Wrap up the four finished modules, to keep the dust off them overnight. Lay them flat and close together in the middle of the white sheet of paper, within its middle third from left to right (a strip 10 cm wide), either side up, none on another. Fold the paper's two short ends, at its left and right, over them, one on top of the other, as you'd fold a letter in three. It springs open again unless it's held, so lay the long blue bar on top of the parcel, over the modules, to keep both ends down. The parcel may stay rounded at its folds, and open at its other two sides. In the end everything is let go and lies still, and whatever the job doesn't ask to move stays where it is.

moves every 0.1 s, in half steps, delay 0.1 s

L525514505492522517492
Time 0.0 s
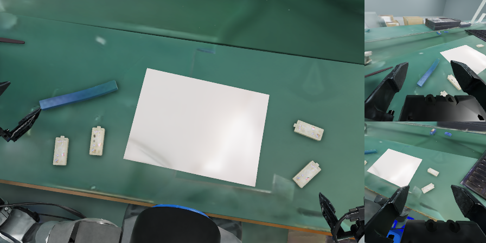C580 R575676251481562576598505520082e573669186 L425679294561529574578494438082e421686230

L553526511484542534492
L573540522484558549485
L579548527486560552489
L570552524493562552486e497440540
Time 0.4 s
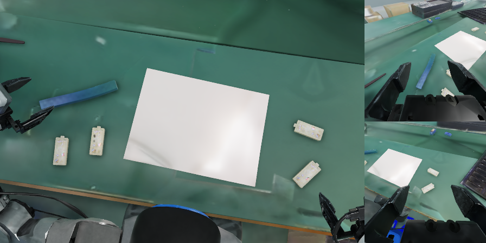C580 R575676251481562576598505520082e573669186 L435684297570549552557506418066e420680235

L559554517498564549491e500438540
L545548504504568543489
L537544498506568539493
L522544486511566543494
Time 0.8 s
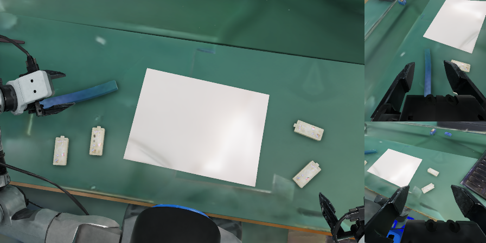C580 R575676251481562576598505520082e573669186 L444691299569567529523518404054e420672241

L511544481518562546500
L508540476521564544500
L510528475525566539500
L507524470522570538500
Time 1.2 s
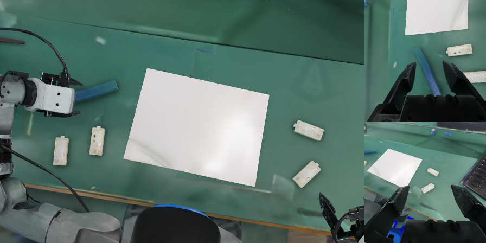C580 R575676251481562576598505520082e573669186 L447698296557582511479527406050e421669246

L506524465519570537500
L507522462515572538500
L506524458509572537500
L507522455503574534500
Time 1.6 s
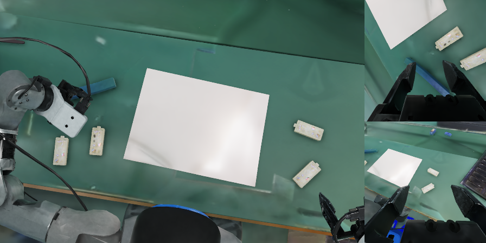C580 R575676251481562576598505520082e573669186 L449702290537593500431527433050e422664248

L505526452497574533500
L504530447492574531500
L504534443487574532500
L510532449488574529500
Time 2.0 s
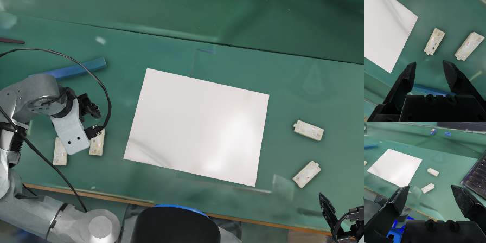C580 R575676251481562576598505520082e573669186 L450703284518598490407514466050e424659251

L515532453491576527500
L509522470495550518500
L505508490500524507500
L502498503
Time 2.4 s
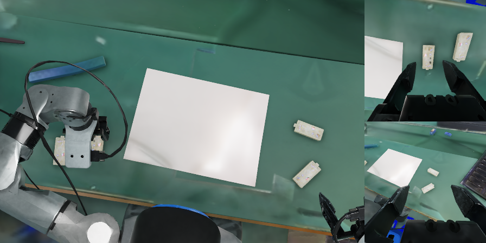C580 R575676251481562576598505520082e573669186 L451708276498598481400499504050e427658254

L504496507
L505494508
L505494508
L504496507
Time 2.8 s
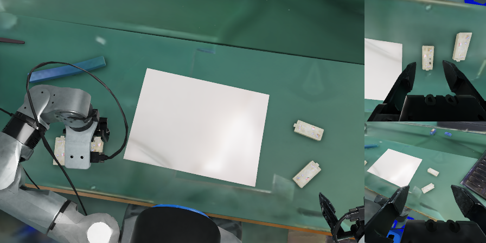C580 R575676251481562576598505520082e573669186 L452708276498598482400499505050e427657254

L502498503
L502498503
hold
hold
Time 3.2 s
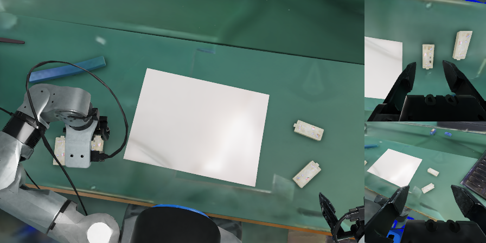C580 R575676251481562576598505520082e573669186 L452708277498598482400499505050e427657255

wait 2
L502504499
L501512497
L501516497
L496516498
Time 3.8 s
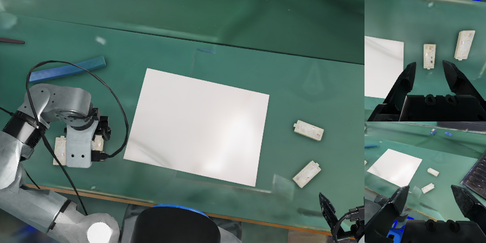C580 R575676251481562576598505520082e573669186 L452709277500598482400500504050e427658255

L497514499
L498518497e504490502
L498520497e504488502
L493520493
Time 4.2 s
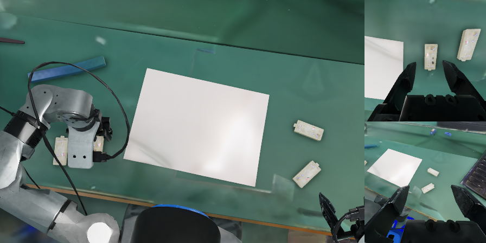C580 R575676251481562576598505520082e573669186 L453710277500599484400501505050e427657255

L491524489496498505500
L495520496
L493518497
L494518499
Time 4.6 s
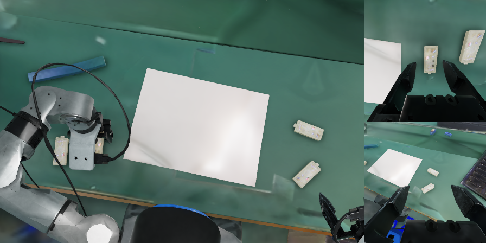C580 R575676251481562576598505520082e573669186 L453713276499599483400500504050e427657255

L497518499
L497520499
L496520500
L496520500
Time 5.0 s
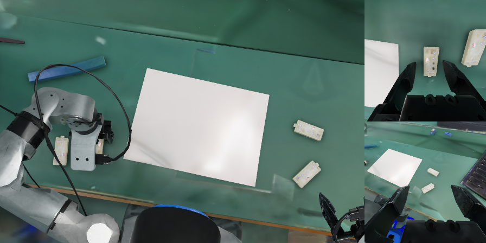C580 R575676251481562576598505520082e573669186 L453716276499598483400500504050e427658255

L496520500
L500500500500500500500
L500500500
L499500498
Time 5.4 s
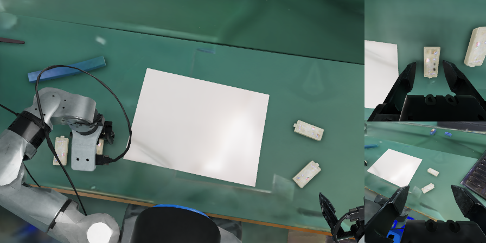C580 R575676251481562576598505520082e573669186 L453717277500599484400501505050e427658255

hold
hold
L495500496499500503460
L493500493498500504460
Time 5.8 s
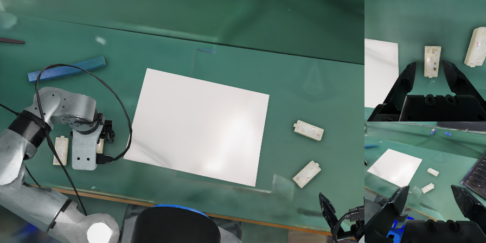C580 R575676251481562576598505520082e573669186 L453716277500599483400501505044e427658256

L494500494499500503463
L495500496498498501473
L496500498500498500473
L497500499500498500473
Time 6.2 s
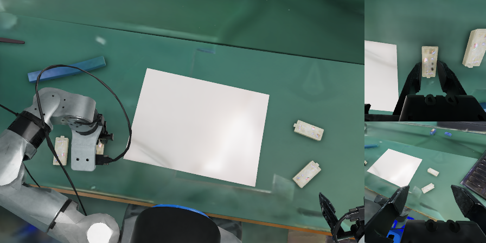C580 R575676251481562576598505520082e573669186 L452716276499598483400500505027e427658255

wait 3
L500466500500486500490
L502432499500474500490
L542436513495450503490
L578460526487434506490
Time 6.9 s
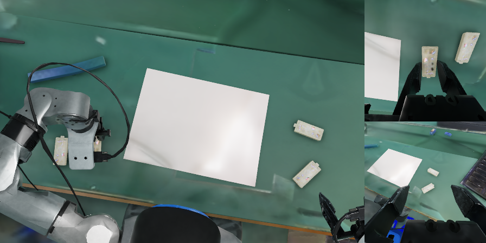C580 R575676251481562576598505520082e573669186 L453707277500599485400499491027e429655256

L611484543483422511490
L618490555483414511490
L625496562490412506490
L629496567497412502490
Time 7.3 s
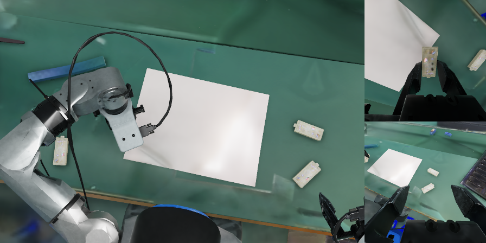C580 R575676251481562576598505520082e573669186 L472706284502597477411491455027e437653264

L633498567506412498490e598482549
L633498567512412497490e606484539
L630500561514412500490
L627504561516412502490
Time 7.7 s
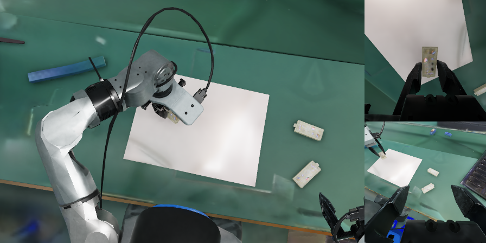C580 R575676251481562576598505520082e573669186 L496707293511598482442492419027e455652273

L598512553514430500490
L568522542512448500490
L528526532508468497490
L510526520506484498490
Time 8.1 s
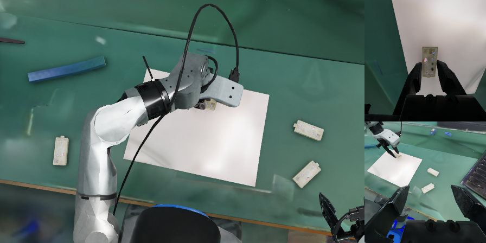C580 R575676251481562576598505520082e573669186 L513711299514599493475496403027e472655276

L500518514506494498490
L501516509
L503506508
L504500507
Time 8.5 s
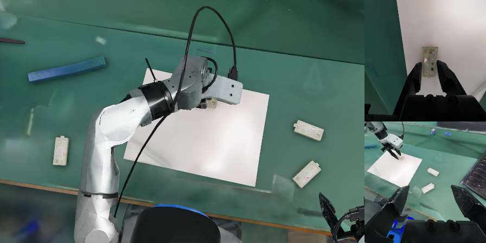C580 R575676251481562576598505520082e573669186 L513716301515599494480497402027e473658276

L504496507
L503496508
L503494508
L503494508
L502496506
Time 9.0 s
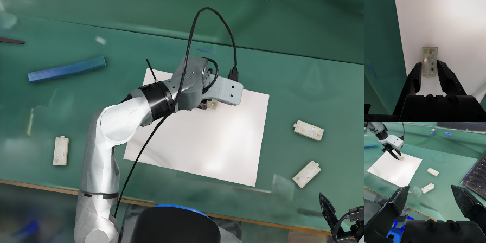C580 R575676251481562576598505520082e573669186 L513716300515599494480497402027e473658276

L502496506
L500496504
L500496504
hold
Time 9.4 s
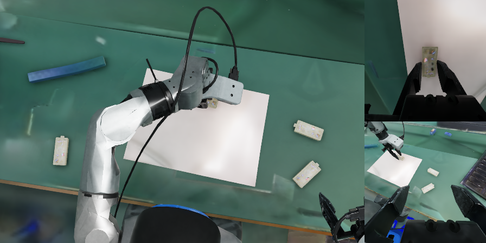C580 R575676251481562576598505520082e573669186 L514716301515599495480498402027e473658276

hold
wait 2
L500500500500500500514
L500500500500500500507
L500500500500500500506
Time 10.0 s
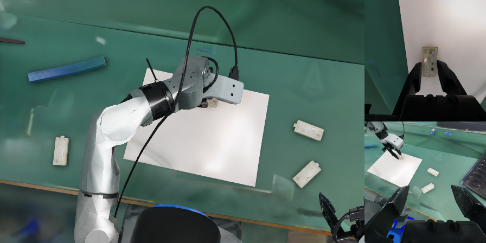C580 R575676251481562576598505520082e573669186 L514715301515599496480499402035e473658276

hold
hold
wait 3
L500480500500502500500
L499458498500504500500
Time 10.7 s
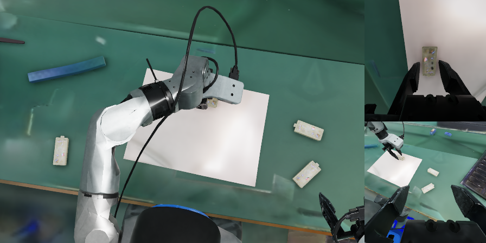C580 R575676251481562576598505520082e573669186 L514715302515599496479500402035e472656276

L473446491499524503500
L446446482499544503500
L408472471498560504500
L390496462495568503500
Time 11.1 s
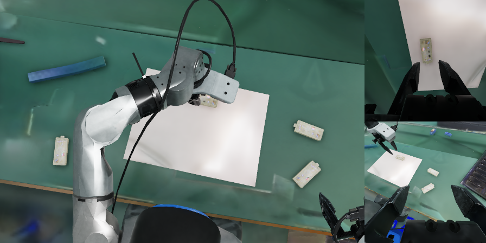C580 R575676251481562576598505520082e573669186 L506705301515599494461501408035e464651274

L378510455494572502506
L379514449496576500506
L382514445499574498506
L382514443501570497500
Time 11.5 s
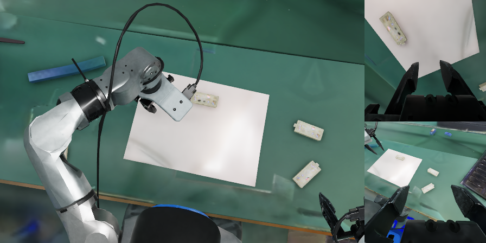C580 R575676251481562576598505520082e573669186 L483705295512599488428500430040e444651268

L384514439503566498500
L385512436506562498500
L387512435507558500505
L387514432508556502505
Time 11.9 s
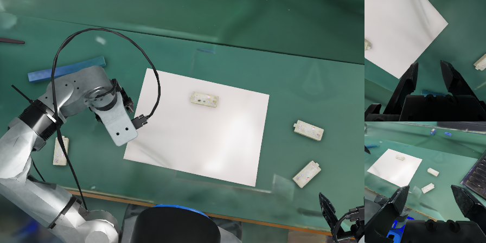C580 R575676251481562576598505520082e573669186 L464705287510599490411505455042e431652258

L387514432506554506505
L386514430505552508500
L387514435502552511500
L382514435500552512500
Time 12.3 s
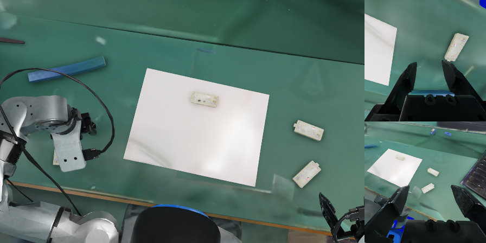C580 R575676251481562576598505520082e573669186 L441707276503600496401502486047e423654244

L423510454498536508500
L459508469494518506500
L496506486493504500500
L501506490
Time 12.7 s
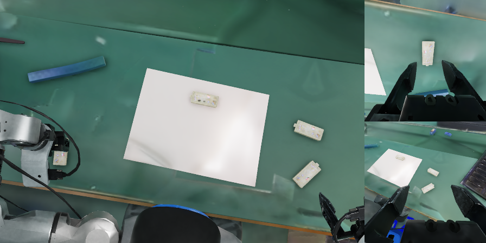C580 R575676251481562576598505520082e573669186 L431707272498600497400498502047e421654239

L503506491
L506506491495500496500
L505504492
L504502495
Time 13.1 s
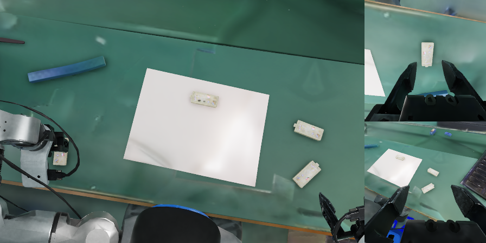C580 R575676251481562576598505520082e573669186 L431708271499600496400499501047e421654239

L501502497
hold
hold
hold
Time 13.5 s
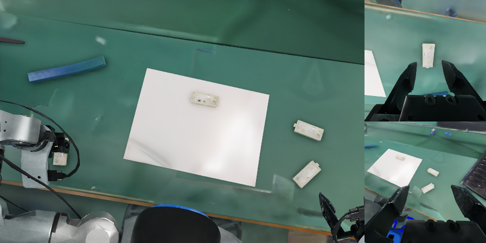C580 R575676251481562576598505520082e573669186 L431708271499600495400499501047e421654239

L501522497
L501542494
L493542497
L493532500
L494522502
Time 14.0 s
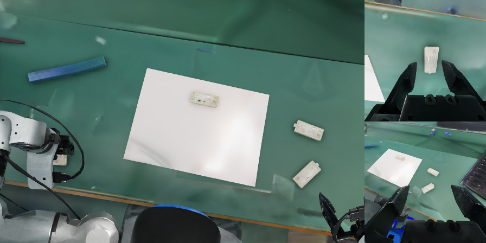C580 R575676251481562576598505520082e573669186 L432714270501600495400501502047e421655239

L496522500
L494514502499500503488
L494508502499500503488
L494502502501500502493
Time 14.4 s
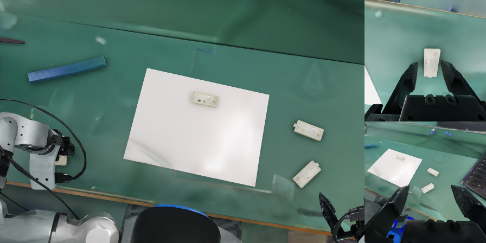C580 R575676251481562576598505520082e573669186 L433716270501600495400501502037e421655239

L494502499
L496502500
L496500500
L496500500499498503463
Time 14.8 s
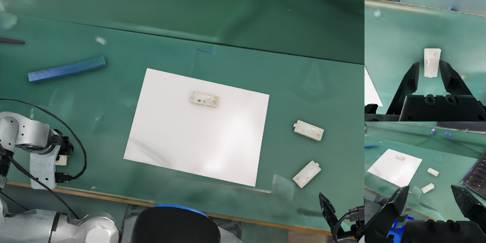C580 R575676251481562576598505520082e573669186 L432716270500600495400500503037e421655240

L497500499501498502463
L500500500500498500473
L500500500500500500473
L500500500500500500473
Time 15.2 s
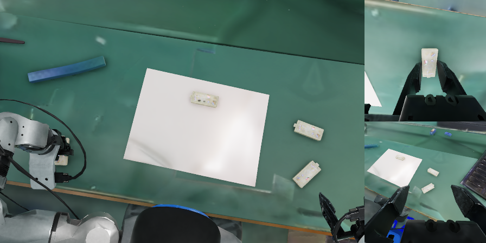C580 R575676251481562576598505520082e573669186 L432716270500600495400500502027e421655239

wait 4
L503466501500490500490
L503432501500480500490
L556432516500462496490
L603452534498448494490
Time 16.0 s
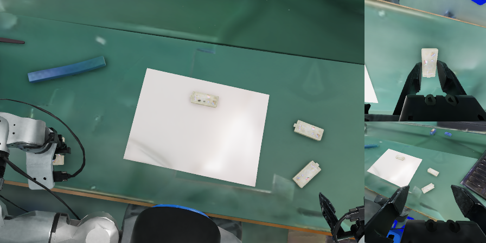C580 R575676251481562576598505520082e573669186 L432709271497600495401496491027e422655241

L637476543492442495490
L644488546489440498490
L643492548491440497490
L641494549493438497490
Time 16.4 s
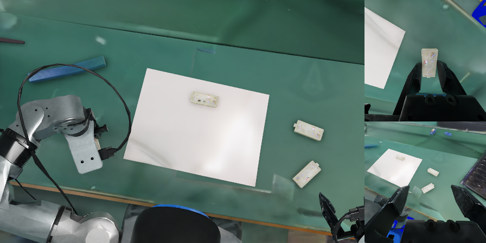C580 R575676251481562576598505520082e573669186 L457707278500599488408495461027e427654251

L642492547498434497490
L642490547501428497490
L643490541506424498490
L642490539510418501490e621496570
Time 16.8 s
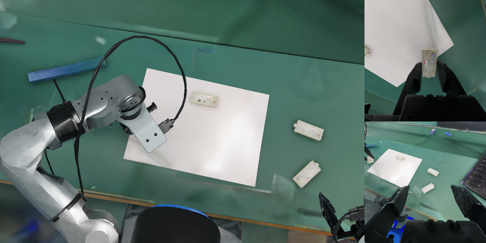C580 R575676251481562576598505520082e573669186 L482708284503599486429492430027e443653267

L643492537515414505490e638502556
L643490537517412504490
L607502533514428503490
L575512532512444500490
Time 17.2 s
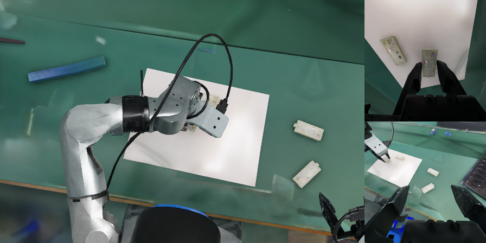C580 R575676251481562576598505520082e573669186 L505709287502600492461494408027e463654276

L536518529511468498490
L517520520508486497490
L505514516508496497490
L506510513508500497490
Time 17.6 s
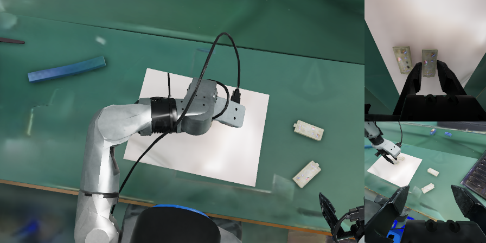C580 R575676251481562576598505520082e573669186 L511715289502600495480495402027e473658276

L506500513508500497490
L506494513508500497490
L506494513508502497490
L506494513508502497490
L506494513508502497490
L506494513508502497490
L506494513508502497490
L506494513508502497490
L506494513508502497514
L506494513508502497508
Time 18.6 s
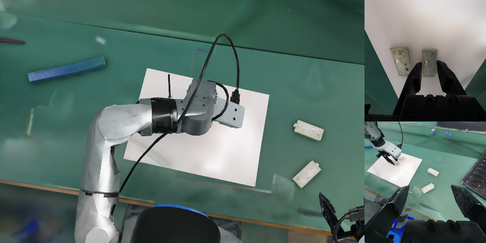C580 R575676251481562576598505520082e573669186 L511716289502600495480495402028e473660276

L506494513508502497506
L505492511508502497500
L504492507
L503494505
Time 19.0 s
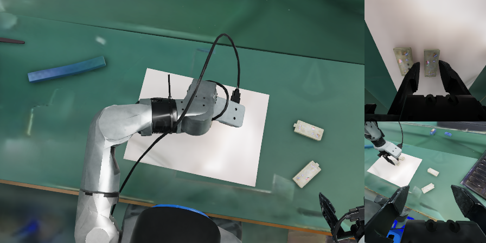C580 R575676251481562576598505520082e573669186 L511716290503600497479498402035e473660276

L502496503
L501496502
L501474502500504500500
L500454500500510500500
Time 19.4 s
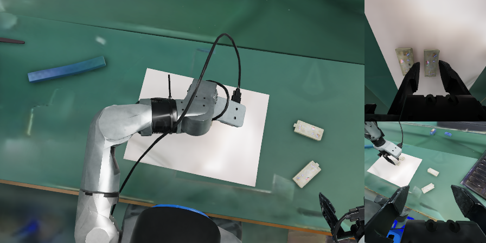C580 R575676251481562576598505520082e573669186 L512714291503600499479500402035e473658276

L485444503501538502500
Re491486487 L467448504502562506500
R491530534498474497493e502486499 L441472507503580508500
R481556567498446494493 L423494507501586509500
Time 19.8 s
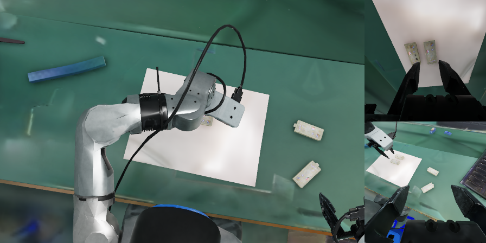C580 R575677252479563575597505523080e574668188 L508704293503600500451502413035e466652275

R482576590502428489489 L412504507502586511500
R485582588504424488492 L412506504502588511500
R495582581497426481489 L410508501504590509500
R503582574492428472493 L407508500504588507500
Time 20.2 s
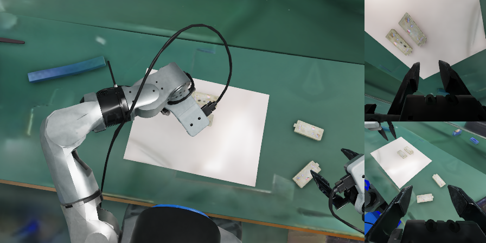C580 R572689268453564561577497563066e578665199 L492704296499600503416501446035e452651272

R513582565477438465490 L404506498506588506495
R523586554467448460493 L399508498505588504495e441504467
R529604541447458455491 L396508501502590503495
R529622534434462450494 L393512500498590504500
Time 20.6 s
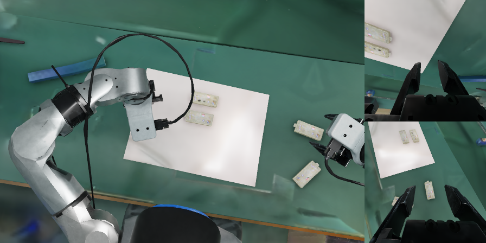C580 R571696282449576540550488586055e581662218 L476704297499600508401500488031e441652268

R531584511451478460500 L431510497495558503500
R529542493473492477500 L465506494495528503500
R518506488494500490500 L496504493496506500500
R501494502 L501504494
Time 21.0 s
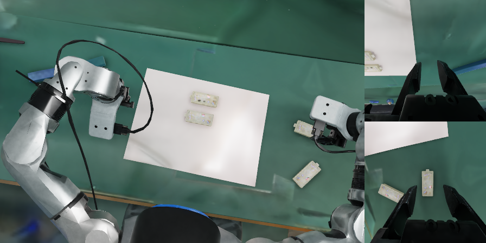C580 R575709285462591513537503593051e578669235 L465705298499600508402497520029e438653266

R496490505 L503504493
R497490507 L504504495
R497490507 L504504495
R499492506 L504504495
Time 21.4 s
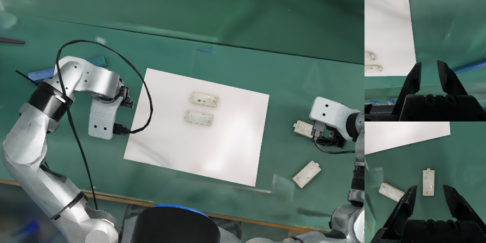C580 R575709284462592512537503593051e578669234 L465705298499600508402498520029e438653266

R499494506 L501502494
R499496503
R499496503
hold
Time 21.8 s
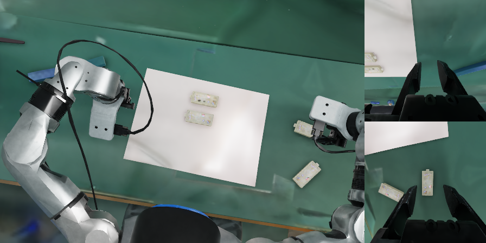C580 R575708285462592513537502593051e578668234 L465705297500600507402498520029e438653266

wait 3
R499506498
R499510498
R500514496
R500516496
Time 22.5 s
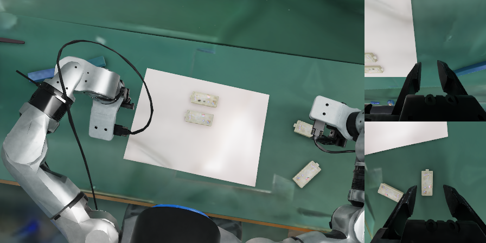C580 R575709285463592514537501593051e578668234 L465705297500600507402499520029e438653266

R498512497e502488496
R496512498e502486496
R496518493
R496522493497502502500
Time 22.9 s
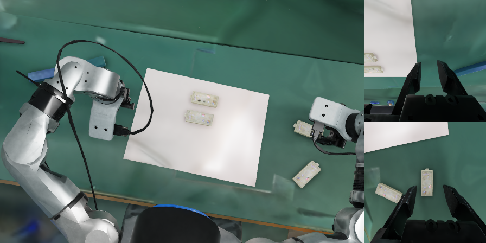C580 R575710285463592514537500593051e579667234 L465705297500600507402499520029e438653266

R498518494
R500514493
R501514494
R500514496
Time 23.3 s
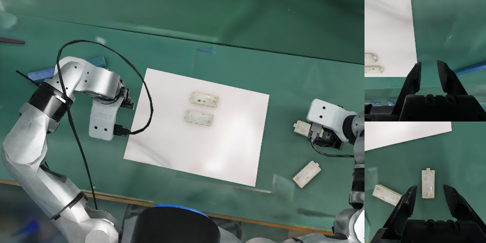C580 R575713284463592514538501593051e579668233 L465705297500600507402499520029e438653266

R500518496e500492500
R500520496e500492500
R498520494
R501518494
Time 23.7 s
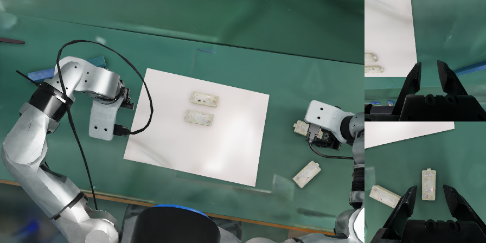C580 R575715284463592514537501593051e579667233 L465705297500600507402499520029e438653266

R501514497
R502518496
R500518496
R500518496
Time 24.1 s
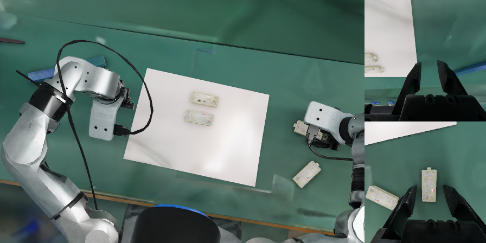C580 R575717284463592514537501593051e579667233 L465705297500600507402499520029e438653266

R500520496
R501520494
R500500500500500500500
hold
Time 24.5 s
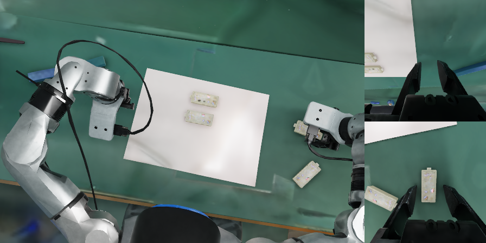C580 R575717284462591515536500593051e579668234 L465705297500600507402499520029e438653266

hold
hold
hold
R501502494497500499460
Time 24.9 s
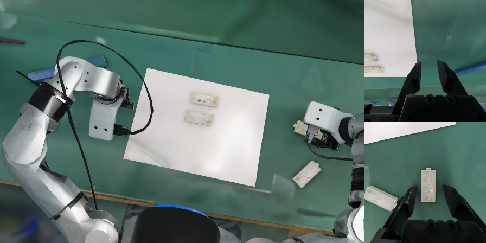C580 R575717284462591515537500593051e579668234 L465705297500600507402499520029e438653266

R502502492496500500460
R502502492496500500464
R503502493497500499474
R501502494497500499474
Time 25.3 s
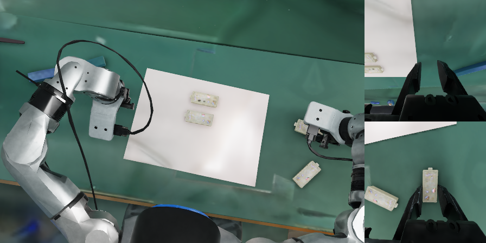C580 R575717284463592514537501593027e579667233 L465705297500600507402499520029e438653266

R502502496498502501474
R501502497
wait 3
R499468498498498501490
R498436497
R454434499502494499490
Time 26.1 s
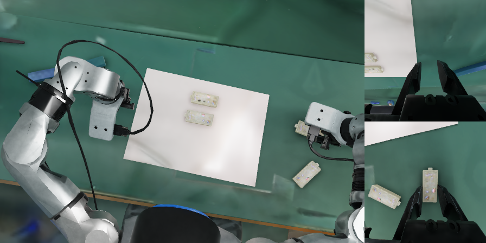C580 R575714283462592513537502593027e579666233 L465705297500600507402499520029e438653266

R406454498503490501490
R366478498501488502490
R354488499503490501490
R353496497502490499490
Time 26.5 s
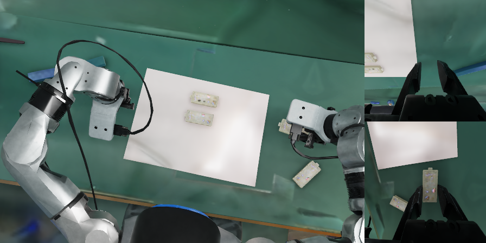C580 R557707283461592511532502595027e579662234 L465705297500600507402499520029e438653266

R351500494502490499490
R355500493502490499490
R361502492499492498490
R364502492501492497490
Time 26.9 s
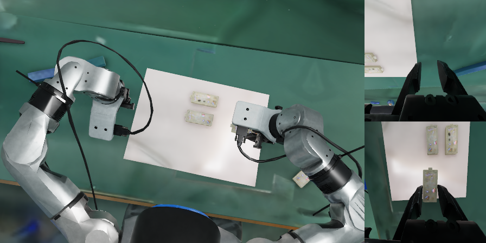C580 R530706282460591508525502597027e572665244 L465705297500600507402499520029e438653266

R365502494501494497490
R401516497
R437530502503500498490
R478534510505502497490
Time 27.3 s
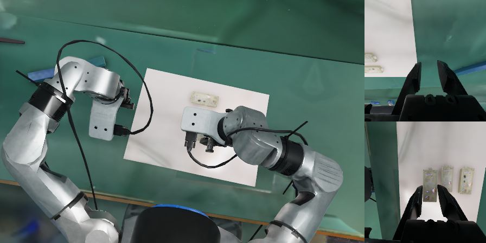C580 R511709279460591504520504598027e562670256 L465705297500600507402499520029e438653266

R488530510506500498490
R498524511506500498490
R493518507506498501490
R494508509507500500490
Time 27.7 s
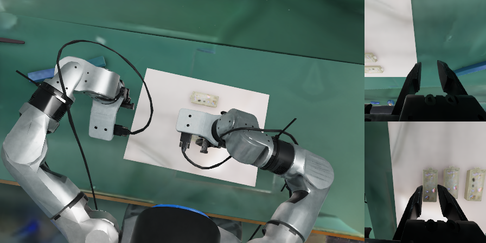C580 R510714280461592505522504598027e560674256 L465705297500600507402499520029e438653266

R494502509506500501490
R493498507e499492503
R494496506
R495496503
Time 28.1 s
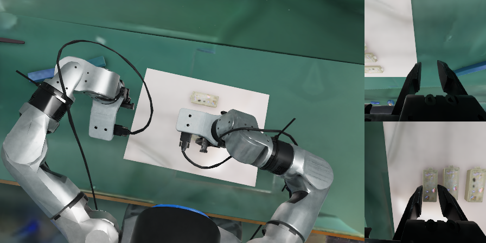C580 R510716280461592506523503597027e560674256 L465705297500600507402499520029e438653266

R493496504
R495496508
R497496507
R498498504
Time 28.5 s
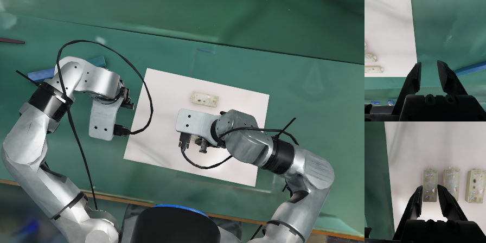C580 R510715280461592506522503598027e560674256 L465705297500600507402499520029e438653266

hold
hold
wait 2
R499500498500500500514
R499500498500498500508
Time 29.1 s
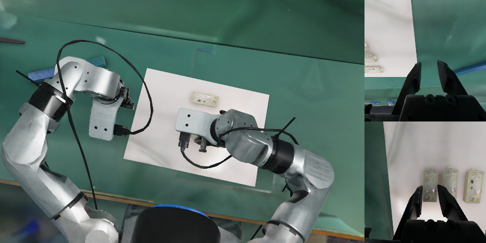C580 R510715281461592507522501598028e560673256 L465705297500600507402499520029e438653266

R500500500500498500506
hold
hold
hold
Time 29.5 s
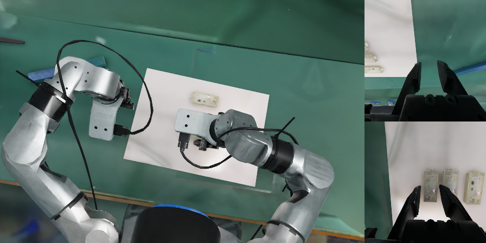C580 R509715281460592507521502598035e560673256 L465705297500600507402499520029e438653266

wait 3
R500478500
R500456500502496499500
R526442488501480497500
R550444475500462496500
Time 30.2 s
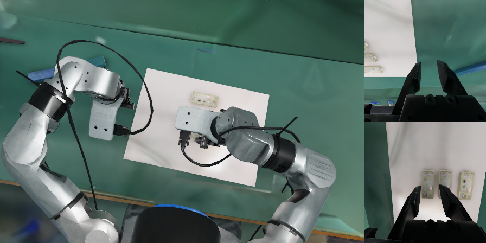C580 R511709281461592507518500598035e563668254 L465705297500600507402499520029e438653266

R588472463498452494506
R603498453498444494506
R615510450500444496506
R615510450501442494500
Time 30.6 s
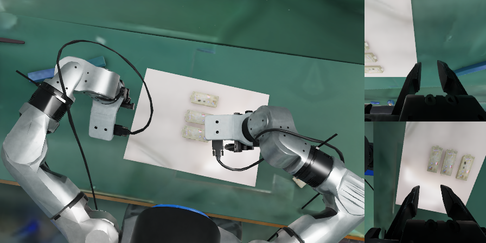C580 R527705276464593499496500600040e572660245 L465705297500600507402499520029e438653266

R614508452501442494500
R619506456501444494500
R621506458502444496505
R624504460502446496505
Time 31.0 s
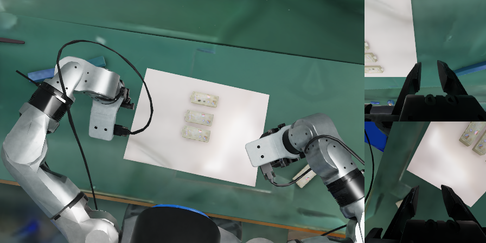C580 R549707268470594487464501593043e579658231 L465705297500600507402499520029e438653266

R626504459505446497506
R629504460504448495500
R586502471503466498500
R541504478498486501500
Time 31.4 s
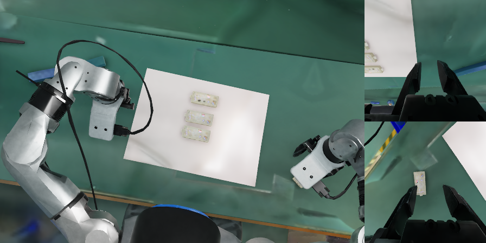C580 R572707262480596482434500575050e580657228 L465705297500600507402499520029e438653266

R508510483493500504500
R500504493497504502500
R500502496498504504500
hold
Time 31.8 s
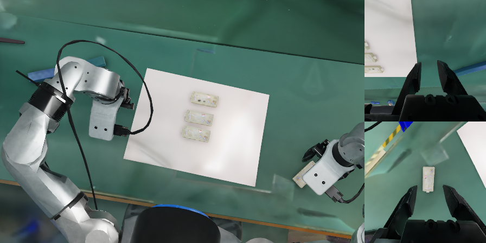C580 R573708260481596479433502574050e580657229 L465705297500600507402499520029e438653266

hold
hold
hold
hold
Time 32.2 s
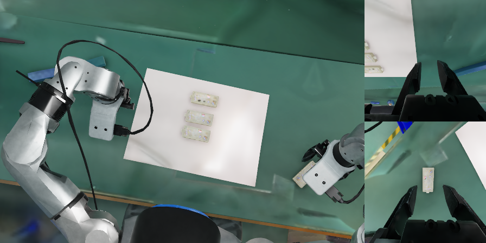C580 R573708260479596480433501574050e580657229 L465705297500600507402499520029e438653266

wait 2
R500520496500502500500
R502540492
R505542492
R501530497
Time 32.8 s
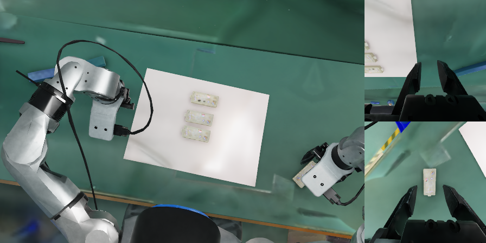C580 R573712259478595479435501576050e580658228 L465705297500600507402499520029e438653266

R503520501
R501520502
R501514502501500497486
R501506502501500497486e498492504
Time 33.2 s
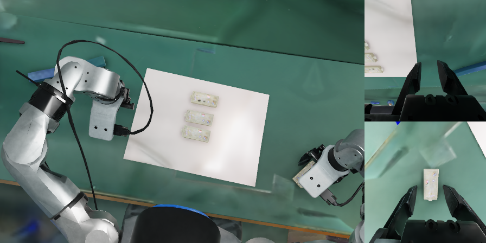C580 R573716258478595479434501575047e580659229 L465705297500600507402499520029e438653266

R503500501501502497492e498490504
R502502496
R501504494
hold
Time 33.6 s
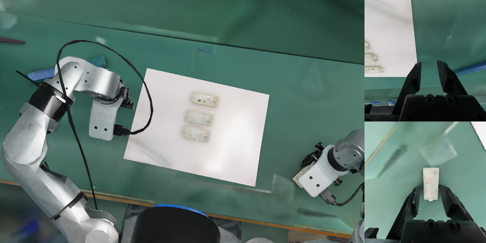C580 R573716259479596480435502576037e580658229 L465705297500600507402499520029e438653266

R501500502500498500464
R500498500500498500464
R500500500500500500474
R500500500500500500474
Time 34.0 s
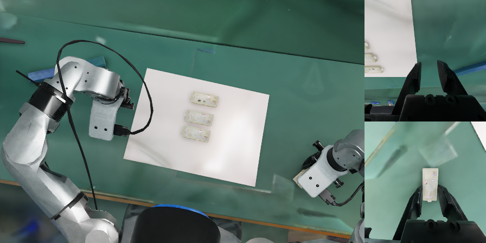C580 R573717259478596480435501576027e580658229 L465705297500600507402499520029e438653266

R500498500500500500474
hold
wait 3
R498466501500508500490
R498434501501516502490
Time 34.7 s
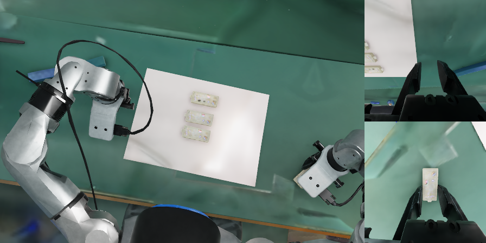C580 R573716259479596480435502576027e580658229 L465705297500600507402499520029e438653266

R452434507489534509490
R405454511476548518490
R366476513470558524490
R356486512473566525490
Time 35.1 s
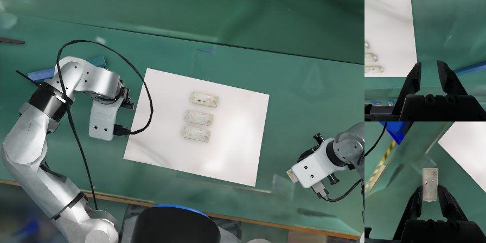C580 R564705261470593480452504588027e579653227 L465705297500600507402499520029e438653266

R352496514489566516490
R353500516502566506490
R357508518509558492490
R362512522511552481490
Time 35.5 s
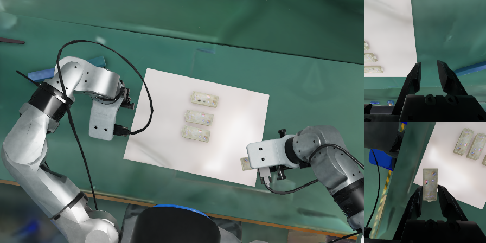C580 R535703265454589494493503600027e576651233 L465705297500600507402499520029e438653266

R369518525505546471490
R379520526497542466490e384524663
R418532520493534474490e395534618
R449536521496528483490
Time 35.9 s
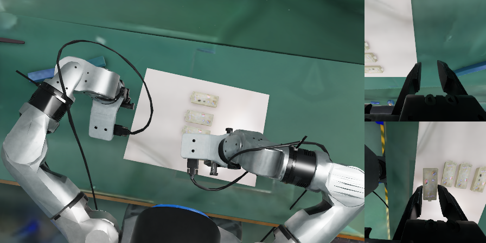C580 R510708268469595502512502599027e564653253 L465705297500600507402499520029e438653266

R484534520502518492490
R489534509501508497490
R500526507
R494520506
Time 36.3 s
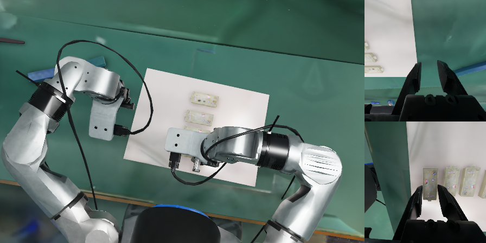C580 R508714269473596503521503598027e557657259 L465705297500600507402499520029e438653266

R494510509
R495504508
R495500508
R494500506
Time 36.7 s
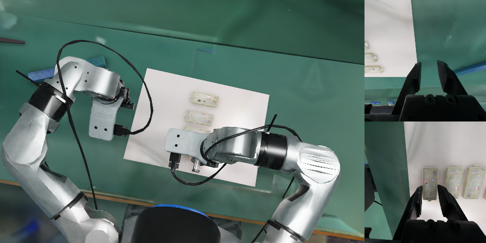C580 R509715270473596504521502598027e557658259 L465705297500600507402499520029e438653266

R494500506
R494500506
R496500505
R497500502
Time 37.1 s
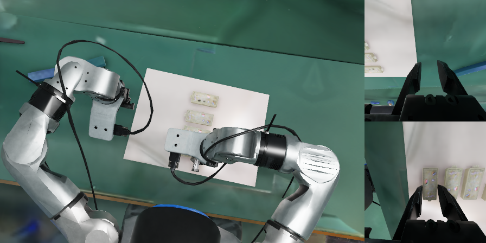C580 R508715270473596505521501598027e557659259 L465705297500600507402499520029e438653266

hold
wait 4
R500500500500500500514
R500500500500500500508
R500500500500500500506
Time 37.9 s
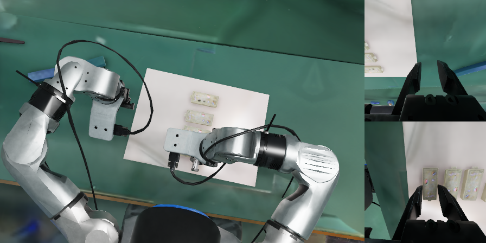C580 R508715270472596505521501598036e557659259 L465705297500600507402499520029e438653266

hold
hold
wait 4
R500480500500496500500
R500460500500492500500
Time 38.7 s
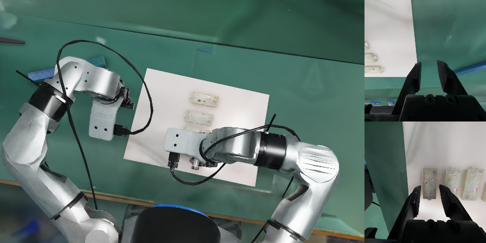C580 R508715270472596505520501598035e557657259 L465705297500600507402499520029e438653266

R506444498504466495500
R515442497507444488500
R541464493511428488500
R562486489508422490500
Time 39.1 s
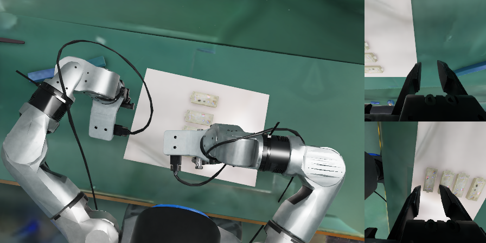C580 R509706270473596501499499600035e558652257 L465705297500600507402499520029e438653266

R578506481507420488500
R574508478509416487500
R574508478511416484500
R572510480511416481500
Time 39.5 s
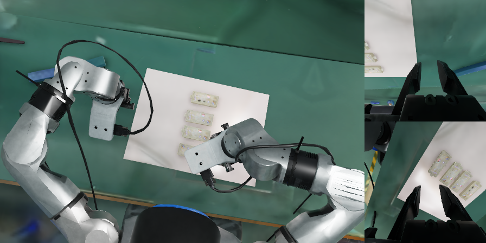C580 R522705268480598495451494587035e568649247 L465705297500600507402499520029e438653266

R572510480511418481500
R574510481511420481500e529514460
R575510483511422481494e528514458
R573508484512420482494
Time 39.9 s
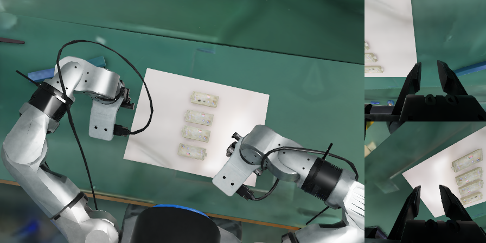C580 R533706265491599495419496559034e573649240 L465705297500600507402499520029e438653266

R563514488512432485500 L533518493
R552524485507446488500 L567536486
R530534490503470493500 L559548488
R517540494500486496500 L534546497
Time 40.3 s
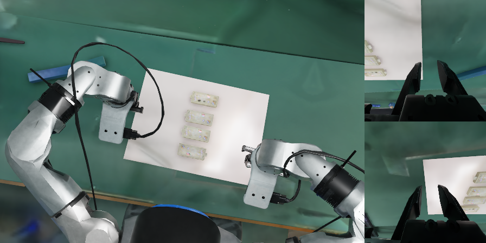C580 R543709263500600500403500524029e576651235 L472709295500600505402499521029e439654267

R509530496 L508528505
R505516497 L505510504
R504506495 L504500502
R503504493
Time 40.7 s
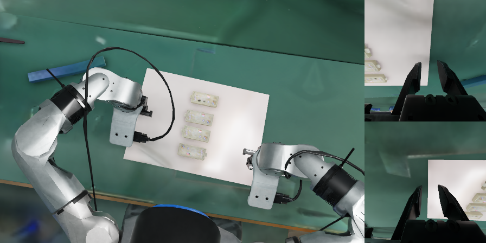C580 R544713263501600501402501520029e577652236 L474714295499600506402498520029e441656269

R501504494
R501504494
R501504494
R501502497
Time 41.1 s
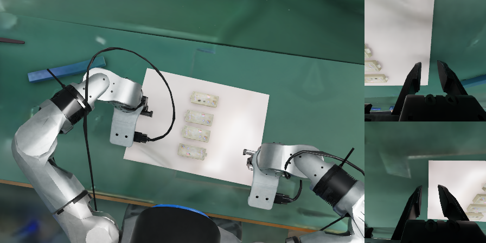C580 R545713263501600500402501520029e577652236 L474714295499600507402498520029e441656269

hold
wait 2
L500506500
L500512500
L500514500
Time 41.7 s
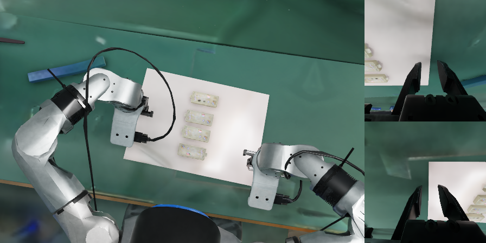C580 R545713262501600500402501520029e577653236 L474714295500600506402499520029e441656269

L498514501
L498514501
L500514500
L500514500
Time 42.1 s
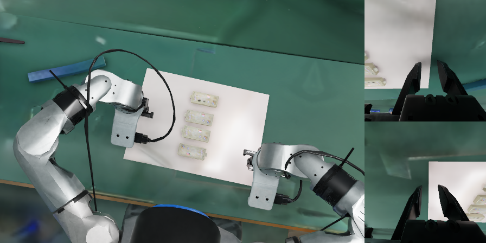C580 R545713262501600500402501520029e577653236 L474716295500600506402499521029e441658269

L500500500
L500500500500500500500
L499500498
L499498498
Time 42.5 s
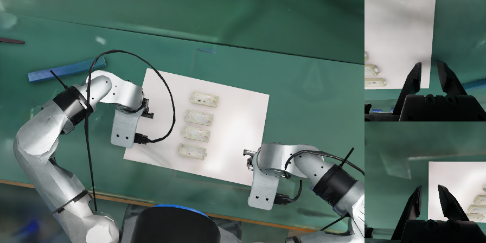C580 R545713262501600500402501520029e577653236 L474716295500600507402498522028e441658269

L498496497
L496496498
L499498498
L499498498500500500472
L499498498500498500472
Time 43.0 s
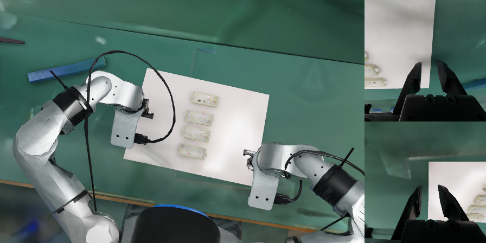C580 R545713262501600500402501520029e577653236 L474716295500600507402498522022e441658269

L497498499498498501485
L497498499498498501492
L498498501499500498492
L500500500500500500492
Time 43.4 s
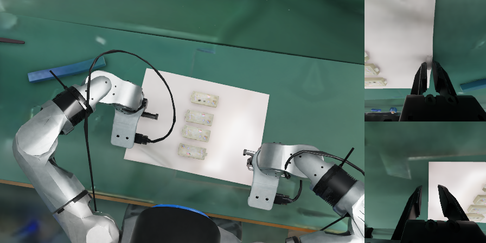C580 R545713262501600500402501520029e577653236 L474716295500600507402499521009e441657269

hold
hold
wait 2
L504482500499500491492
L506464498496498483492
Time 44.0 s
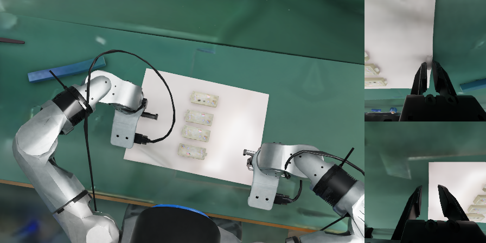C580 R545713262501600500402501520029e577653236 L474716295500600507402499521009e440657268

L512448497493498474492
L518444498492498469492
L532440494491498456492
L542438492490498447492
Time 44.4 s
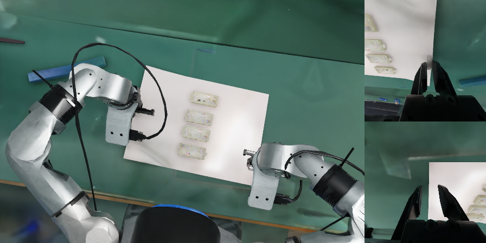C580 R545713262501600500402501520029e577653236 L476708294514599503403513520009e439655267

L555440489487500439492
L563444488486500433492
L565454487486500433492
L565460487487500435492
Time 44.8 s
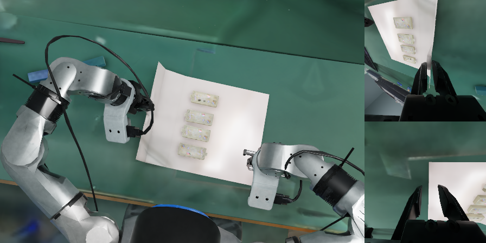C580 R545713262501600500402501520029e577653236 L486699292551586496415551515009e436656265

L544472491493502457492e493530500
L518486498500502481492e496520500
L507488500503502493492
L506492501
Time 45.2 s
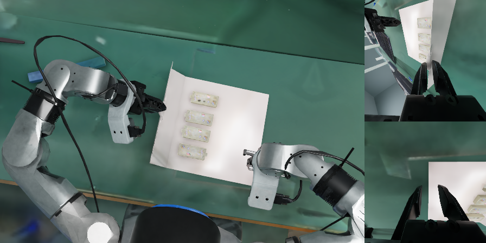C580 R545713262501600500402501520029e577653236 L491696291565575493426565514009e435660265

L504496500
L503498498
L503498498
hold
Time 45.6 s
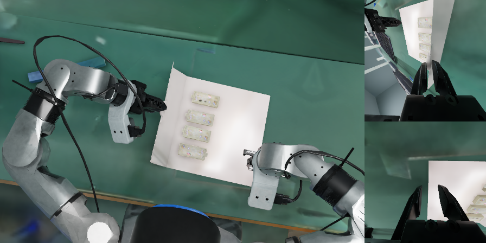C580 R545713262501600500402501520029e577653236 L491695291565575493426566515009e435660265

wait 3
R502506499
R502510499
R502514499
R502512499
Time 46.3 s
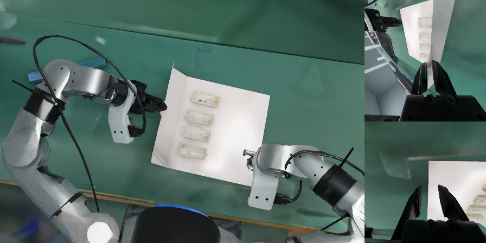C580 R545714262501600500402501520029e577653236 L491695291566575493426566514009e435660265

R502512499
R502514499
R502512499
R502512499
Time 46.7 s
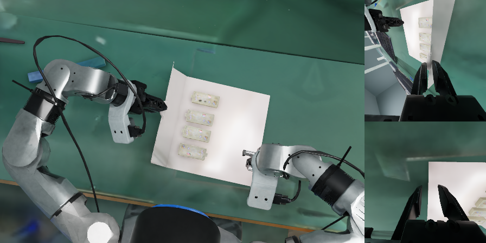C580 R545716262501600500402501520029e577654236 L491695291566575493426566514009e435660265

R503514498
R503512498
R500500500
hold
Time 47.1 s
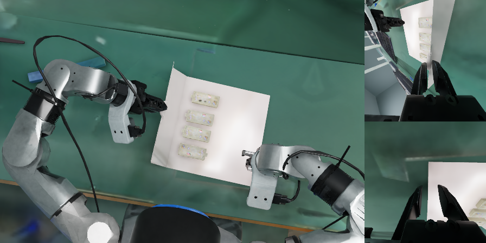C580 R544716263501600500402501520028e577654236 L491695291566575493426566514009e435660265

R500498500
R500500500
hold
R500500500501500502472 L500500500500500500514
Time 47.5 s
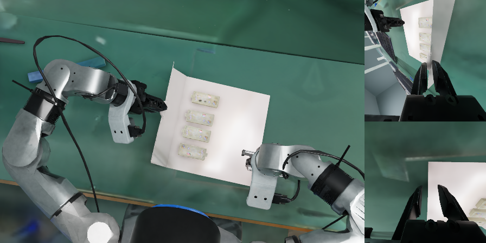C580 R544716263501600500402501520028e577654237 L491695291566575493426566514009e435660265

R500500500501500502472 L500500500500500500508
R504500500501500497485 L500500500500500500505
R503500498502500499493
R502500499500500500493
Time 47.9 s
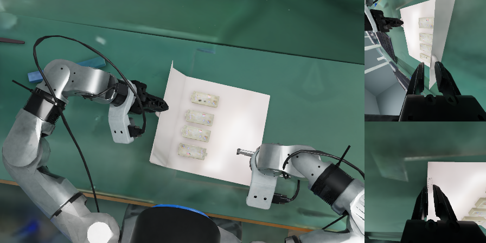C580 R544716263500600500402500520008e577654236 L491695291566575493426566514017e435660265

R502500499500500500493
hold
hold
hold
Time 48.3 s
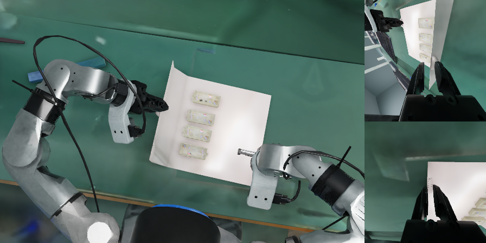C580 R545716263500600500402500521008e577654236 L491695291566575493426566514017e435660265

hold
hold
L500500500498500494515
L502502499497500488515
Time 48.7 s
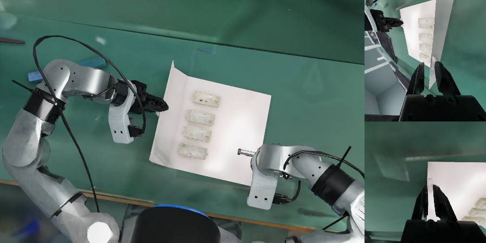C580 R545716263500600500402500521008e577654236 L492695291567574493427567514022e435661265

L496510500496500483526
L488518503498500482518
L495522503501500483526
L507520503502500484518
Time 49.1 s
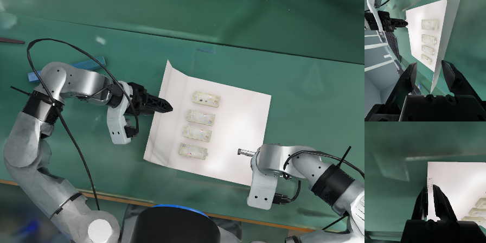C580 R545716263500600500402500521008e577654236 L491698291575565490436576510054e434665264

L526516500503500491526
L537512498503500498517
L543500496503500501512
L542492495
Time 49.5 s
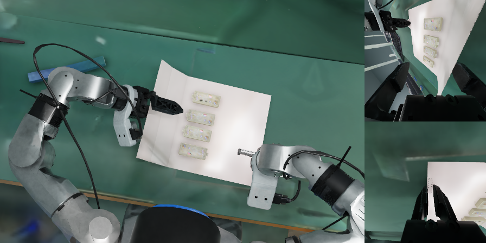C580 R545716263501600500402500521008e577654236 L497701290578562491439578511079e435668265

L544486491
L547486491
L547496491
L547504491
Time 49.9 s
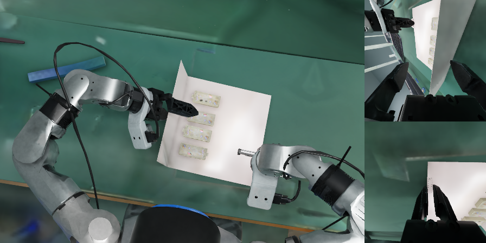C580 R545716263501600500402500521009e577654236 L505699288578562490439579511081e436668266

L541514493502498499500
L537518495502498496500
L518520510477482498496
L502516522452468500500
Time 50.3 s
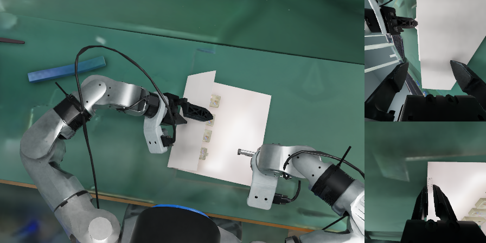C580 R545716263501600500402500520008e577654236 L511702287579560490440580507080e439670268

L492512529432456501492
L490514528427454502494e501522497
L490514525425454501491e500526496
L492510524425456501494
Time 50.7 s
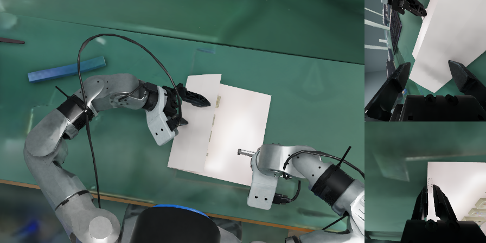C580 R545716263501600500402500520008e577654236 L510706291582556487444571457071e439673268

L492506522426456503491
L491512515425458505494
L488520508424458508491
L486520504424460511494
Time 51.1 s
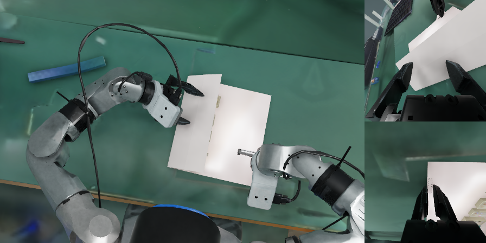C580 R545716263501600500402500520008e577654236 L509707294584552485460542419061e439675268

L487520501423460514491
L486520500423460514494
L490512499450474511500e498504497
L493504500477488505500e498506497
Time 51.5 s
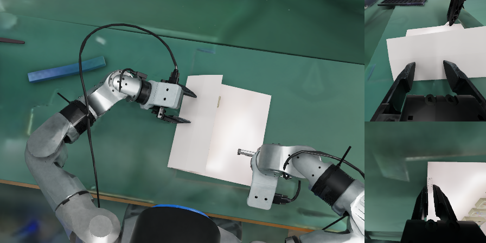C580 R545716263501600500402500520008e577654236 L507710294584551483478504403053e439675267

L498494501
L498494501
L498496501
hold
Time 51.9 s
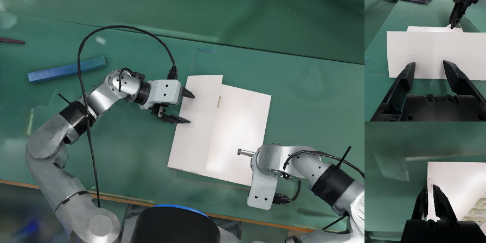C580 R545716263501600500402500520008e577654236 L507711294585550483482497402053e438676267

hold
hold
hold
hold
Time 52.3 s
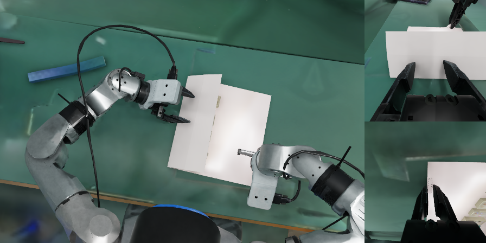C580 R545716263501600500402500520008e577654236 L507710294585550483481498402053e438676267

hold
R497482502
R494462502
R485444503
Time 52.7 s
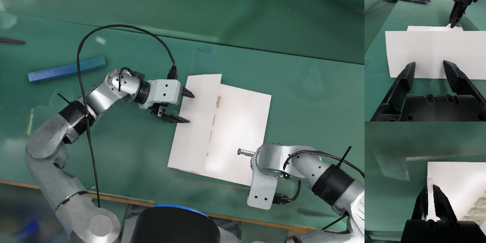C580 R544715263501600500402501520008e577653236 L507710294584551483481498402053e438676267

R481438503
R467436504
R458438505
R446444509
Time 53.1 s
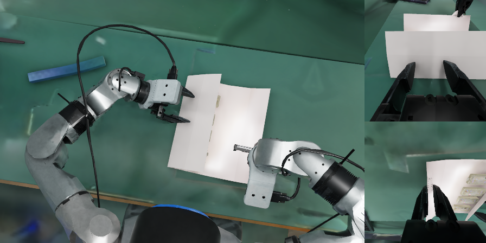C580 R540704264501600501402501520008e575649238 L507710294584551483481498402053e438675267

R443450511
R437460512
R434466512
R430478514e449468542
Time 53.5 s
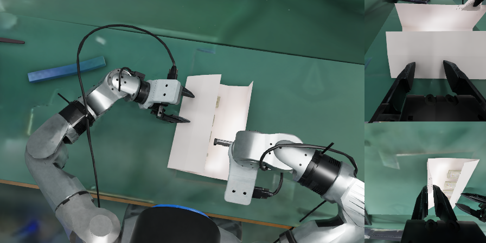C580 R528696266501600500402501518008e568645246 L507710294584551483481498402053e438675267

R430484517e443468541
R435498518498506501493
R441506516498508501493
R452508514501506502493 L502500499
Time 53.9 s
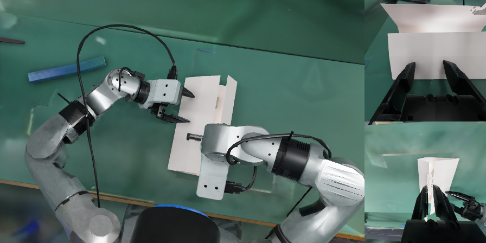C580 R516695268501600499402501518008e559642253 L507710294584551483481498402053e438675267

R461510513501506502493
R477514512e474488507 L496496500
R489516512e481486503 L488492500
R497518509 L483488504
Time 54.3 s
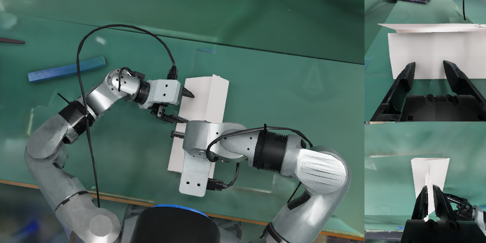C580 R510697269500600499402500519008e553641256 L506710294584551483481499402053e438675267

R494520509 L482486502
R483514511 L485488503
R477510512 L486492504
R471508514 L491494504
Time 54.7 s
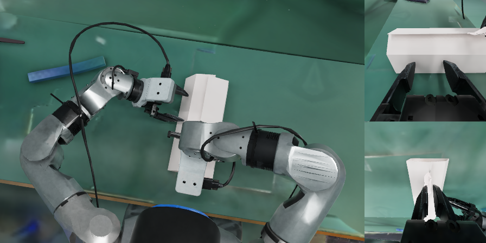C580 R508700269501600499402501519008e551641257 L503709294584552483481498402053e437674266

R472504516 L492496503
R472504516 L497498502
R474502515 L500500500
R480500513 L506504498
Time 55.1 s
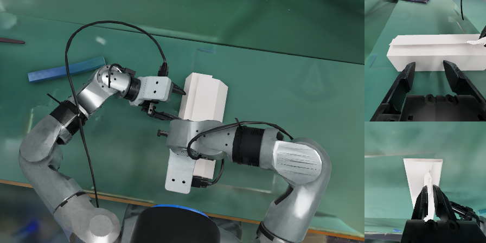C580 R503702270501600499402502519008e546642260 L501708295584552483481499402053e436674266

R488500510 L514504496
R490500511 L517510494
R492500510 L517514494
R492504510e490494499 L515516493
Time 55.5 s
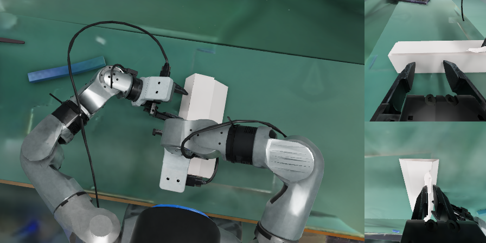C580 R501703270501600499402501519008e544643260 L504709295584551483481499402053e437674266

R492508510e490496499 L515518493
R497512509 L510516494
R497512509 L507514496
R499508510 L502510496
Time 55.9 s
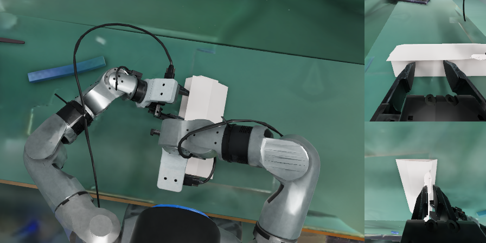C580 R500705270500600498402501520008e543643261 L505710294584551483481499402053e438675267

R499504510 L502508496
R501500509 L501508497
R501498509 L502508496
R501498509 L501506497
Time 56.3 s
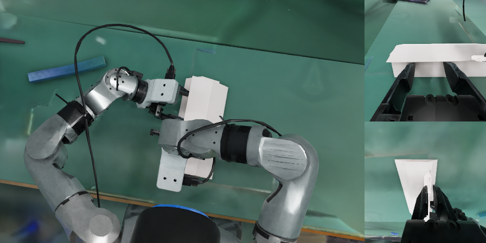C580 R500705270500600498402501520008e542643261 L505711294584551482481499402053e438676267

R501498509 L501504497
R501498509
R500498507
R500498504
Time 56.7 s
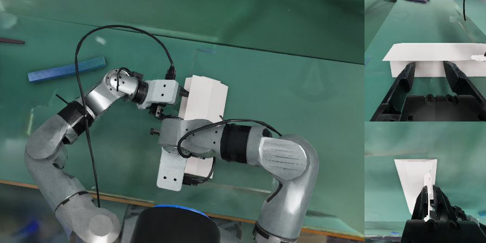C580 R500705271500600499402501520008e542643261 L505711294584551482481498402053e438676267

hold
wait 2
R500500500 L483490504502500506500
R500502500 L465482508502500511500
R500504500 L444470512504500517500
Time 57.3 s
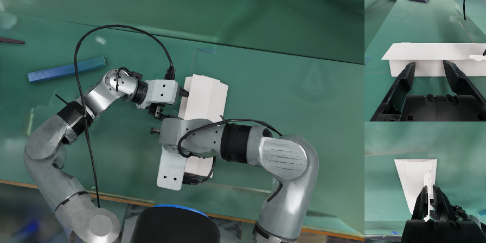C580 R500705272500600500402500520008e542643261 L503710294583553483481498402053e437674266

R500508500 L436464515505500518500
R499510498 L418460520504498528500
R498512497 L404458524505498537500
R498512497 L389472534501492554500
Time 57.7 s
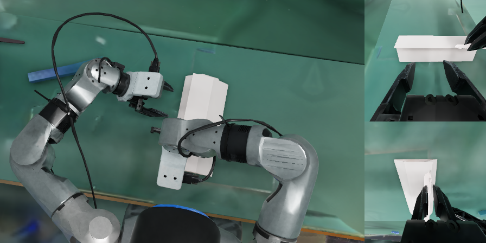C580 R500706272500600501402500521008e542643261 L490703297574565484480498402053e434667265

R500510496 L381492541497486566500
R500508496502500518493 L374506548494480573500
R500504496507500536493 L367510552494476573500
R501502494510498548493 L365510553496472567500
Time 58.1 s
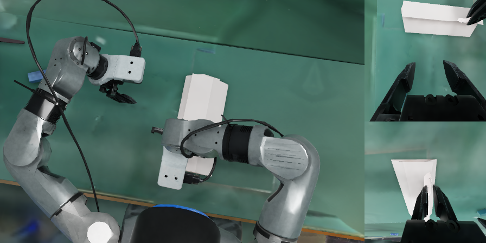C580 R500707272490599503403490522009e547645260 L471701305544589488489492401053e437660266

R500502493508496550493 L363506553498468560500
R499504491508496550493 L358506546501466554500
R499506491509496551493e574546467 L356506538504464550500
R499506491509498551493e569550463 L355504529506464551500
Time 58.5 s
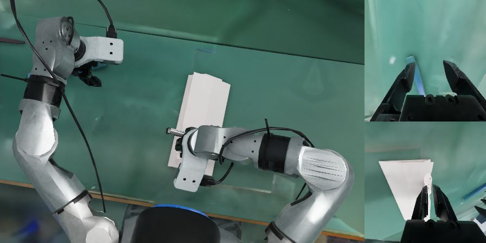C580 R501706273463593508410463521009e559647256 L452702313518598493506492401053e442656269

R495498489512494552493 L355498527509466554500
R494494490509494532493 L398494516506478539500
R494498490504494514493 L439492506502486522500
R492500491499494503493 L472492497501494509500
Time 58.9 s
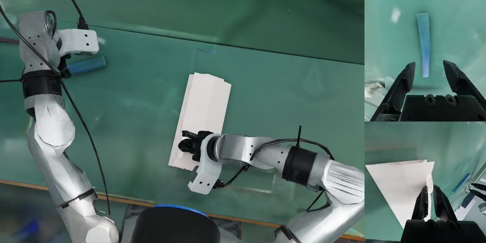C580 R501707273442580514422440518008e568654250 L434703317495600498522499402053e447658272

R494500490 L486494500
R494500490 L491492501
R494500490 L489492502
R494500490 L493494500
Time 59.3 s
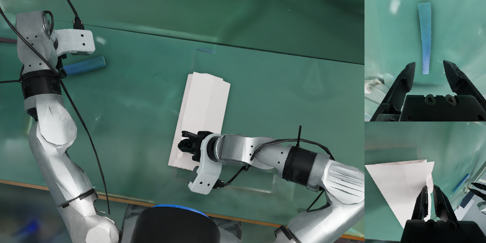C580 R501707273441580514422440517008e568654250 L432702317492600498524500403053e447658273

R497500492 L496496500
R498502494
R498502494
hold
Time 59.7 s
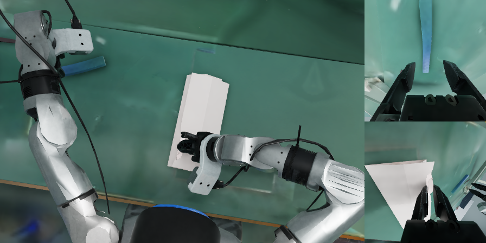C580 R501707272441580513422439516008e568654250 L431702317492600498524500403053e447658273

hold
L504518502
L506536506
L508550505
L509552506
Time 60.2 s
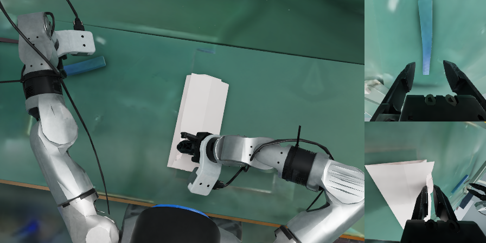C580 R500707272441579513422439516008e568654250 L432706317491600497523500403053e448660273

L505544504
L501536502
L498530501
L499532498e507522503
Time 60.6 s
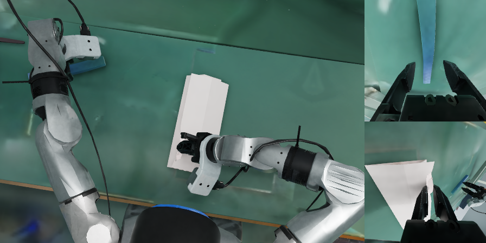C580 R500707272441579513422439516008e568654250 L433713318492600498523500403053e448664274

L497522499499498498483
L497510499500498500483e507512503
L493502500501498502490
L492502495
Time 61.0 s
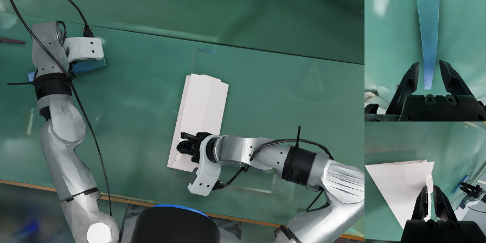C580 R500707272441579513422439516008e568654250 L434715318493600498523500403038e449666274

L492502495
L493502497e504504502
L496500500e509508503
L496500500498500501463e509508503
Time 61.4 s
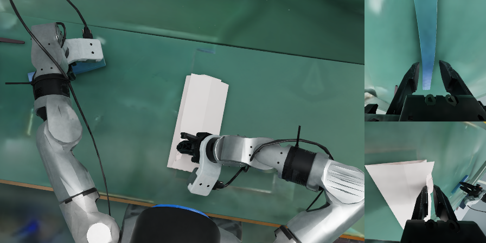C580 R500707272441579513422439516008e568654250 L433716318493600498524500403037e448665274

L497500499498500501463e509508503
L501502497497502499477
L501504497499502498477
L501502497499500498477
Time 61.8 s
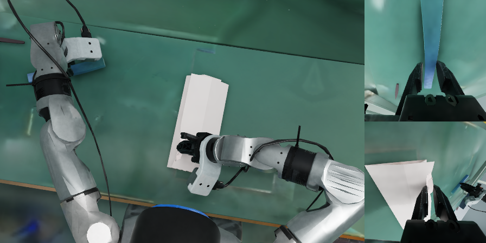C580 R500707272441579512422439516008e568654250 L432715318492600498524500403023e449666274

hold
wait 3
L502466499500504500490
L502428499500508500490
L538420492494518502490
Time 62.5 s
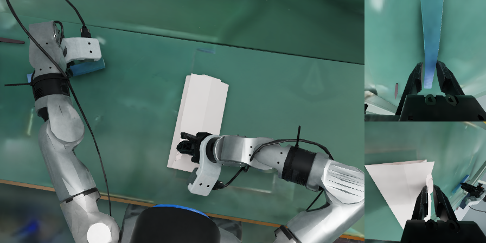C580 R500707272441579512422439516008e568654250 L433712318493600497523499403023e449664274

L573438484488524503490
L608470471482528505490
L625490469482528505490
L631494463491526504490
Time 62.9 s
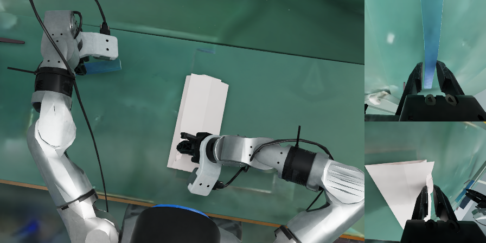C580 R500707272441579512422439516008e568654250 L447703314493599491508491401023e448654272

L633490462501524502490
L636486456512524500490
L637486455518522498490
L638486452518520495490
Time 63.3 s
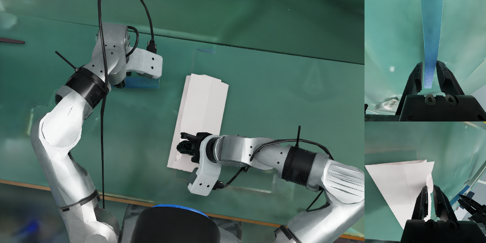C580 R500707272441579512422439516008e568654250 L468702307489599490494489401023e453649272

L638486452519520493490e560470502
L632486458515516493490e573478503
L625486462511512495490
L615488476508506495490
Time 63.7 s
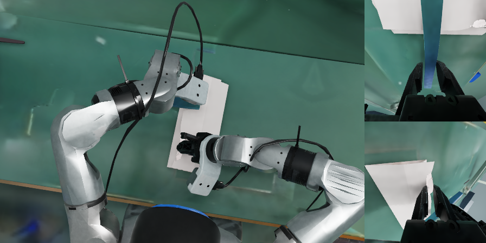C580 R500707272441579512422439516008e568654250 L491702297489599497482495402023e463645272

L609484485507502493490
L587492494507498493490
L570498498506498494490
L540504503506498494490
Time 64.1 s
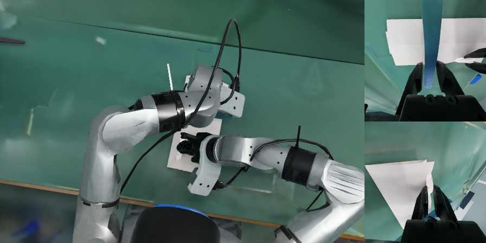C580 R500707272441579512422439516008e568654250 L509703293490600499480497402023e478647272

L520510506505498497490
L507510507505498497490
L507508507505500497490
L507502507505502497490
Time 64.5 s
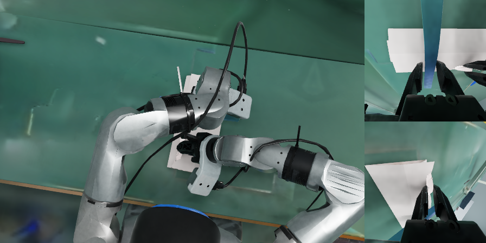C580 R500707272441580512422439516008e568654250 L511705293490600499482497402023e480649272

L507500507505502497490
L506500506505502497490
L506500506505502497490
L506498506505502497490
L507498507
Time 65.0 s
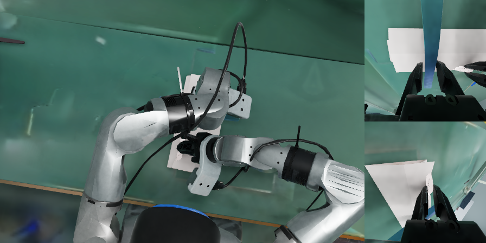C580 R500707272441580512422439516008e568654250 L511706293491600499482497402023e480649272

L505498508
L505498508
L506498506503502498521
L506498506503502498521
L505498504503502498518
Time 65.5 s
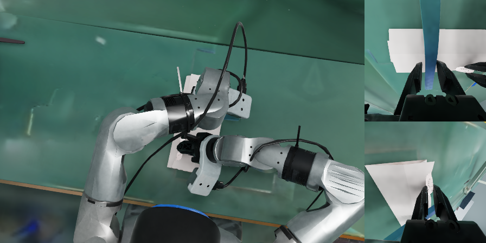C580 R500707272441580512422439516008e568654250 L511706293491600499482498402033e480649272

L504496502
L502496503
L499496503
L499496503
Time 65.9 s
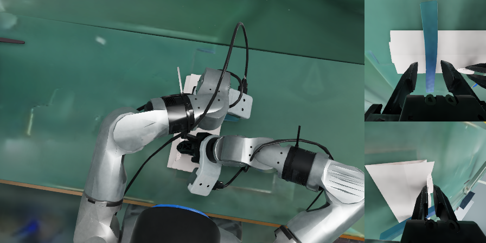C580 R500707272441580512422439516008e568654250 L511706294492600500481499402043e480649272

hold
hold
R500500500500500500517 L501476502
R501500502501500502517 L501456502
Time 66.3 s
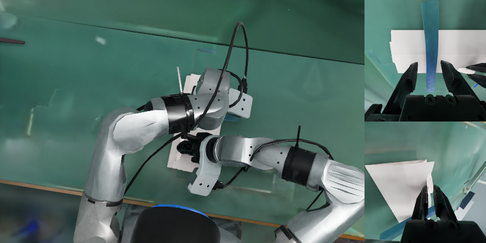C580 R500707272441580512422439516011e568654250 L511705294492600501481499402043e480648272

R501500502500502500513 L482446505
R500498504 L462450508
R499478506 L432462513
R499456503 L413474513
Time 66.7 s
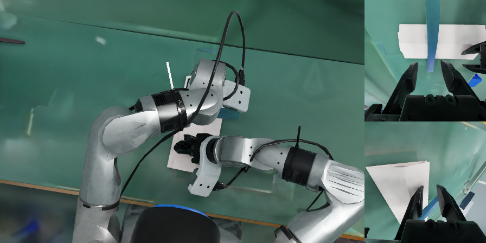C580 R500707272441580512422440517024e569653249 L506695296493600502482501402043e474643271

R516442499 L400482514
R532444494 L402484513
R562456486 L438492507
R580466480 L474498500e488484489
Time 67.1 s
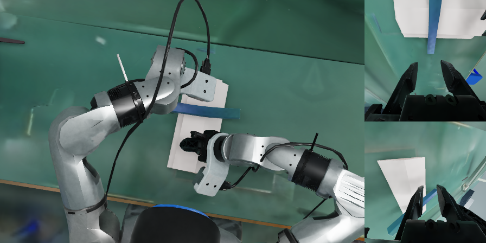C580 R506698271441580513422440518024e572649242 L489692299494600501483500401043e462639270

R593472478 Le509486492
R594476475 L503504493
R560486483e517506453 L502508496
R528494492e507510481 L503504498
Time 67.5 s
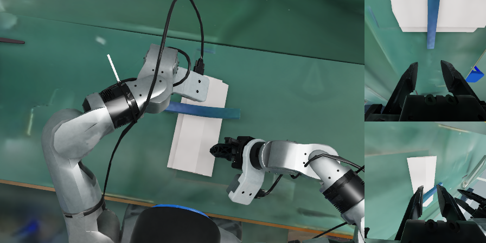C580 R522693267441580513422440518024e577648231 L489691299492600502481500402043e461638268

R503496501 L502502496
R502492506 L501502497
R500498504
hold
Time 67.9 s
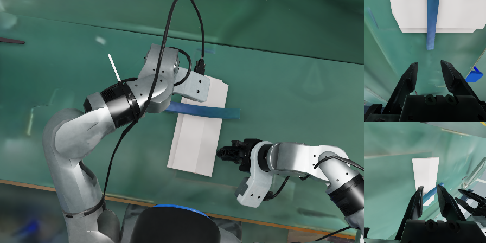C580 R522693267441580512422440516024e578649229 L489692298492600501481499402043e461638269

hold
hold
hold
hold
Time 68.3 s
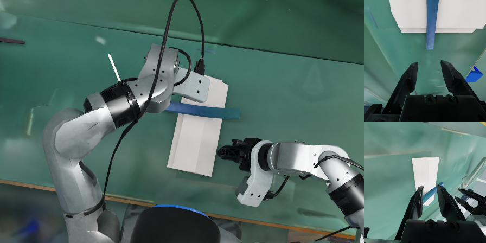C580 R522693267441580512422440517024e578649229 L489692298492600501481499402043e461638269

hold
hold
hold
hold
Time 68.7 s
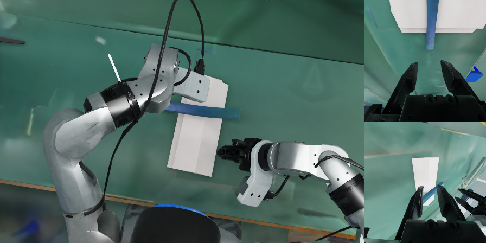C580 R522693267441580512422440517024e578649230 L489692298492600501481499402043e461638269

hold
hold
hold
hold
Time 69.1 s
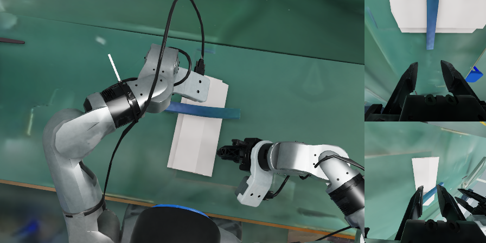C580 R522693267441580512422440517024e578649230 L489692298492600501481499402043e461638269

hold
hold
hold
hold
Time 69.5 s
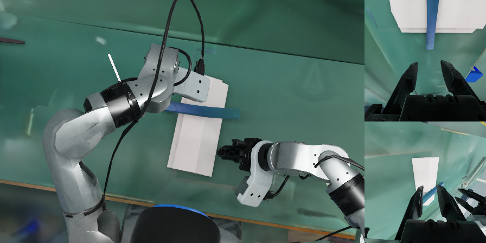C580 R522693267441580512422440517024e578649230 L489692298492600501481499402043e461638269

done
